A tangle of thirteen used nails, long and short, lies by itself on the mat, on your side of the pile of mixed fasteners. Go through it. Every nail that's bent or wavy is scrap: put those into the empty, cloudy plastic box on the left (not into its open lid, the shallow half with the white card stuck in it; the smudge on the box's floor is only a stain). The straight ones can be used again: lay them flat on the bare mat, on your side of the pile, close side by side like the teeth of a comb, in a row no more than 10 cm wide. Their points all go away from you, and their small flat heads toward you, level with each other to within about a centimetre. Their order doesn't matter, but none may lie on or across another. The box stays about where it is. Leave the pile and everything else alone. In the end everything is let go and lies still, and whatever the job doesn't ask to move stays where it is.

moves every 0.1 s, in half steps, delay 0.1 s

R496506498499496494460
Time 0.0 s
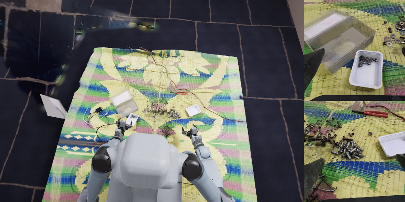C571 R583823309481560577598502522102e604726177 L448822322515559579598502480102e415743181

R492512497499492490460
R474532485493476471460
R459548476489462451460
R439552470486446439460
R428550467481434434465
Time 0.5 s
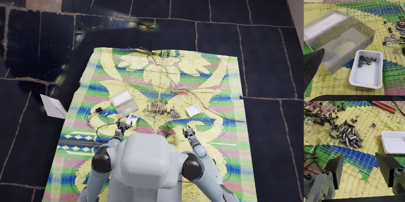C571 R577833304486572567584473547033e611726184 L448822322515559579598502480102e415743181

R424548468479428436481
R422548470480424440492
R424552468478420446500
R424550468477418450500
R428552469473416455500
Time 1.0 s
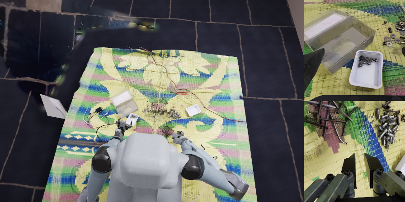C571 R561847294493590542511458590014e622733208 L448822322515559579598502480102e415743181

R430554469472414459500e480580595
R435554473472412463500e462584580
R434556467468412467500
R443552474471420475500
R452548481474430483500
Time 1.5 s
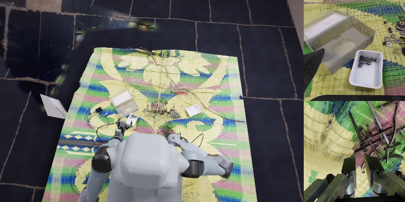C571 R544861284501599513433491574014e616750230 L448822322515559579598502480102e415743181

R475532491485456490500
R490518499493478495500
R500508498496492496500
hold
hold
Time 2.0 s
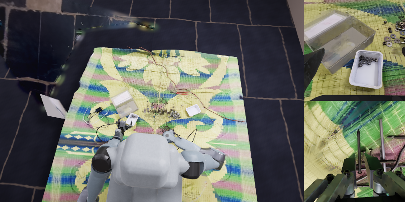C571 R541865283504600506419500558014e611757238 L448822322515559579598502480102e415743181

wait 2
R500506500502500500500
R498512498504498498500
R498530496506498495500
R495544492506500495500
R499546492
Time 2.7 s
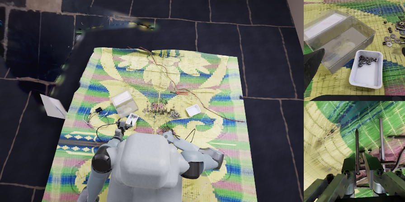C571 R540870283506599510418499558014e609758238 L448822322515559579598502480102e415743181

R501540494
R504526498
R504514498
R500506498
hold
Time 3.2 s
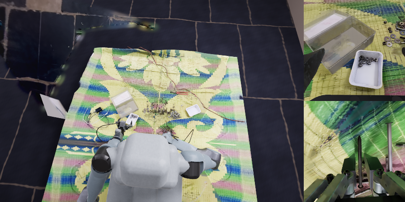C571 R541876283507599510419500558014e607760238 L448822322515559579598502480102e415743181

R498502498500498502486
R500502498500498500486
R502488498500500500493
R502476498
R498448500
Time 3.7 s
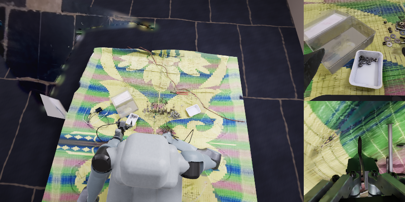C571 R541874282507599510418500557004e608759238 L448822322515559579598502480102e415743181

R496428502
R493428507
R493440509
R495464509
R497484506
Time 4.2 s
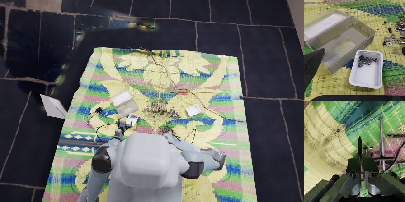C571 R541860282507599509418500557004e612756238 L448822322515559579598502480102e415743181

R498496504
R500498504
R498498504
R498498504
R498498504
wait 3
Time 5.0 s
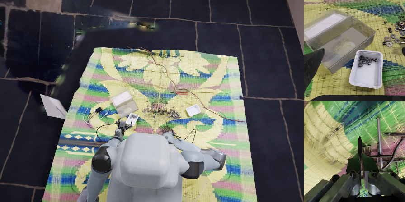C571 R541860282507599510418500557004e613755236 L448822322515559579598502480102e415743181

hold
R496498502502504504496
R494498503505510510496
R481496508513530531496
R469494513522550552496
R465492516519564566496
R461496514514570575496
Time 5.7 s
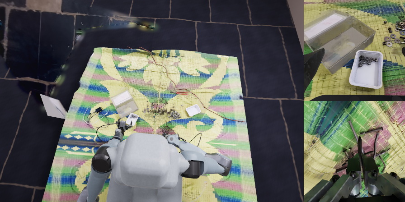C571 R531857287475593526448465578004e617749226 L448822322515559579598502480102e415743181

R466500520503572572496
R467506515491568571496
R460504522479564565496
R462506522470562555496
R455500529460560544496
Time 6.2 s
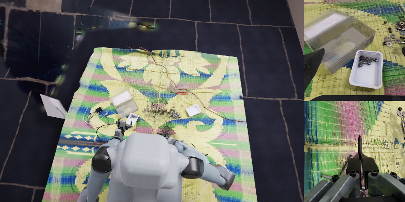C571 R518856294446571544528466590004e611749210 L448822322515559579598502480102e415743181

R451500527451558535496
R445498532446560522496e410562469
R441494532441562512496e385574476
R435494535438568500496
R440502540436572487496
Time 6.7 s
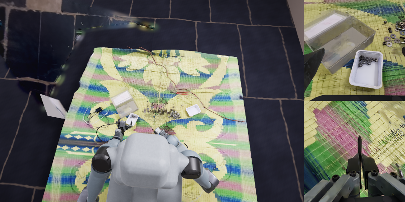C571 R505856301454581536576515563004e593763210 L448822322515559579598502480102e415743181

R441538530428576465496e470566771
R437574513408590449496e368586759
R445600494407586439496e313584729
R448608483411580435496e278568708
R459594474428554445496e321540672
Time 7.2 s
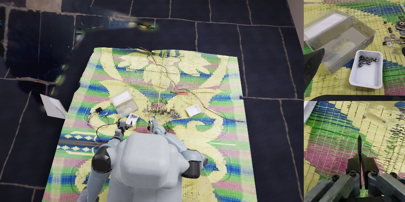C571 R496866311482596521598517510004e582774238 L448822322515559579598502480102e415743181

R471574473452530461496e377514631
R494542497482508480496e454496575
R518528498497502490496
R508510499
R504504498e509496511
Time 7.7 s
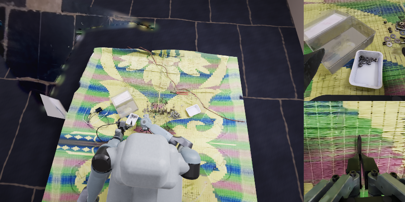C571 R491875308500600501600500495004e564777258 L448822322515559579598502480102e415743181

R504504498e509496511
R504504500
R502504498
R502502498
hold
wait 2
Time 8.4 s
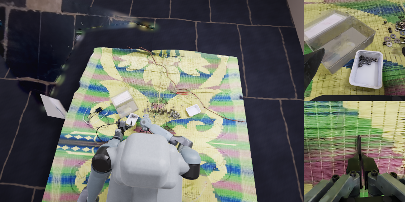C571 R491875308500600501600500495004e565777259 L448822322515559579598502480102e415743181

hold
R502502500500500500514
R502502500500500500505
R500498500e517488530
R494494501e520484542
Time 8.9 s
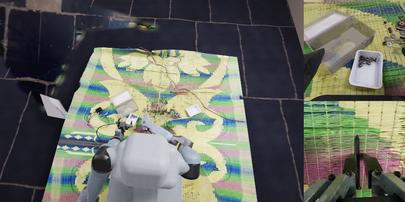C571 R492876306500600500600500494008e566776260 L448822322515559579598502480102e415743181

R501468508
R496446502
R510432497500488502500
R527430493500478504500e569466543
R571456483500456502500e608444551
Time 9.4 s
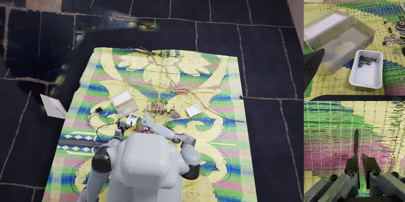C571 R496865306500600500600500502007e576770267 L448822322515559579598502480102e415743181

R602478475502434500500
R625498461498424498507
R626500455498420500507
R629504462500422498506e586332630
R633508464500424496500e554346609
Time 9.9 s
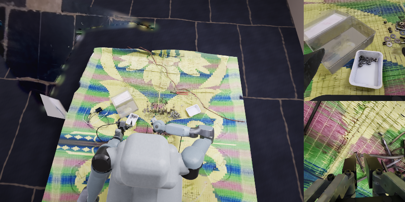C571 R523864298499600501578501563014e601749281 L448822322515559579598502480102e415743181

R604508473498444496500
R578506478497466494500
R531502485498486498500
R513500489e486468536
R501498494e484472536
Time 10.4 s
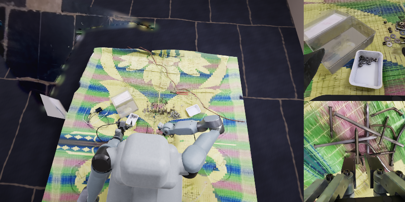C571 R538865294501600500557500582014e607731293 L448822322515559579598502480102e415743181

R504496502
R504498496
R501500494
R500500496
hold
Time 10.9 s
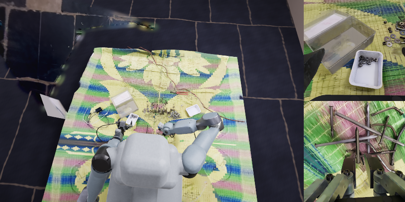C571 R539865294501600500557500582014e606729296 L448822322515559579598502480102e415743181

hold
hold
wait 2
R500504500
R500508500500498502500
R500522500e476494525
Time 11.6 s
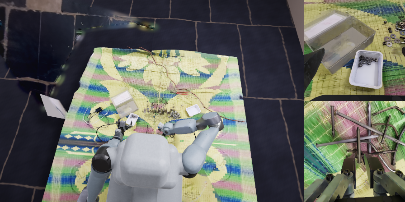C571 R538865294500600500556500583014e604729297 L448822322515559579598502480102e415743181

R502536500502500500500e465498532
R507538505
R510534503
R506524501e472496521
R504514498e471488529
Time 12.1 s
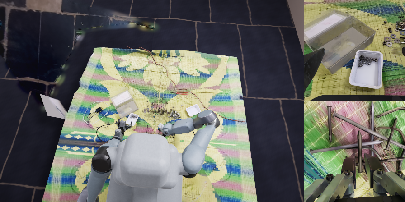C571 R538873293499600500557500582014e599729301 L448822322515559579598502480102e415743181

R506506503
R509502505
R504502504500500500485
R502502504500500500485e478486522
R504490504500500500492e479476526
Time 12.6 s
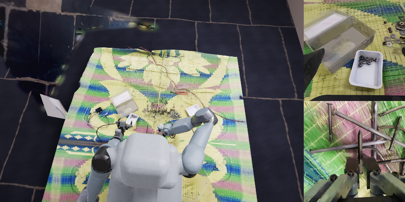C571 R538874293499600500557500582005e596727305 L448822322515559579598502480102e415743181

R504478504
R502450500
R500430498
R496438498
R494456499e492456521
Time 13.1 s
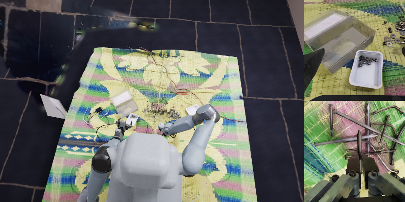C571 R539863294500600500556500583005e596719308 L448822322515559579598502480102e415743181

R496478498e486470520
R500492500
R502498496
hold
hold
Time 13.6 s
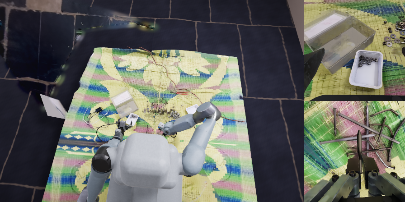C571 R538860294500600500556500583005e596715310 L448822322515559579598502480102e415743181

hold
hold
hold
hold
R492500501500506500496
R484500502500512500496
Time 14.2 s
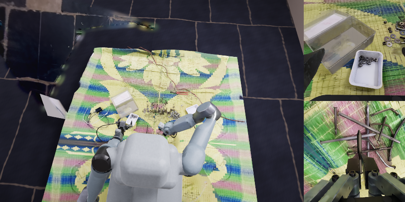C571 R539860294500600500557500582005e595717310 L448822322515559579598502480102e415743181

R443500508500536500496
R411502513500558500496e472556497
R373504519502576504496
R363506520502586502496
R359528517500586502496
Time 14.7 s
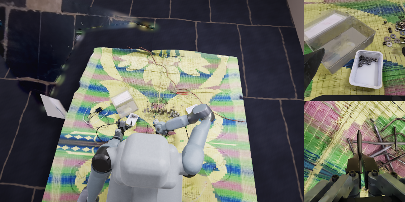C571 R517860297501600501592499540005e587730307 L448822322515559579598502480102e415743181

R363548518500582502496e428628449
R407564514500562500496e444614442
R438568502498544502496
R476556502498522500496
R492542503500508500496
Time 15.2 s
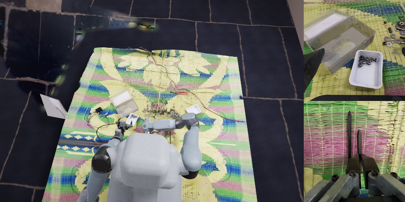C571 R494873299500600500600500494005e574751299 L448822322515559579598502480102e415743181

R502524504e498522478
R502512500e504520479
R500504496
hold
hold
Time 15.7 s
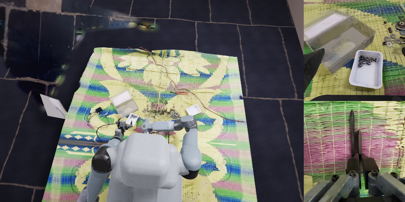C571 R494876299500600501600500493005e573754296 L448822322515559579598502480102e415743181

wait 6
R502500502500500500514
R502500502500500500505
hold
R496496498
R496470498
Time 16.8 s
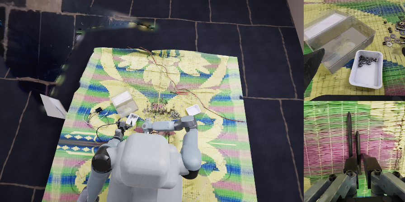C571 R495876300500600501600500493009e575754296 L448822322515559579598502480102e415743181

R498444498e525496493
R514430501500504500500e545492489
R528432495500508502500
R569456489502516502500
R601478489502524502500
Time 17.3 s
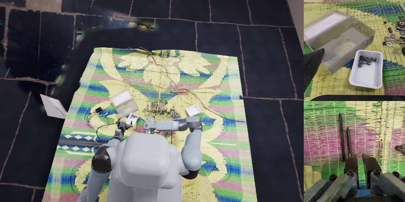C571 R503863299501600502599500487009e586751291 L448822322515559579598502480102e415743181

R629496485502530500506
R629502483502530500506e608478420
R626508479502528500500e599480411
R621512479502528500500
R589510485502522500500
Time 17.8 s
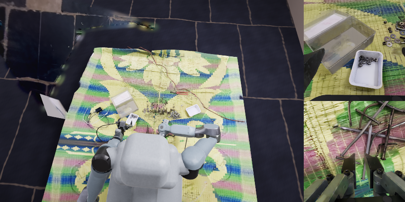C571 R536865296502600504592499462014e609745278 L448822322515559579598502480102e415743181

R561508492502516500500
R524502496502506502500
R508500497
R496498498
hold
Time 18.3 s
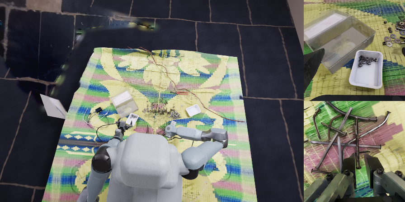C571 R544866295503600505590500456014e616742271 L448822322515559579598502480102e415743181

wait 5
R500504498
R498510498
R498526498
R498538500502500498500
R502540500
R504536498
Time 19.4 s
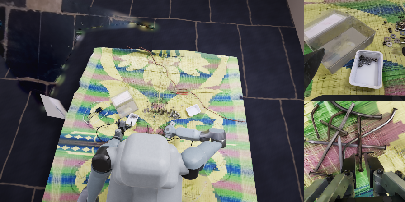C571 R543872294503600506590500457014e614744271 L448822322515559579598502480102e415743181

R504524502
R504512500
R500504500
hold
R500502502500500500486
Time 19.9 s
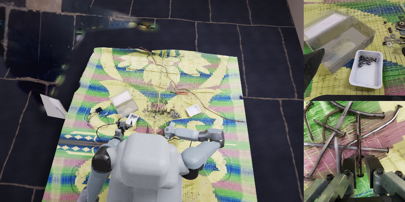C571 R543874294503600506590500456014e612745272 L448822322515559579598502480102e415743181

R500504502500500500486
R500490500500500500492
R500478500
R500448502
R498426504e528476483
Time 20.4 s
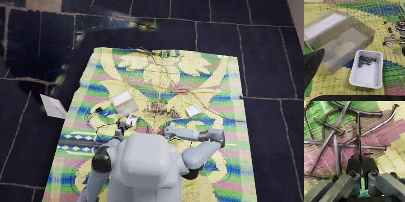C571 R544871293504600505590499457004e614744271 L448822322515559579598502480102e415743181

R495432507e524480481
R490448505
R496472500
R496486504
R500496504
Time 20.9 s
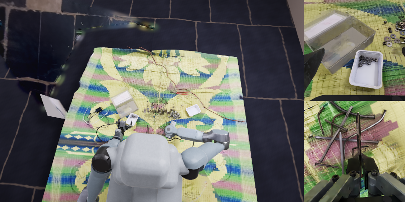C571 R543860294503600505590500457004e618740269 L448822322515559579598502480102e415743181

R500498504
R500498504
R500498504
R500498504
hold
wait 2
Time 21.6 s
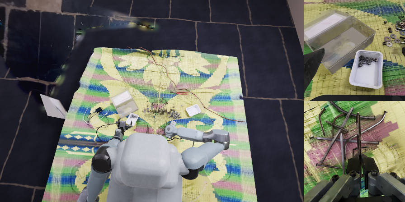C571 R543860294503600506590500456004e616741270 L448822322515559579598502480102e415743181

hold
R492500501
R484500502500496500496
R445500510498486500496
R415500515496478500496
R381502520496472502496
R374504521496470500496e405556552
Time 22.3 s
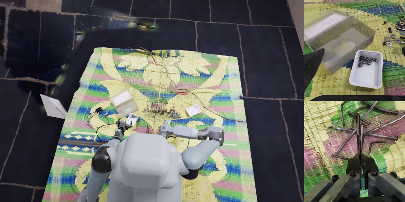C571 R527860296502600503595499469004e606747277 L448822322515559579598502480102e415743181

R368524524496470500496e392560545
R370544526496472502496
R407562518498478500496
R435570513498484500496
R476562502498492498496
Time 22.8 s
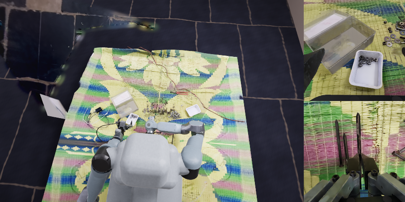C571 R499869301499600501600501492004e584758286 L448822322515559579598502480102e415743181

R494548501
R506530497
R502516496e493512487
R500506496e497510488
R500506496
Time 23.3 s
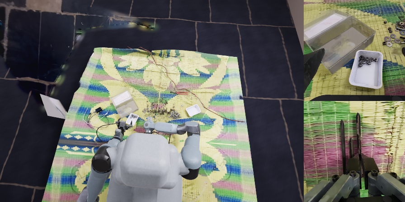C571 R498875302500600501600500493004e579760286 L448822322515559579598502480102e415743181

R502504496
R502504496
R502504496
R502504496
R502504496
R502504496
R502504496
R502504496
R502504496
R502504496
R502504496
R502504496500500498514
R502504496500500498505
R500500498
R498496502
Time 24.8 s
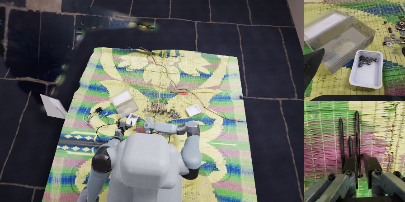C571 R498876301500600500600500493008e579761285 L448822322515559579598502480102e415743181

R498470502
R500446502
R512430499502506502500
R527430491502512502500
R565458471504524500500
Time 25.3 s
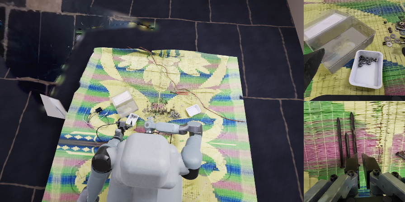C571 R503865300501600501599499488007e587758283 L448822322515559579598502480102e415743181

R592484460506534499500
R615508446504538500507
R611514444506538501507e591484406
R584512457504530500505e564488421
R555508464500522500500
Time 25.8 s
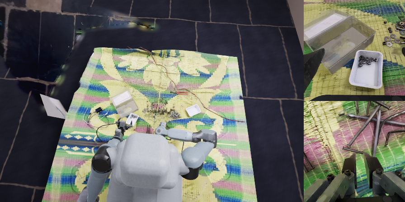C571 R529866289504600506591499458013e605754270 L448822322515559579598502480102e415743181

R521500488502510502500
R508498497
R496498500
hold
hold
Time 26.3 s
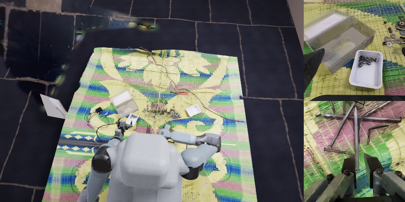C571 R531866288504600506589500454013e609753264 L448822322515559579598502480102e415743181

hold
R498504502
R498510502
R498526502
R500540502
R502542500
R504538498
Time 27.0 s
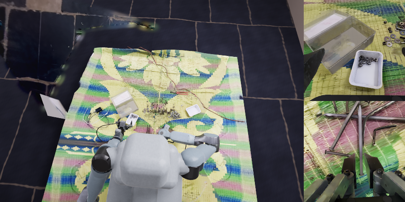C571 R530872289503600507589501454013e607755264 L448822322515559579598502480102e415743181

R504524498
R504514498
R502506498
R502504498
R502502498498500500486
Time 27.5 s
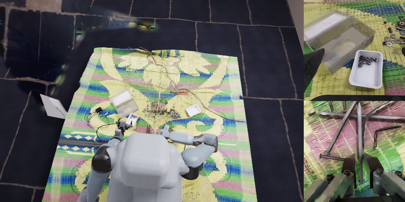C571 R531875289503600507589500454013e606756264 L448822322515559579598502480102e415743181

R502504498498500500486
R502490500500500500493
R502478502
R502450502
R498428504
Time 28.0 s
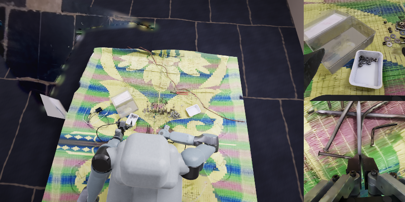C571 R531871288504600506589499454004e607755264 L448822322515559579598502480102e415743181

R495430507e521484492
R492440505e515490490
R496468500
R498488498
hold
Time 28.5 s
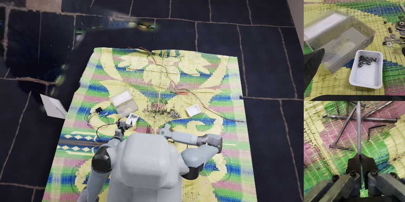C571 R531860289503600506589500454004e610752264 L448822322515559579598502480102e415743181

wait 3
R492498505500496500496
R485498508498494500496
R451500527496482500496
R424502542496470500496
R398520559496460502496
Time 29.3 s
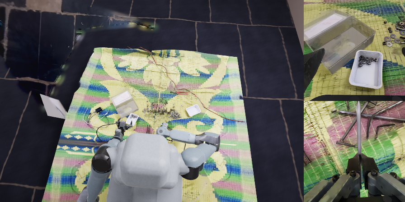C571 R521860292501600504594500466004e603755269 L448822322515559579598502480102e415743181

R392540562494456501496
R413558555496464498496
R440566544498474498496
R478562522498488498496
R497550510
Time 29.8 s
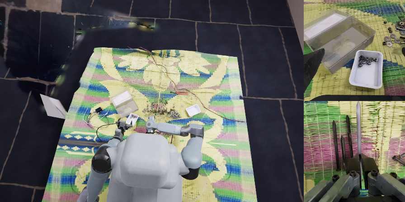C571 R501872303499600500600501494004e584761282 L448822322515559579598502480102e415743181

R506532503
R502518496
R500506498
hold
hold
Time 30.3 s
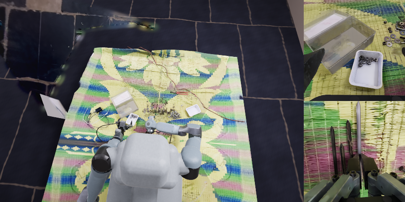C571 R502876303500600500600500493004e582762282 L448822322515559579598502480102e415743181

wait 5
R500500498500498500514
R500500500500498500506
R500498500
R498496500
R500472500
R500446502
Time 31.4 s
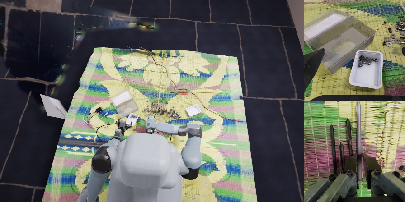C571 R502874302500600500600500494009e583761283 L448822322515559579598502480102e415743181

R517432508500490500500
R531430511498480498500
R576458516493458495500
R605484519489440495500
R635506522485434493500
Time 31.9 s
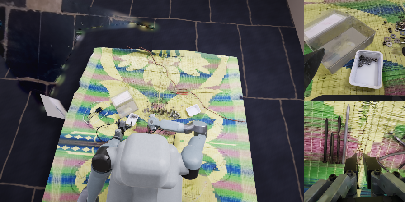C571 R515863304503600495597498523009e591750289 L448822322515559579598502480102e415743181

R635512524485432493500
R613514522487446493500e501370606
R597510524491458493500e475376605
R561504522497476494500
R535500512501492494500
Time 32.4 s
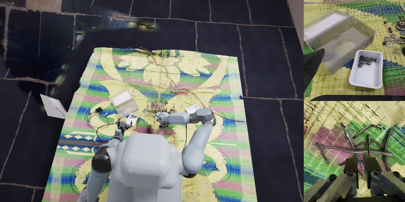C571 R538866308509599487579500561009e595730304 L448822322515559579598502480102e415743181

R508500501e486480518
Re488482517
R502498502
hold
hold
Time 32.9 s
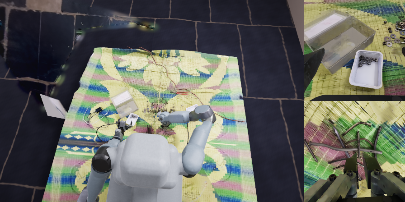C571 R539866308510599487579500562009e592726308 L448822322515559579598502480102e415743181

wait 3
R500504502
R502510502
R500526502e470494519
R502540498e456498525
R508538503
R511534505
R504524502e469498515
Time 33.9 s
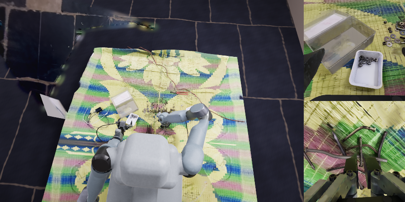C571 R539873308510599488579500562009e586726311 L448822322515559579598502480102e415743181

R502514498e468488519
R507504505
R507502505
R502502502500500500490
R500502502500500500490e479486514
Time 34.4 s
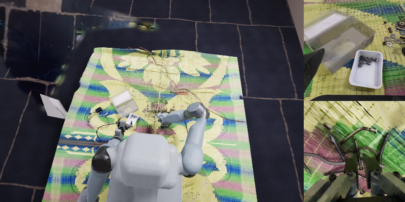C571 R539875308510599487579500562004e583724313 L448822322515559579598502480102e415743181

R500488502e480474518
R504476504
R502450500
R500430498
R496434498
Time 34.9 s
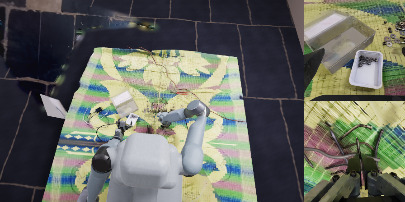C571 R540866308511599487579499562004e582718315 L448822322515559579598502480102e415743181

R494446499
R498472496e493466511
R498490498e487478509
hold
R502500496
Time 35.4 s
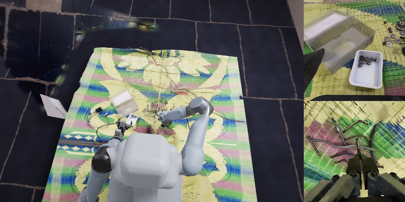C571 R539860308511599488578499562004e583711317 L448822322515559579598502480102e415743181

hold
hold
hold
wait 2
R492500497500506500497
R483500496502510500497
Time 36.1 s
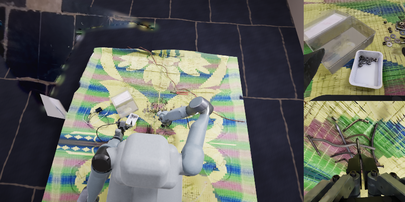C571 R539860308510599487580499560004e583712317 L448822322515559579598502480102e415743181

R446500486510534501497
R415500471514556503497
R384512452515570507497
R370524447515580507497
R382546448511572509497e488634443
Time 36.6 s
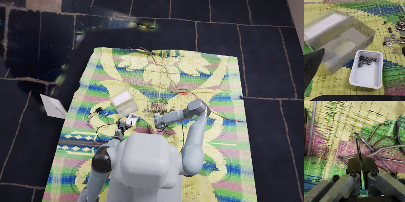C571 R518862303505600497599496512004e581724313 L448822322515559579598502480102e415743181

R399562456507558509497e489636429
R449566471502538504497
R474556487500518502497
R494536503502506500497
R500520504e504524477
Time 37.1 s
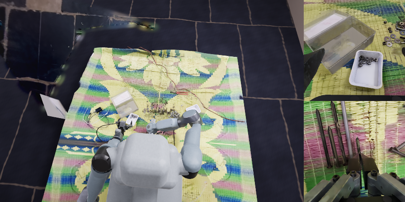C571 R505875297500600500599500484004e578744304 L448822322515559579598502480102e415743181

R500508500e508518483
R504506496
hold
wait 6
R500500500500502500514
R500500500500502500506
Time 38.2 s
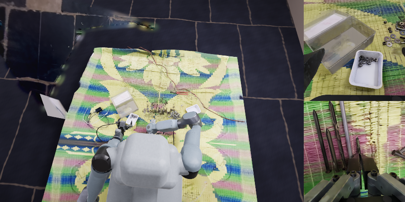C571 R504876297500600501599500484005e578747301 L448822322515559579598502480102e415743181

R500498500
R500496500
R500470500
R498446500e530490495
R511432505500514502500e551488485
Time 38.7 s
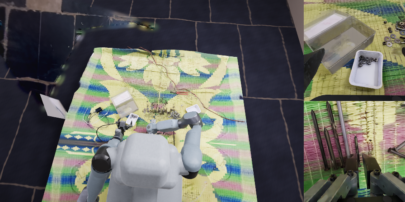C571 R506871297502600501599499483008e582745300 L448822322515559579598502480102e415743181

R523432504498528504500
R559462504496556504500
R582486514498580504500
R602508512496588502506
R595512506496586504506e588526376
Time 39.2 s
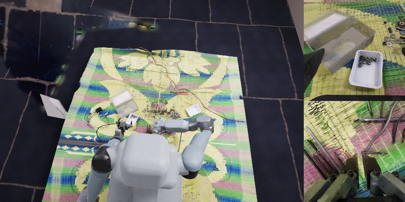C571 R523864300499600499576500434009e599744289 L448822322515559579598502480102e415743181

R569510507498564502505e561532389
R542508498496542502500
R512504501498518502500
R506502503500506500500e504506483
Re501506490
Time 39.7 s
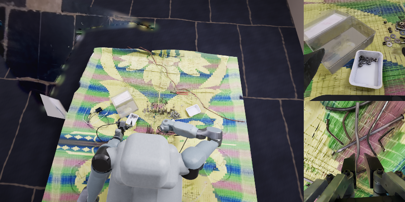C571 R533865301498600498550500414014e610747273 L448822322515559579598502480102e415743181

hold
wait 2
R498502500
R498504500502502498500
R498520500504502496500
R498532498503502494500e479536476 Le477496508
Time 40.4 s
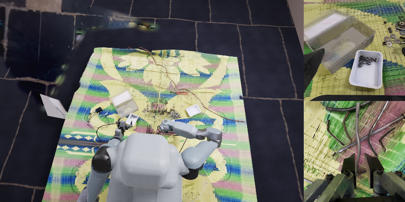C571 R532867302499600500549500413014e608749272 L448822322515559579598502480102e414743181

R501538494e479538468 Le473496509
R497538492
R502526498
R502516500
R500506502
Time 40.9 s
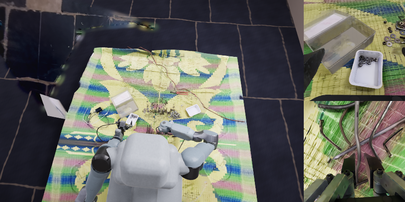C571 R533874301501600500549499413014e605755268 L448822322515559579598502480102e412742182

hold
R498500502500500500485e498510482 L500500500500500500460e483496508
R498502502500500500485e498512480 L500500500500500500460e483496508
R498490498500502502492 L512506499496502498460
R502478498 L522512498491502495460
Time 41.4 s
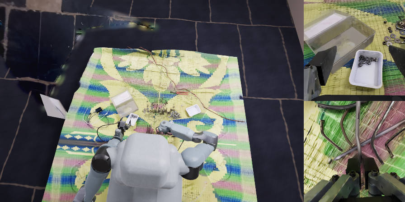C571 R532874301501600500548500413005e605755266 L449823322515560578598502479061e411744184

R502444500 L562522496478504484460
R498414504 L596530494467506477470
R495402511503488508496e538474476 L624526497463508472486
R493402513506480515496e545470465 L635526498458508468500
R499434514509462533496 L639526500456508468500e451572630
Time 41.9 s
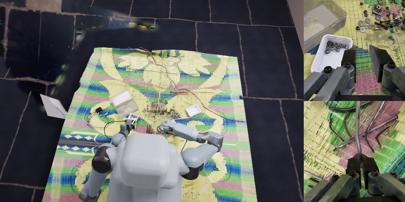C571 R533856301496600500554502416005e613748263 L473831318533576556594475478019e412755196

R502462516513442547496 L637530500455508471500e385554687
R520486520524434552496 L637544486449514473500e391546712
R520498522532430555496 L649550480445516472500e445546709
R530508515537434548496 L643552485445516472500e488540696
R530512513539440546496e512488477 L632550494451514475500
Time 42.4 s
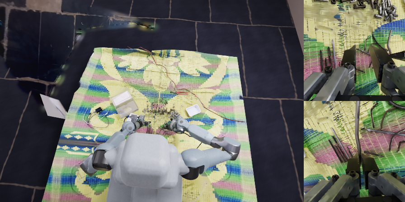C571 R531849306446584506578553466005e627734254 L510838315560578518580440490019e403767232

R527512507532458535496e501502490 L604548497460510482500
R527516505525474524496 L592540492464508484500e531508623
R518514500513486509496 L550530495477506492500e510494592
R512512499 L514524501490504501500
R504506500 L500514498
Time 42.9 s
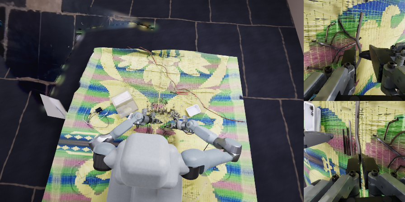C571 R534850307429570506570571494005e627733252 L530844315571571496571429502019e409771259

R504504500e501496510 L498508496e495496511
R504504500e501494510 L496506496e493494509
R504504500 L492508497
R504502502 L490508497
L490508497
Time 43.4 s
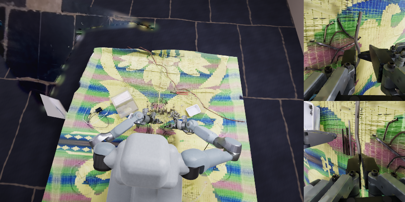C571 R534851307429571506570571495005e627733253 L530844315571571495571429502019e409771261

L492506499
L496502498
hold
hold
hold
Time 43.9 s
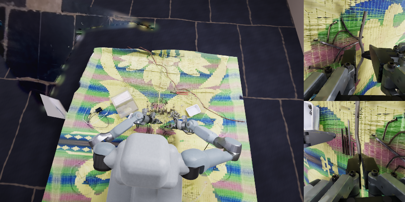C571 R534851307430571506571571495005e627732254 L529845314570571495571430502019e408770263

hold
L504504500
L506510499
L518522500502502500500e500492534
L528530499504504500500e505490546
L524534498504506502500
L522532498
L518518498e505492532
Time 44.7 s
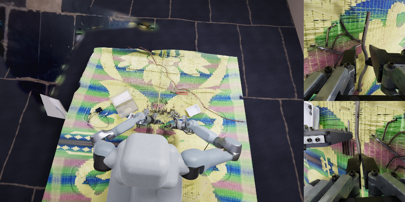C571 R534851307430571506571571495005e628732254 L535851314570571495571430499019e410769268

L508510499e494484539
L498506502500500502482
L498504500500500500482
L500502500500500500490e494490519
L500502500500500500495e494490519
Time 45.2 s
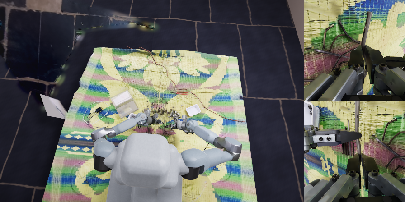C571 R534851307430571506571571495005e628732254 L536853314570571495571429500006e410768273

L500502500500502500495
L500502500500500500495
hold
hold
R498500498500500500514
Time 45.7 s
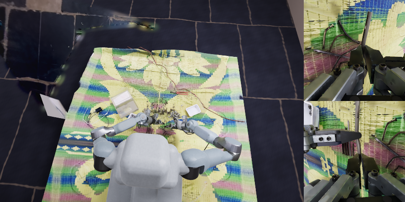C571 R534851307430571506571570495005e628732253 L536853314570571495571429500006e409767275

R498500498500500500510
R502496500500500500507 Le492486523
R506492499 Le491482529
R516482498e511474507
R522474498e515464507
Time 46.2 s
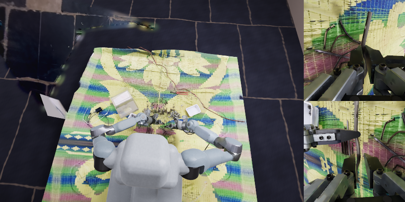C571 R536849307430571506571570494014e628731253 L536853314570571495571430499006e408765278

R522478498 L494496503500502502495
R516482496498500500500 L487496507502504504495e485478532
R510500495485512495500 L452490525511510511495e468460544
R507518493477524488500 L422486540518516518495
R507528489463544478500 L395482557523524524495
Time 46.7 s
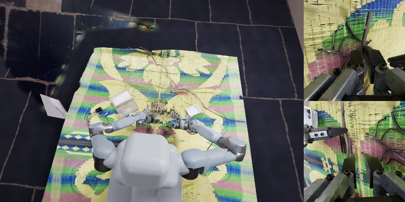C571 R541848307434575506573566482014e630727254 L527852318564577495576436490006e404759284

R504534481451560469500 L388480562523528526495
R502532478448568467500e491518507 L380480569523528528496
R500530480452574467500 L380480567521530528496e460418556
R504532477460578464500 L382482565519532528496e467408566
R502532478464580464500 L376484567517532530496
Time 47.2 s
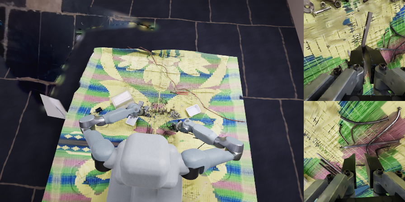C571 R546859304466594504551522417014e627733254 L497848334542591497582461458006e394742295

R500532478472578467500e459578476 L374490565515532531496
R500532484481576468500e450590463 L370496568515534531496
R496524482486556481500 L364500568511534533496
R495516486493532491500 L362502569509532533496e529386569
R506508497497516492500e481530474 L369500570509532531496
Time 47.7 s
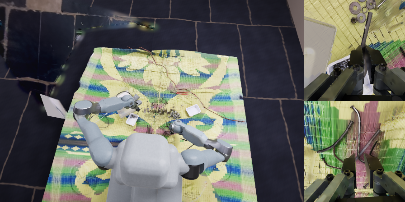C571 R548865300490599500501501400014e619747250 L468847349517599498571487431006e395718312

R498504496e483528470 L370502566507530529496
R496502498 L404530548504520522496e542466536
L433556533502514516496e552496533
Re489514475 L461584512501506508496
Re487520469 L475600507
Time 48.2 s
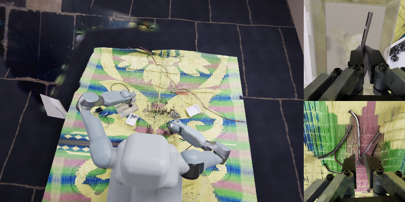C571 R548865300492600500500500400014e616751246 L450857360501600501558500419006e406711321

R496502496 L484590498e551550511
R502500498 L486568501e549536511
Re485518469 L483534508
Re480522462 L483514506
R496500496 L488502505
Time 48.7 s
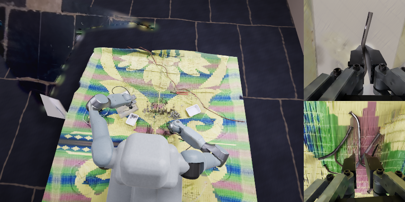C571 R547866300491600500499500400014e614754242 L448872358500600500559500419006e414720322

L494500505e511492507
L494498505e511490507
L491496507
L491494509
L493496507
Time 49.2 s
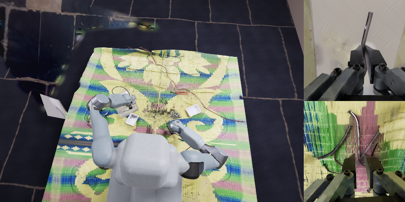C571 R548866300491600500499500400014e613755240 L448872358500600500559500419006e415719323

L492498505
L494498503
L496498502
hold
hold
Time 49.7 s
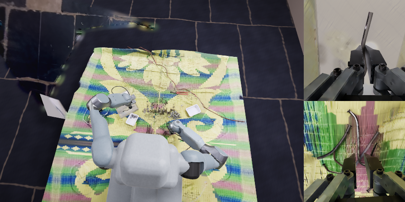C571 R547866300491600500499500400014e612755240 L448872359500600501559500419006e415719323

hold
R500506500
R500512500
R500530500 L500500500500502500514
R502544500e468530479 L500500500500502500514e519490510
R504546496e465532475 L500500500500500500511e524488514
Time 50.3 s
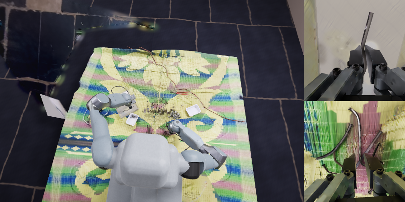C571 R547870301491600501500501400014e610757239 L447872359501600500559500420015e416718324

R503540494
R508526499 L500498500
R506514499 L502494500
R504506500 L500464498
R502504500e489508487 L498436500e493434513
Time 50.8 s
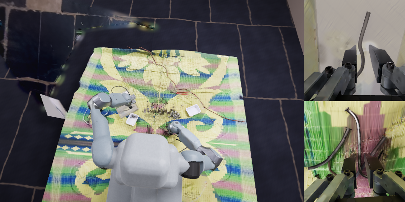C571 R547875300491600500499500400014e606761236 L448869359500600500559500419018e416713325

R504502502500500498486e486510483 L500412502e487412513
R502504498500500500486 L500402500
R502492500500500500493 L509404493500498498500
R504478500 L519410486498494496500
R502444500 L555444464497486486500
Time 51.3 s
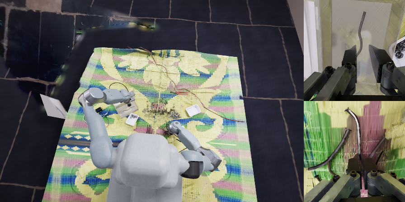C571 R547874299491600499499499400003e606761234 L449847358501600500560499420018e410698325

R498414504e516486478 L583472451498476476500e489478495
R493400511505490506497e522480476 L607494429493470471500e491502495
R489400509505480512497 L609498426491470471500
R487430511512454521497 L619502423489468469500
R480456518519432530497 L618504421487468469500
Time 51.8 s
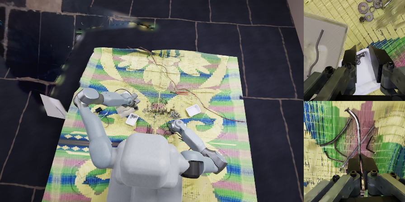C571 R544853300482598501517504402003e613755232 L475843345525597499576480438018e406698323

R482482520526422536497 L620504421483468470500
R484494520532418537497 L616506421483468470500e486570481
R488504515538420534497e522472500 L617508423481468470500e488582477
R487508513544422534497e513482507 L618508419477468470500
R487508513548428533497 L620508421477470470500
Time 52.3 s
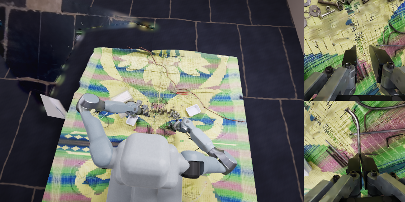C571 R536850305447585505570547446003e621745234 L505843328551586497580451466018e403714318

R491510509549432531497 L620508419477472470500
R493510507539450524497 L607510425477476474500e517588472
R498510502532460517497e513480549 L592512436478480478500e517584468
R504510500517480506497 L558510462484486486500
R506508499504494500497 L532508479491492493500
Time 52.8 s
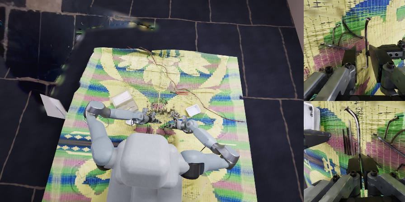C571 R534850307429571506570571494003e624741241 L530844313570572494571430490018e406731314

R502504500 L509506493496496498500
R502502502e505490514 L503506494
Re505490512 L501506494
R504502500 L501506494
R502502500 L501504492
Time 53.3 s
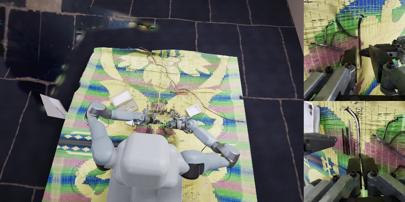C571 R534851307430571505571571495003e625740243 L531844313571571495570429491018e407733313

L499504492
L499504494
hold
hold
hold
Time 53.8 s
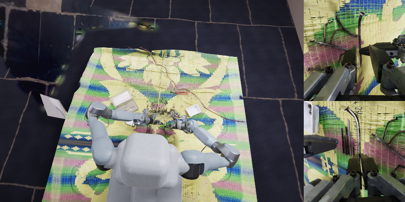C571 R534851307430571505571571495004e625740243 L531844312570571494571430492018e408734313

hold
L504504500500498500500
L506510499498496500500
L514522497494496501500
L522532498494494501500
L526532499
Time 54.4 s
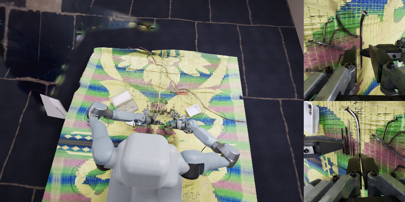C571 R534851307430571505571570495004e625740243 L534848312570571495571430496018e410736313

L522530498
L514518503
L506510503
L502504504500498500482
L500502502500498500482
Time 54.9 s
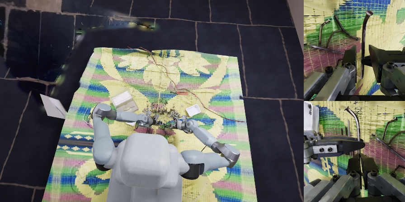C571 R534851307430571505571570495004e625740243 L537852311570571495571430497010e415740313

L502502500500500500490
hold
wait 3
R500500500502500500514
R498500500502500500511
R502496498500500500508
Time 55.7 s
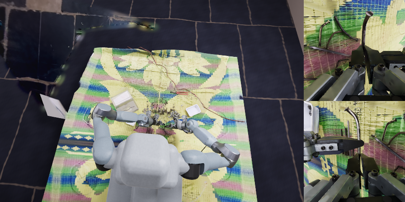C571 R534851307430571506571570495012e625739244 L538852312570571495571430497004e415740313

R506492497e512474521
R518484496e520462522
R526476497
R522478498 L492496503500502502498
R514482499 L485494508502502504498
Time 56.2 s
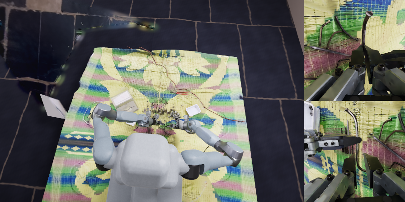C571 R538847307430571506571570495013e628734246 L537852311570571494571430497004e414738313

R508504495509488489500e508480517 L451488527509510511498
R501522494520478478500e505486526 L420484543512516519498
R495534486528458461500 L396478563517520526498
R492540481535442448500 L384474566519526530498e453434509
R480534484533430446500 L378474567517528530498e452438503
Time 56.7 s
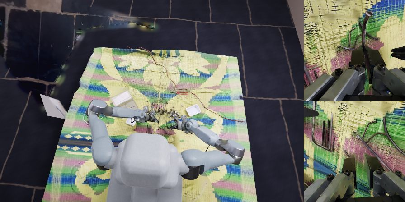C571 R542855305452588504585545528013e627732254 L517849321554584493581446477004e408727317

R480536478526426445500 L383472571515526529498
R482536482517426448500e450494656 L383472573515528529498
R484538480509426449500e415458724 L379476571513530531498
R507532491507438455500e409452703 L375484569509530531498
R520528498506450463500e408458656 L375490573509530529498
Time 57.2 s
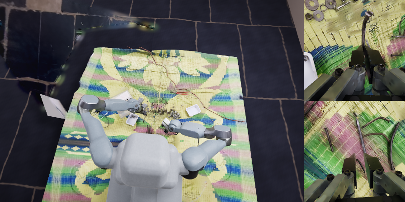C571 R537864299491600500563506577013e617733279 L487844336528596491582472450004e403711319

R523514504502476480500 L373496574507530529498
R512506503501494494500 L373498572505530532498
R506502503 L375498573503530532498e560430540
Re478476537 L375496573501532530498e581426544
Re471468545 L379504571501530530498
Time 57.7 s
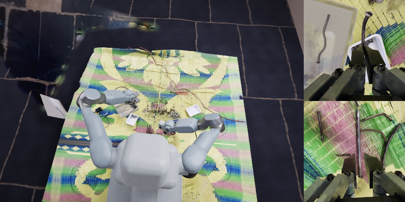C571 R539866299498600500556501583013e607728295 L457844351500599489567492426004e411701325

R505500506 L388514564501522526498
L433552535500514516498
Re471476535 L462584520501506508498e560558512
Re463466546 L486600501e561574508
R507498507 L486596503
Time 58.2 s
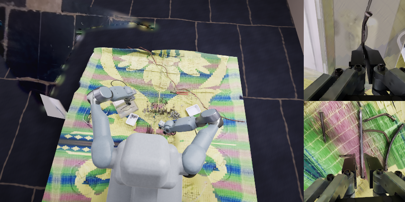C571 R539866299499600501555500584013e602724302 L443858360487599490558499419004e424704329

R506500501 L490570505
Re466474536 L494546501
Re458468543 L497520506
R505498506 L498508504e521502504
R504500502 Le519496504
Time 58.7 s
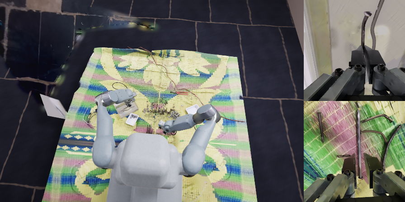C571 R540866300499600501555500584013e597720307 L442868360486599490559500419004e430714329

hold
hold
hold
hold
hold
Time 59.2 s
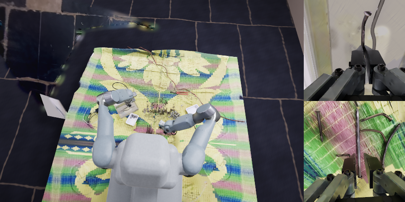C571 R540866299499600501555500583013e596719308 L442868360486599490559500419004e432714329

hold
hold
hold
R500506500 L498500500500500500516
R500512500 L498500500500500500516
R500530498e471512513 L500500500500500500512
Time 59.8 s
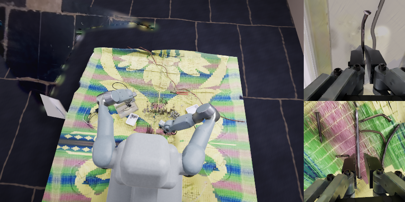C571 R540866300499600501555500583013e595720309 L441868360486599490559500419015e432713329

R500544496e463522514
R504546498 L500488500e511482507
R506540497 L500476500e511470509
R502526498 L498442504
R502514498 L500416504
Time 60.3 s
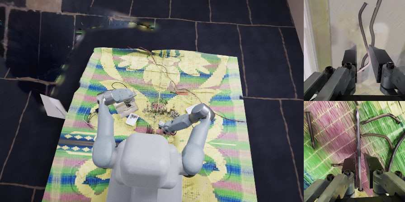C571 R540875300499600501555500583013e589723310 L441864360486599490559500419018e432707330

R500506498e485498510 L500400502
Re483494510 L502400498
R502500498500498498486 L510430483512486501500
R502502498500498498486 L517456472526472499500
R502488500500498500493 L535482432539452490500e438464480
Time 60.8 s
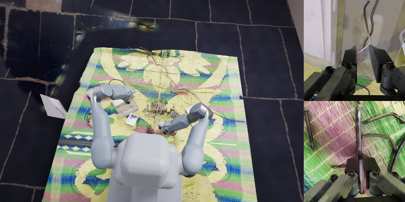C571 R540876300500600501555500584005e588722311 L441844360486599500567509427018e423691330

R500476500 L547494415553438484500e427498475
R500448500 L543500393554432478500
R500428498 L551504390551436471500
R498450498 L534504418528460479500
R496460498 L529506433518472482500e472564483
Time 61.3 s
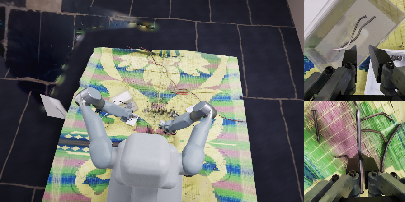C571 R540866300499600501554499584005e591716312 L450843342493592538596517478018e408697324

R498456496 L524500461530468479500
R498466500e493464513 L520508456516478484500
R496484498e483478514 L509508467501492494500
R500496496 L504498500e480516486
R500498496 Le480514486
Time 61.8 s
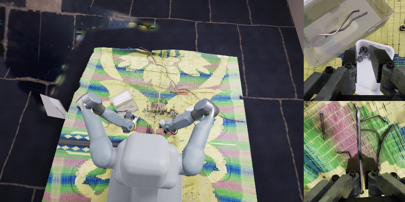C571 R540860300499600501554499584005e591710314 L453843338495587550599509495018e405707321

hold
L504500500
hold
hold
hold
hold
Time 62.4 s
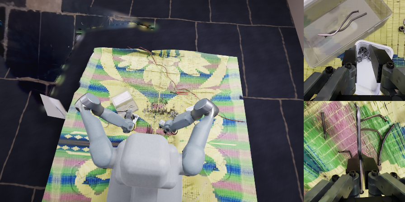C571 R540860300499600501554500584005e591710314 L454843338495587550599509495018e403708320

hold
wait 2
R494500503500508500496
R488500503500514500496
R457500513500540500496
R434502519500564500496
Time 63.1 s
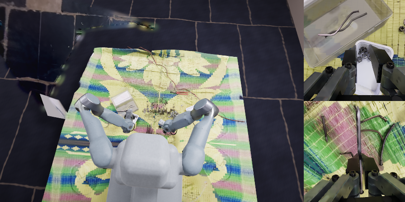C571 R537860300501600500566499575005e590714313 L454843337495587550599509495018e403708320

R405508530502582502496
R395514533500594502496
R395536531500592504496e474608464
R405556530502584502496e465618455
R439566512498558500496
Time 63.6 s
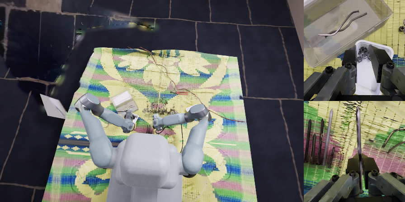C571 R514866307501600501600499507005e586731308 L454843337495587550599509495018e403708320

R463564508498534502496
R491548507500516500496
R500534502
R500516502e500522484
R502508502e506518483
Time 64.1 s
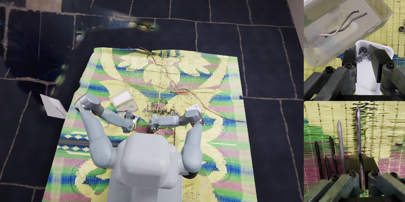C571 R509876308500600501600500493005e580743303 L454843337495587550599509495018e403708320

hold
hold
hold
hold
hold
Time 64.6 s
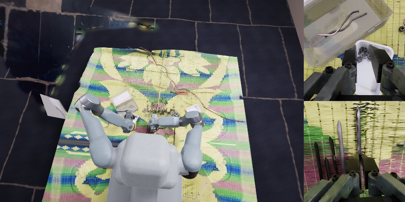C571 R509876308500600500600500492005e581745302 L454843337495587550599509495018e403708320

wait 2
R500500500500500500514
R500500500500500500505
R500498500
R500496500
R500470500
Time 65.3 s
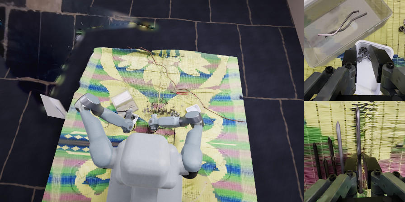C571 R509876308500600500600500492008e582744302 L454843337495587550599509495018e403708320

R498446498
R512432503502488502500e546470499
R530430503502476502500e558462496
R574458500502452504500
R601482504505432506500
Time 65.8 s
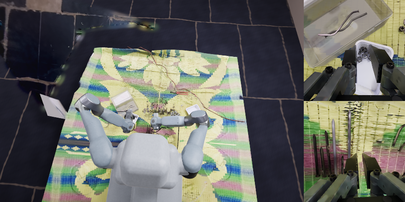C571 R516863309498600502599502512008e592736301 L454843337495587550599509495018e403708320

R637504498504424500506
R636510496504420500506e572434480
R616512496504434498505e553446484
R596514494502452498500
R550506497502472500500
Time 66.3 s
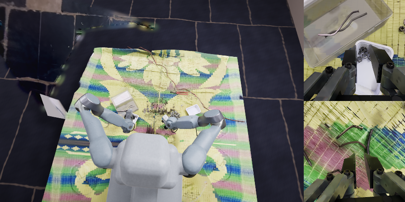C571 R545865309495600505573501568014e607722299 L454843337495587550599509495018e403708320

R530502501500490498500
R504500500e490486515
Re489488513
hold
hold
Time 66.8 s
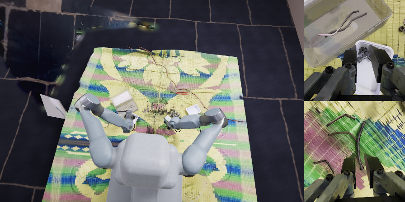C571 R549866309496600504570500571014e607719300 L454843337495587550599509495018e403708320

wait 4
R500506500
R500512498
R500530498
R500544496e475524511 Le480514486
R504544496e473524511 Le476516482
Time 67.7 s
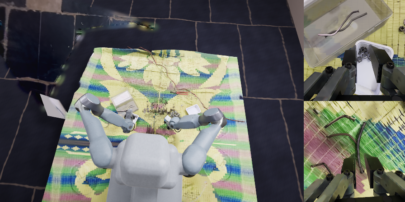C571 R548870310495600505570500571014e605721301 L454843338495587550599509494018e402709320

R506538495
R504524496
R502514498
R500506498 Le482514486
Le480516482
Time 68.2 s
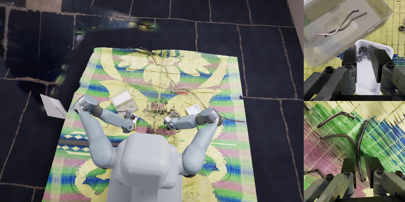C571 R549876310496600504571500571014e601724302 L454843338495587550599509495018e400710318

R500502498500500500485 L500502498
R500502498500500500485e491496509
R500490498500500500492e495488509 L521502494495500492500
R500478498 L543502485493502487500
R500442498 L580500476483502476500e473516477
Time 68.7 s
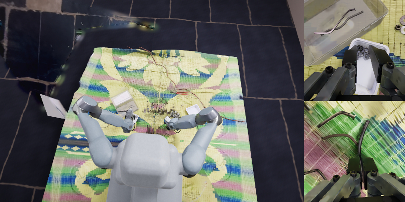C571 R548874309495600505571500571003e603721302 L458843336499588547600504495018e397712315

R500416498 L609502463476504466500e471524471
R492402499501508508497 L625500465476502458500
R486400497500516516497 L627502463474502459500
R473428495494538537497 L623502467474502461500
R460454498492556555497 L625502467474504461500e500550480
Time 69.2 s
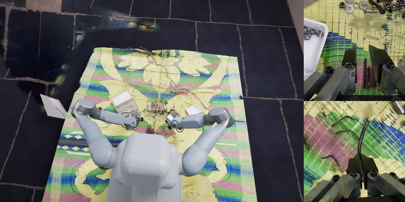C571 R545853309483598504579512560003e614711295 L489844325532591525595468495018e395719312

R467482495482566560497 L625504465474504461500e506560479
R467496491473568565497 L623506465472502463500
R472504499468560560497e527550433 L621506467472502463500
R482510498465552552497e511556453 L619506469474504462500e535570484
R488508501477534535497 L588510479479502472500e528564481
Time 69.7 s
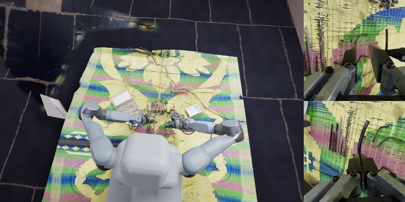C571 R534850307435576505576565504003e625714279 L522844314563577500577437503018e400730310

R500510500488516517497 L567510485484500480500
R498504500495506507497 L534508496493500491500
L508506501
L496504502
L496502502
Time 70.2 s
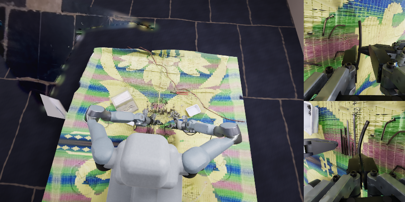C571 R534851307430571506571570495003e625719277 L532845312570571495571430508018e405738309

L496502502
L496502502
hold
hold
hold
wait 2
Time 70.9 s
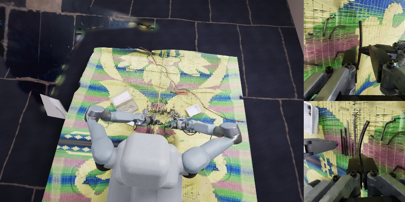C571 R534851307430571506571570495003e625719277 L531845312570571495571430507018e406738308

hold
L504504500
L508508499500502498500
L522520498502504498500
L532528499504504500500
L532530497
L526528497
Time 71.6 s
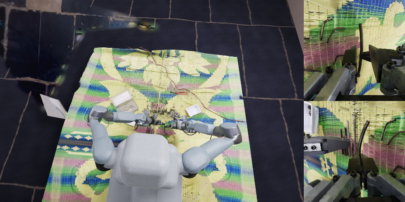C571 R534851307430571506571570495003e625719277 L536850312570571495571430505018e410741309

L516520498
L512510499
L506504499502502500483
L504500498502502500483
L502500498500500500490
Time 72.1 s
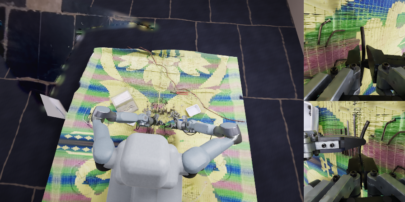C571 R534851307430571506571570495003e625719277 L538852312570571495571430504004e413744309

hold
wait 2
R500500500500500502514
R500498500500500502511
R504496502500500500508
R508494501
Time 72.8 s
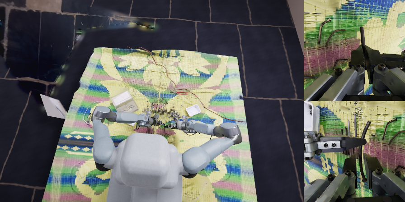C571 R534851307430571506571571495013e626718276 L538853312570571495572430504004e413744309

R518482498
R526474497
R524478498 L494496505502502500497
R518484498498500500500 L487494507502504502497
R506510495490506485500 L453490527509512509497
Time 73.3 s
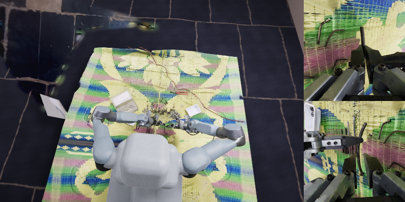C571 R539847307430571506571570494013e627716275 L538852312570571494572430503004e412741310

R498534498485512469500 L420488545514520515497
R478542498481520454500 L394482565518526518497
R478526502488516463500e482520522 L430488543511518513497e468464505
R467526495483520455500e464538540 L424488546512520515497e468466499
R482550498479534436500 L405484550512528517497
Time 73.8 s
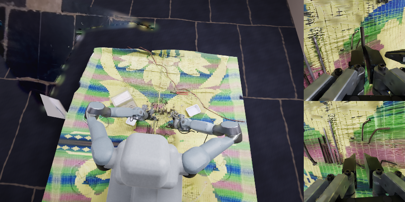C571 R541858308464593504589536471013e621720281 L519849320558580489578441480004e405730313

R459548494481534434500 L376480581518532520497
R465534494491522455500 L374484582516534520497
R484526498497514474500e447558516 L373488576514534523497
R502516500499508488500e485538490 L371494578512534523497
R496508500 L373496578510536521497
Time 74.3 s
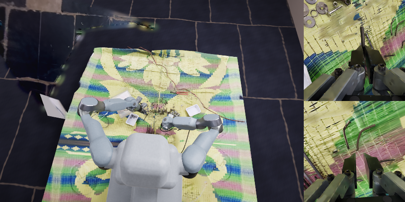C571 R535865306500600499588500452013e606732293 L489846338539591485575459448004e401716317

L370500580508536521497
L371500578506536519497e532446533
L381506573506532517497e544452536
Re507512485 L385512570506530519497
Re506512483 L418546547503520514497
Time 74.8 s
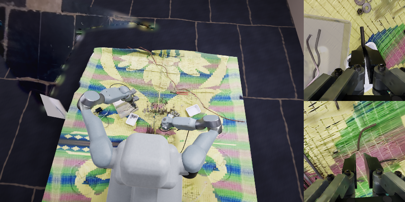C571 R535865307500600499588500453013e606734292 L460847354519596480559472424004e408709322

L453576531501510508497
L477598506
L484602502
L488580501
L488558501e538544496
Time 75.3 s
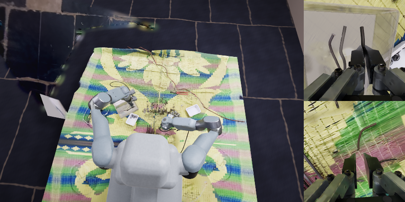C571 R535865307499600499588500452013e606736290 L456867356516596479556474422004e419720324

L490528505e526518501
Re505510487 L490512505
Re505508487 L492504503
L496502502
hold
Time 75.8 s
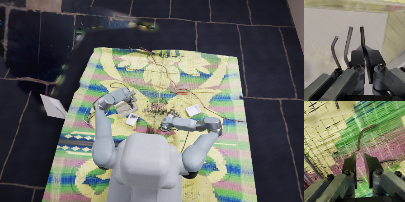C571 R535866307499600499588500452013e607737289 L455871357515597479557474422004e423724324

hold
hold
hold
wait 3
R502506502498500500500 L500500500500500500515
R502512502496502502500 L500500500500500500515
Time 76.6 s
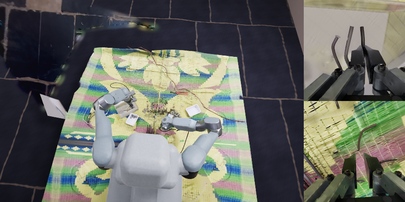C571 R535866307500600499588500452013e607737289 L454871357515597479557474422005e423724324

R500530504496504502500 L500500500500500500512
R501544506496504502500
R500546502e486532485 L500488500
R502540502e488532483 L500476500
R498524498 L498442500e479436514
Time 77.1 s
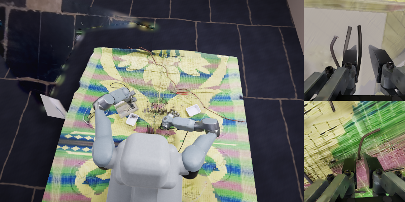C571 R536875307498600496587500450013e605741287 L455869357515597479556474422017e422720325

R498512500 L498414500e470410517
R496504502 L498398500
R496502500 L502398498
R496502500500500500487 L524418483499494494500
R496502500500500500487 L545438473501486492500
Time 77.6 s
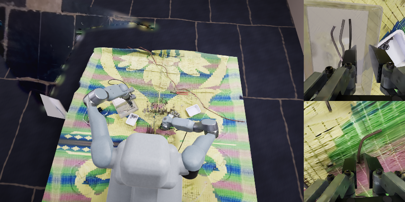C571 R536876307498600496587500450007e604743286 L455847358516597480558475423017e414704326

R498488500500500500493 L579468448499476486500e477470492
R498476500 L608484434496470480500e483490494
R498442502e527482487 L614496422494470481500
R496414504e538472482 L618498421494466479500
R490400505503496514497 L624498419492466477500
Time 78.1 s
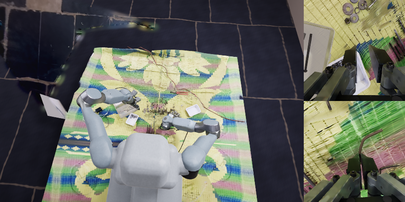C571 R537867307499600495587498450003e609739283 L480844344535593486573464442017e408702324

R488398503504488524497 L624500417490466477500
R494426501513476545497 L624504419487468475500
R490450503519464566497 L622506417485468475500
R509480489524462572497 L618508421485468475500e497584474
R513500489528464572497e536486424 L624506419483470476500e501594470
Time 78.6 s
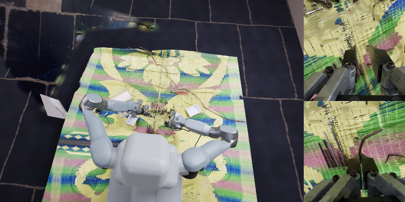C571 R532849309455589504586544475003e625727271 L510845326557582492577444469017e407716320

R514510484522472556497e515508452 L615504426483472476500
R519512488518482542497e501516476 L606502433484476478500
R520512498508494519497 L571502452488484485500
R510510501 L541502472493492491500e506538481
L515500494498496496500e497520486
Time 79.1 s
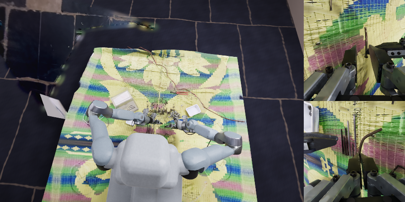C571 R534851307430571506571571494003e628726263 L531846313570571495570430490017e410732315

L504500500
L498500504
hold
hold
hold
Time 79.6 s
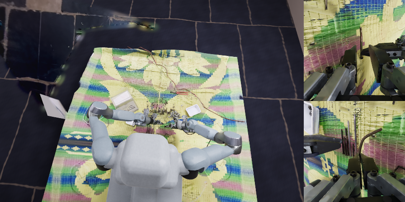C571 R534851307430571506571571494003e628727263 L532846313570571495570429490017e410734314

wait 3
L504504500
L508508501502502500500
L520518500504506500500
L532526501506508499500
L532530499504506500500
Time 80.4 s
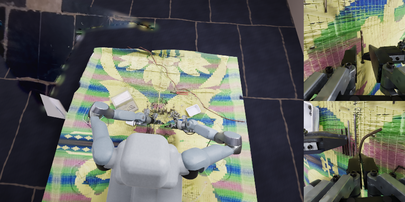C571 R534851307430571506571571494003e628727263 L535849314570571495570430486018e413736314

L526528497
L514520497
L510510497
L506504497500500500483
L504500498500500500483
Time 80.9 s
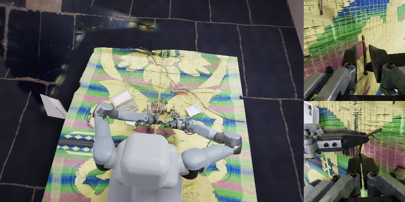C571 R534851307430571506571571494003e628727263 L539853313570571495570430485011e418739314

L504500498500500500490
hold
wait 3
R500498500500500500514
R500498498500500500511
R504496500500500500508
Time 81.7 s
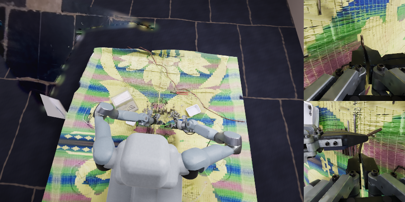C571 R534851307430571506571571494012e628726263 L539853313570571495570430485003e418739314

R506492499
R516482500
R524474498
R522476502 L492496503502502500499
R516482502 L485494506504502502499
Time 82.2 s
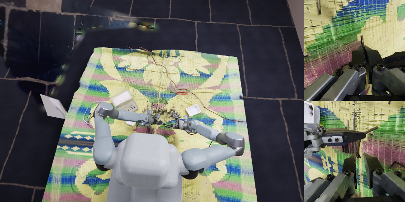C571 R539847306430571506571570494013e629724262 L539853313570571494570430485003e417737315

R504510518498502482500 L448488524513504509499
R500536534494506464500e486506540 L420482539522508514499
R479544567492510443500e462526578 L393478551526512517499
R481554584490514423500 L383476552528514519499e425444490
R475552589491514418500e396574623 L375476555531516523499e420446480
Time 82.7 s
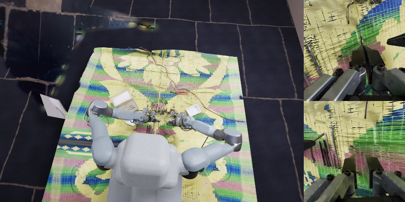C571 R541858316462592504591539484013e623727272 L518850323560580503576444466003e407728315

R473552589492516420500e363586629 L379474553528514521499
R481538564496512446500e389564590 L383470554528516521499
R486520538500506476500 L375476553527516525499
R513512513499504488500 L375480553525516526499e440454466
R502504504 L377482555525518526499e442464460
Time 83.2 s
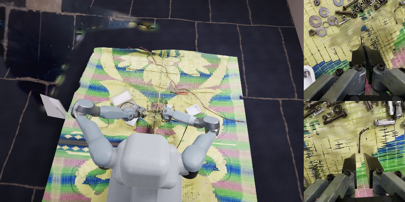C571 R538865329501600502597500476013e604739290 L486845336543589517578473444003e391714310

L375488557525516526499
L379490557525516526499
L373496555523516528499
L371498556523516528499e464480466
L371498558521516528499e466488463
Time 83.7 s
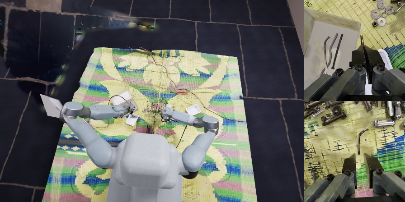C571 R538865329501600502597500476013e603739291 L455844351526591532570505429003e382707303

L375500553519514528499
L404520544514512523499
L425542532510508517499
L457576516505504510499
L480600504e532572517
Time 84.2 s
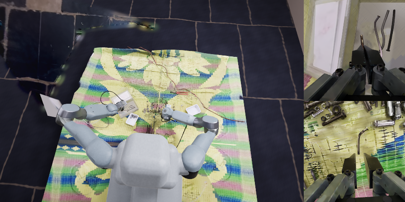C571 R538865329501600502597500476013e603739291 L434852361514590541561525425003e380709301

L492596497e531574511
L492582501
L494548505
L494526503
L496508504
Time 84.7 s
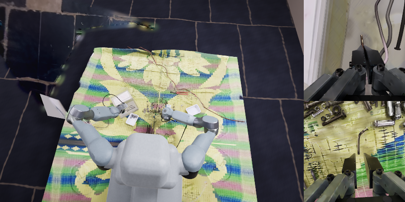C571 R538865329501600502597500476013e603739291 L432868360513591540561525425003e386720304

hold
hold
hold
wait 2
R500504502504500500500 L500500500500500500516
R500508502506498499500 L500500500500500502516
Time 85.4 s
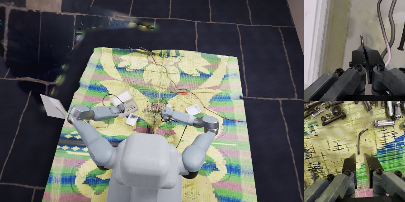C571 R538866330502600504597499476013e603740290 L433869360513591541561525425004e387721304

R500526498508496499500 L500500500500500502513
R500542498510496499500
R499546494506498499500 L502488498
R501544494 L500476498
R502530500 L498442502
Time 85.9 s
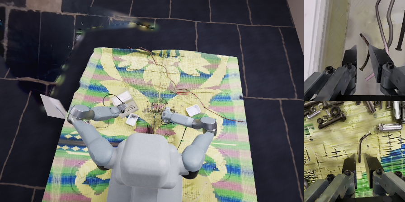C571 R538874330502600509598500478013e601743289 L433867360513591540561525424017e385718303

R504518500 L496414502
R502508500 L502400502
L508400499e451450455
R498502498500500500487 L529426489497496492500e464472462
R498502498500500500487 L550450481494490485500
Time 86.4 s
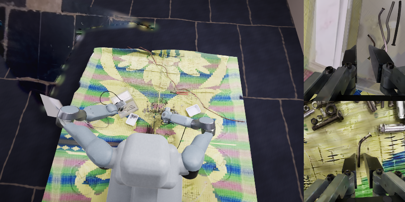C571 R538876330502600509597500477007e600744289 L433846359513591540562524426017e377709297

R498490498500500500493 L584476461485486475500
R500476500 L603490449481480470500
R498442502e529484487 L621498441479476468500
R497412506e539476484 L626500437475476468500
R489398495501498514497 L628500436473478469500e514552499
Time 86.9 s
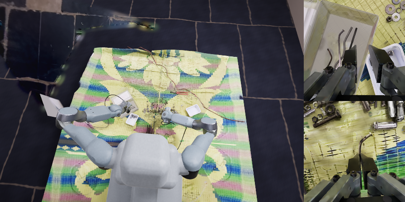C571 R539867329504600509597499477003e606740285 L459843347530591527578493438017e378712296

R484398482500494524497 L625500441475476468500e515558494
R489424453501488550497 L626502437471474469500
R479448430502482576497 L626504437469478471500
R502480407500484578497e583456375 L625504441469478473500
R496496404502484580497e546482405 L619508441469476475500e536570496
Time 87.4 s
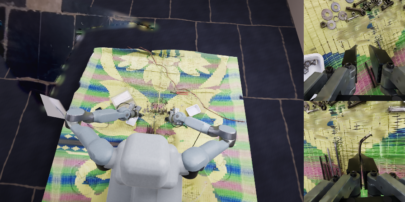C571 R534850317455589508588546490003e623729270 L492843331550586512582457463017e384726298

R504506427502490560497 L618510439467478475500e539576490
R513508446500494542497e505504473 L620510437465478475500
R517514472497498514497 L617510442465480477500
R508508495 L615510442463480478500
L586510459472484485500e543560484
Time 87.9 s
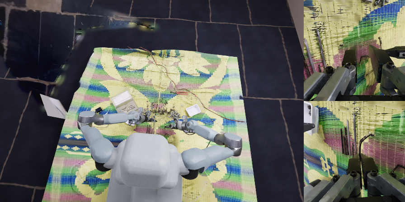C571 R534851306430571506571570494003e628728260 L522844316567574498574433496017e394741297

L561510469481490490500e532550481
L531506485489494495500
L511504493
hold
Re499494510
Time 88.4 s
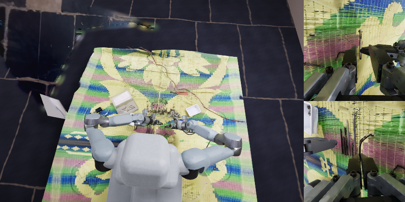C571 R534851307430571506571570494003e628728261 L531845312570571495571430505017e400748295

Re499494510
hold
hold
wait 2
L504504500
L508508499498500500500
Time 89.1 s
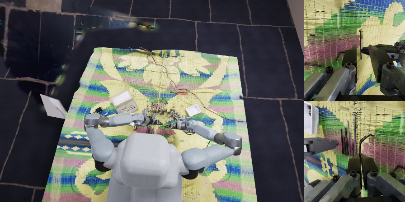C571 R534851307430571506571570494003e628727262 L531846312570571495571430505017e401749296

L518518498496498500500
L526528499
L528530497
L524530500
L512522499
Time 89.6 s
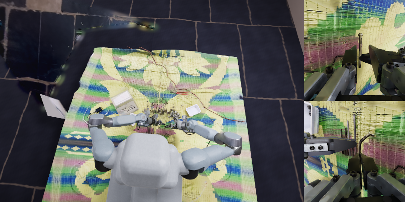C571 R534851307430571506571570494003e628727262 L537851312570571495571430507017e406752296

L506512497
L500506500500500500483
L500502498500500500483
L498502498500500500490
hold
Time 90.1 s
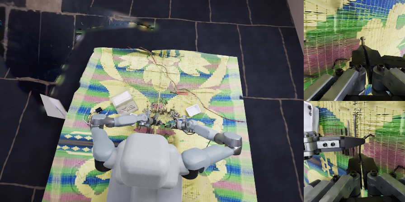C571 R534851307430571506571570494003e628727262 L538853312570571495571430508003e408754296

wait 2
R502500500500500500514
R502500500500500500511
R504496500500500500508
R508494499
R518484498
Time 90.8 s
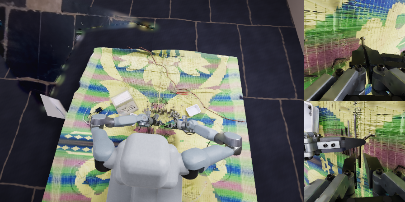C571 R535850307430571506571570494013e629726261 L538853312570571495571430507003e408753296

R526476497
R526476499 L492498503
R518482500 L485496506502502502499
R510502495511488491500e503484508 L450492517509510507499
R507518489520476482500e499490514 L421484530513516511499
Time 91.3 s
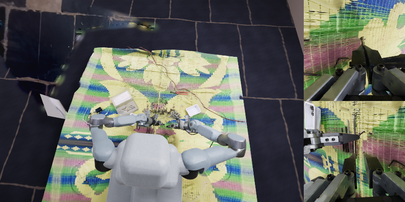C571 R540847306432573506573568499013e630723260 L534852312569572494573431504003e404750296

R501530476531456467500 L388482546517518512499
R501536470540440456500 L378480547520520514499e431446491
R492530467539428454500 L372480548518522514499e432444487
R492530465533424450500 L376476549518522514499
R494532464525420451500 L375476555520522514499
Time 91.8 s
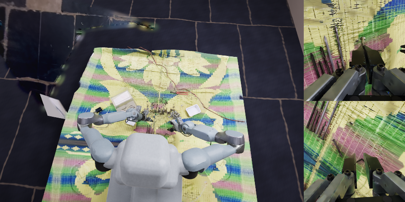C571 R543857300464593504577527558013e626723269 L502848323558581494579442479003e390737295

R494534464519416452500 L374480549518524514499
R499534470512424457500 L372486548516524514499
R497532472504434463500 L371490552516524514499
R502522484501458476500e418480619 L367496552514524517499
R516512498502476484500e444476576 L367498552514524517499
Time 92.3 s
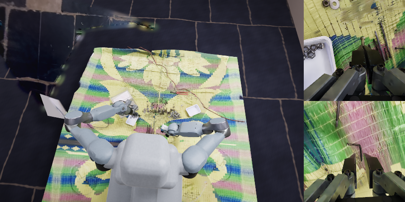C571 R541865292495600500533502594013e613727289 L470846334545589494577457453003e380723294

R517506504501492492500 L367498554514524517499e485446510
R506504501 L365500552512524517499e489448511
R504502504e481482526 L377506551510522515499
Re473478535 L388512546509518513499
R507500507 L427546532507512509499
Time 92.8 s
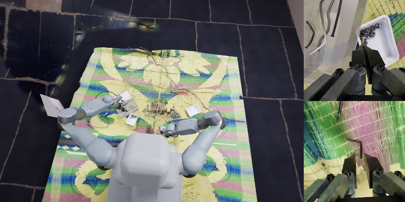C571 R542865292498600500530500595013e605724299 L440847344533594494569472433003e378716295

R508502503 L460578518503504506499
Re473480531 L486596503
Re462472542 L490598499
R505498508 L490572501
R506500501 L494550501
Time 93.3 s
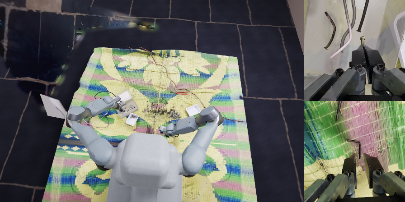C571 R543865293499600500530500595013e600720305 L435867346531595494568474432003e384723300

R502500500e463476534 L496522504e518508514
Re452470543 L500508502e511498513
R505498506 L496500504
R506500501 L501498508
L503498506
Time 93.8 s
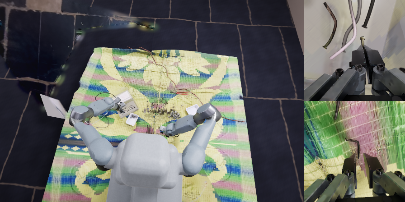C571 R543865293499600501530500595013e597717308 L434870346530595494569474432003e387725302

L505500506
L502500504
hold
hold
hold
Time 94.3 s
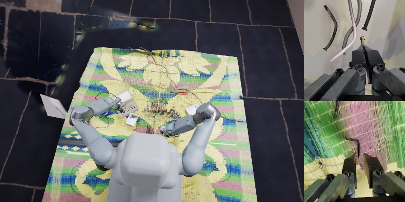C571 R543865292499600500530500595013e596717309 L435870346530595495569474432003e387725302

hold
hold
R500506500 L500500500500500500516
R500510500500504500500 L500500500500500500516
R504530500500508498500 L500500500500500500513
R502544500500510498500e467526511
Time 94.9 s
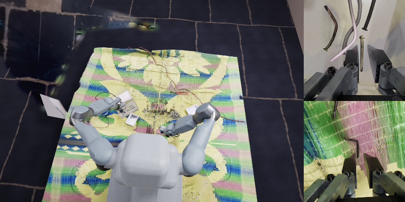C571 R544868293499600501533500595013e594718310 L435870346530595495569474432017e387725302

R502546500e459524514
R504542502
R508530497 L500478500
R502516496 L500458500e482464500
R500506498 L500426500e467444493
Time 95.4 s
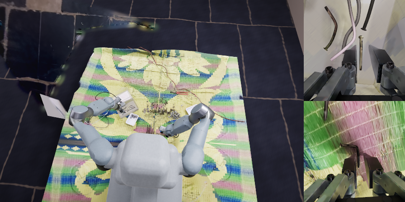C571 R544876293500600501535499594013e589723311 L435866347530595495569475432017e385721301

R500502496e485496510 L502408498
R500502496498500500487e483494510 L508402497
R502502498498498500487 L515404494
R502490500500500500493 L546432483497494494500
R500478502 L574460476497488488500
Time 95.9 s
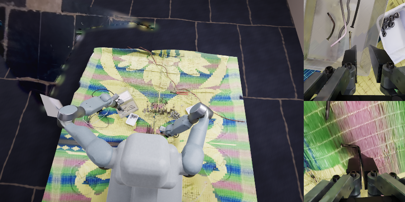C571 R544876293500600501535500594003e588721312 L436845346531595496571474434017e378711297

R498444498 L606484457492484485500
R498416498 L619496445490478483500e509518507
R492400503499510508497 L634500440488478481500e518524514
R490400505499520514497 L634502438486480483500
R486426516497544528497 L632502440486480483500
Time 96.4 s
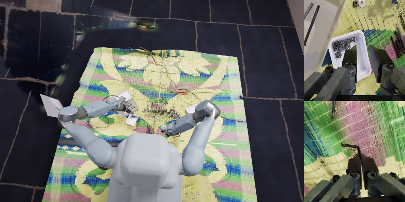C571 R544857294496600501541501591003e598710308 L465843336545589496578459452017e379714298

R476450523494564541497e605466425 L635498442486480481500
R483478532487578548497 L634498440486480481500
R479492534481582552497 L634500440484480482500
R486504542473580551497 L634498440482482482500
R486504540467576552497 L633498442484482482500
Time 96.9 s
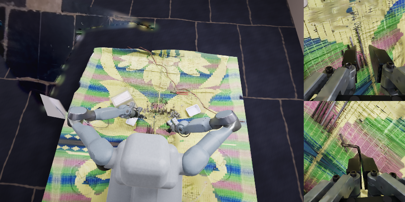C571 R537850299455589502580540544003e619707291 L498843323559581495577442474017e387726300

R488506543465568548497e528552441 L631498446484480482500e541576492
R492508537462558544497e513556454 L629500442482482484500e545582483
R497508526475538529497 L604500455484486486500
R500508518487520513497 L579500468489488489500
R497502508495508507497 L539502486493492495500
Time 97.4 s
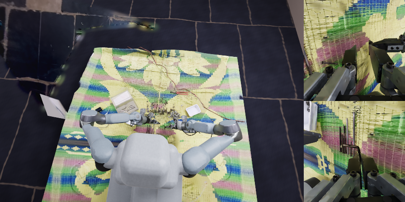C571 R535851306430572506572570496003e624716280 L526843313569572495572430493017e396740300

R496502504 L517500490
R494500503
R492500503
R492500503 L504498498
R494500503 L504498498
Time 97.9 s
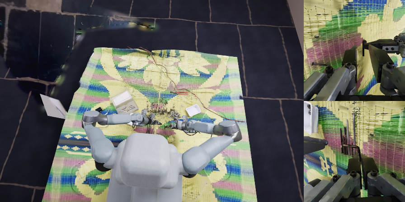C571 R534851307430571506571570495003e624717280 L528843312570571495571430495017e398742300

hold
hold
hold
hold
L504504498
L508506497
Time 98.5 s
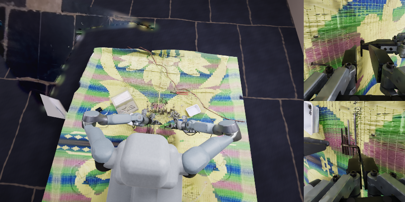C571 R534851307430571506571571495003e624717280 L528843311570571495571430495017e399743300

L518518496
L526526497498498500500
L526530497
L522528502
L512520503
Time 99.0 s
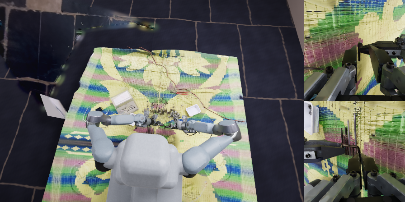C571 R534851307430571506571571495003e624717280 L535848310571571494570429496017e404747300

L504512502
L498506502502500502483
L498504502502500500483
L500502500500500500490
hold
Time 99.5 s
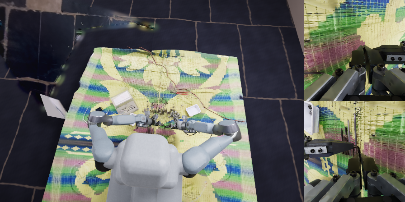C571 R534851307430571506571571495003e624717280 L535849310570571495571429496003e406748300

hold
hold
R500500500500500500514
R500500500500500500511
R502496500500500500508
R506492499
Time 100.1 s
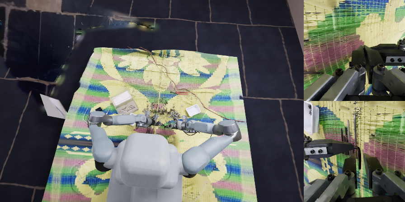C571 R534851307430571506571571495013e624716280 L535849310570571495571429496003e406748300

R518482498
R526476495
R522478496 L490500505502502502498
R514482497 L485498510504502504498
R499502486509488489500 L451496529511508511498
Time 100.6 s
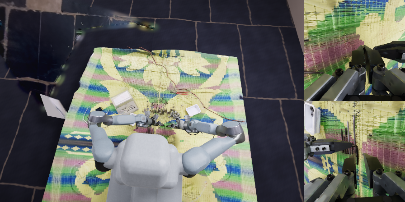C571 R539847307430571506571570495013e625713279 L534849311570571495571430495003e404746301

R486522481518478478500 L420492543516516518498
R460532466526458461500 L392490564521522524498
R449540457533444448500 L384486568523524526498e454446507
R433534451531430447500e434532581 L379488573523526528498e458448504
R434536443524424443500e405550592 L383486571521526528498
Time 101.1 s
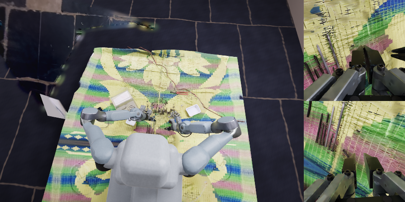C571 R534857300461592504585533541013e616716290 L509847323552585495580449469003e396734304

R434536449517428448500 L381486575519528528498
R437536450509430453500 L377488571517528528498
R460532464504450465500 L375494575515528529498
R478524478502468478500 L375498573515528529498
R499514490499486488500 L373500574513530531498e503436530
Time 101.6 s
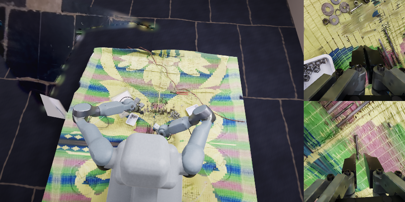C571 R523865291496600502559500581013e591726308 L479845340529596498577475441003e392720308

R500504496 L373500572511530531498e519418546
R504502500e485490512 L373498576509530531498
Re483488514 L373498574507530531498
L396520559505524526498
L420538547504518518498
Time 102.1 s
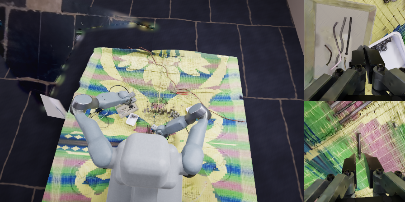C571 R523865291497600502558500582013e586726311 L451846356504600500562497421003e398708317

L454574523501508510498e553520529
L477598510e563544528
L486596499
L484582500
Re489492507 L488550503
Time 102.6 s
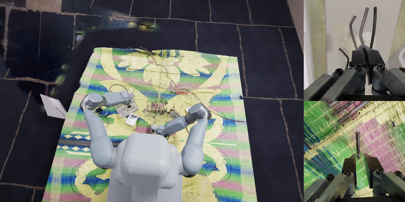C571 R523866291497600502558500582013e585726311 L446866359500600500559500419003e409714322

Re489492507 L494526503e527506511
L494508505e519494510
L492502505
L494500505
L496500504
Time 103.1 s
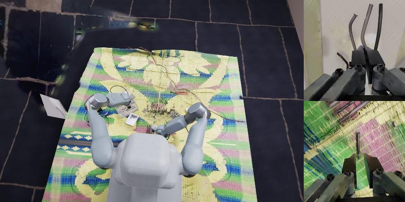C571 R523866291497600502558500582013e584725312 L445869359500600500559500419003e413717323

L496500504
L496500504
hold
hold
hold
R500506500 L500500500500502500516
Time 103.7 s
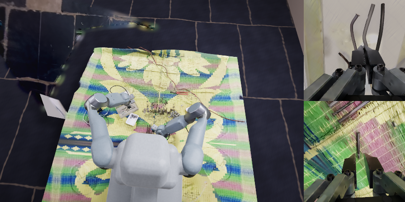C571 R523866291497600502558500582013e584726312 L445869359500600500559500419003e413716323

R500512500 L500500500500502500516
R500530500 L500500500500500500513
R500546498 Le517488510
R502546498 L502488500e515476512
R504540498 L496476502
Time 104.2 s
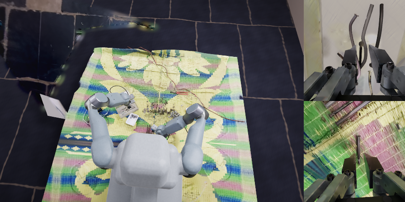C571 R523873291497600502558500582013e582729311 L445868359500600500559500419018e413713324

R502526498e503524486 L500444500
R502514498e507518487 L499418494
R500506498 L504402496
L505402493500498498500e482406500
R500502500500500500487 L510428479510484499500e475426493
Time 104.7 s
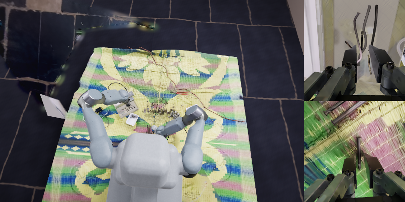C571 R523876291497600502558500582013e582732310 L445849359500600500559500420018e406702323

R500502500500500500487 L511452469518470502500
R500488500500500500493 L525482427528446495500
R500476498 L539494415541430488500
R498448498 L541504389544422479500
R496428500 L544508379542426476500
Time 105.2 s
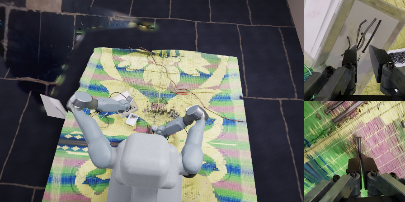C571 R523872291498600502558500582003e584730310 L449842351496594535591517463018e396701316

R494428501 L534508402530444477500
R494436501 L528510421518462480500e493576475
R498462498 L508508459509480491500
R496484500 L503510474500492496500
R500496498 L499504492
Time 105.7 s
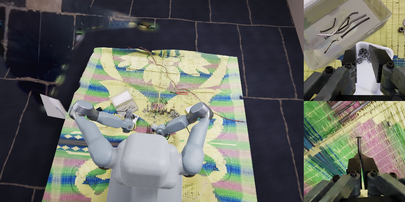C571 R523860291497600502558500582003e587722312 L454843338495586550599509494018e392716310

Re491492507 L497502494
Re491492507 L495502492
L495502492
L497502494
L498502496
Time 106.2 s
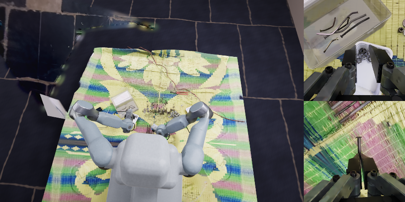C571 R523860291497600502558500582003e586722312 L454843338495587550600508495018e391716310

hold
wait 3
R498500502500494500497
R496500502500488500497
R495500507502460500497
R491500511502436498497
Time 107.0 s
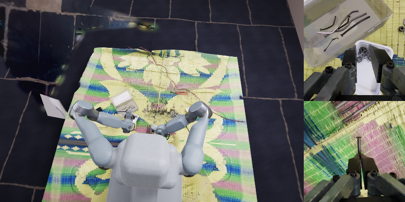C571 R521860290496600501546501589003e581719315 L454843337495587550600508495018e391716310

R492500517504416496497
R490502521504404496497
R492502521504402496497
R493502525504402496497
R493502525504402496497e445476510
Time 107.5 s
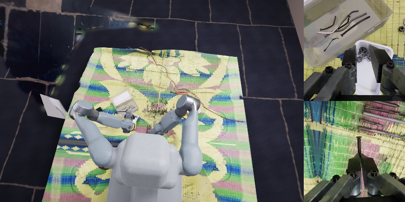C571 R516860293497600500463499593003e562710323 L454843337495587550600508495018e391716310

R491500525504400496497e492500501
R486510520502404498497
R478518516500402498497
R481542514500414498497e505550489
R481560514500426500497e508568483
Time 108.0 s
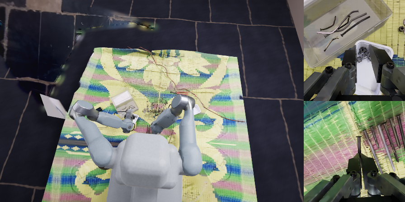C571 R513863298499600499404500529003e556712323 L454843337495587550600508495018e391716310

R491564507500456500497
R495560507500480500497
R496542504500492500497e518550482
R500528502e534544480
R496512500
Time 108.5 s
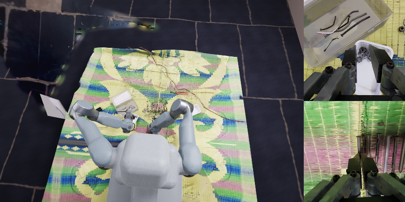C571 R512875299500600499400500506003e557723320 L454843337495587550600508495018e391716310

R494504499
R496502502
hold
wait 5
R500500500502500500514
R500500500500500500506
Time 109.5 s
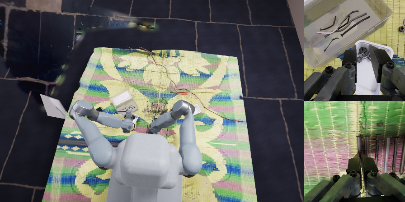C571 R512876299500600500400500507005e560726318 L454843337495587550600508495018e391716310

R500498498e533516489
R500496498e543522485
R498468496
R498440498
R510414503503500510500e586458495
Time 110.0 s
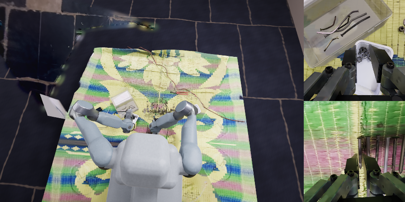C571 R512871298500600498400500508008e571724316 L454843337495587550600508495018e391716310

R523402504504500518500e623448483
R552398493501500532500
R562394494503498544500
R586416491502500542523
R577438490504500540523
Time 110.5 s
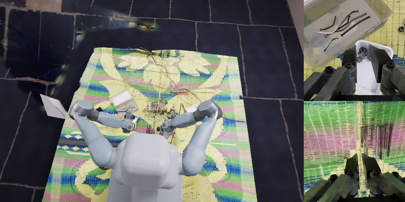C571 R524847298470595501405470507013e600708308 L454843337495587550600508495018e391716310

R558470494503500526516e594468418
R538492498501500512500e553490448
R512498503503500506500
R509500505
R504502502
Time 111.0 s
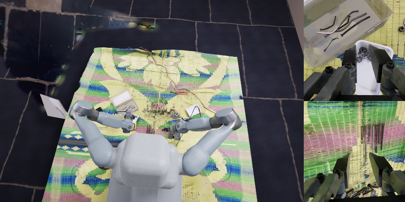C571 R531843297457590503410457507029e617701295 L454843337495587550600508495018e391716310

hold
hold
hold
hold
hold
hold
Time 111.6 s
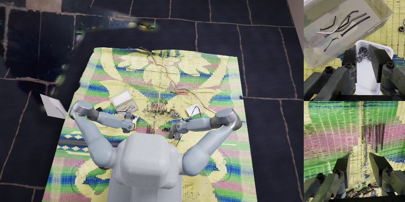C571 R531843297457590503410457507029e617701295 L454843337495587550600508495018e391716310

hold
hold
hold
hold
hold
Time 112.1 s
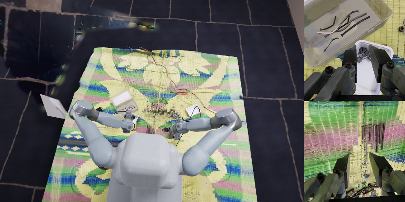C571 R531843297458590503410457507029e617701295 L454843337495587550600508495018e391716310

hold
hold
hold
hold
hold
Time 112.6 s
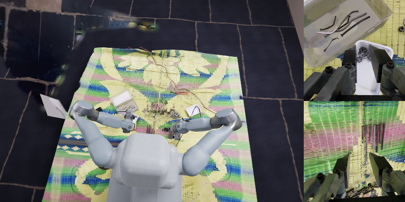C571 R531843297458590503410457507029e617701295 L454843337495587550600508495018e391716310

hold
hold
hold
hold
hold
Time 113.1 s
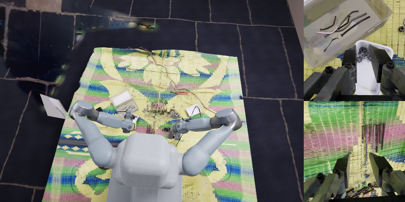C571 R531843297458590503410457507029e617701295 L454843337495587550600508495018e391716310

done
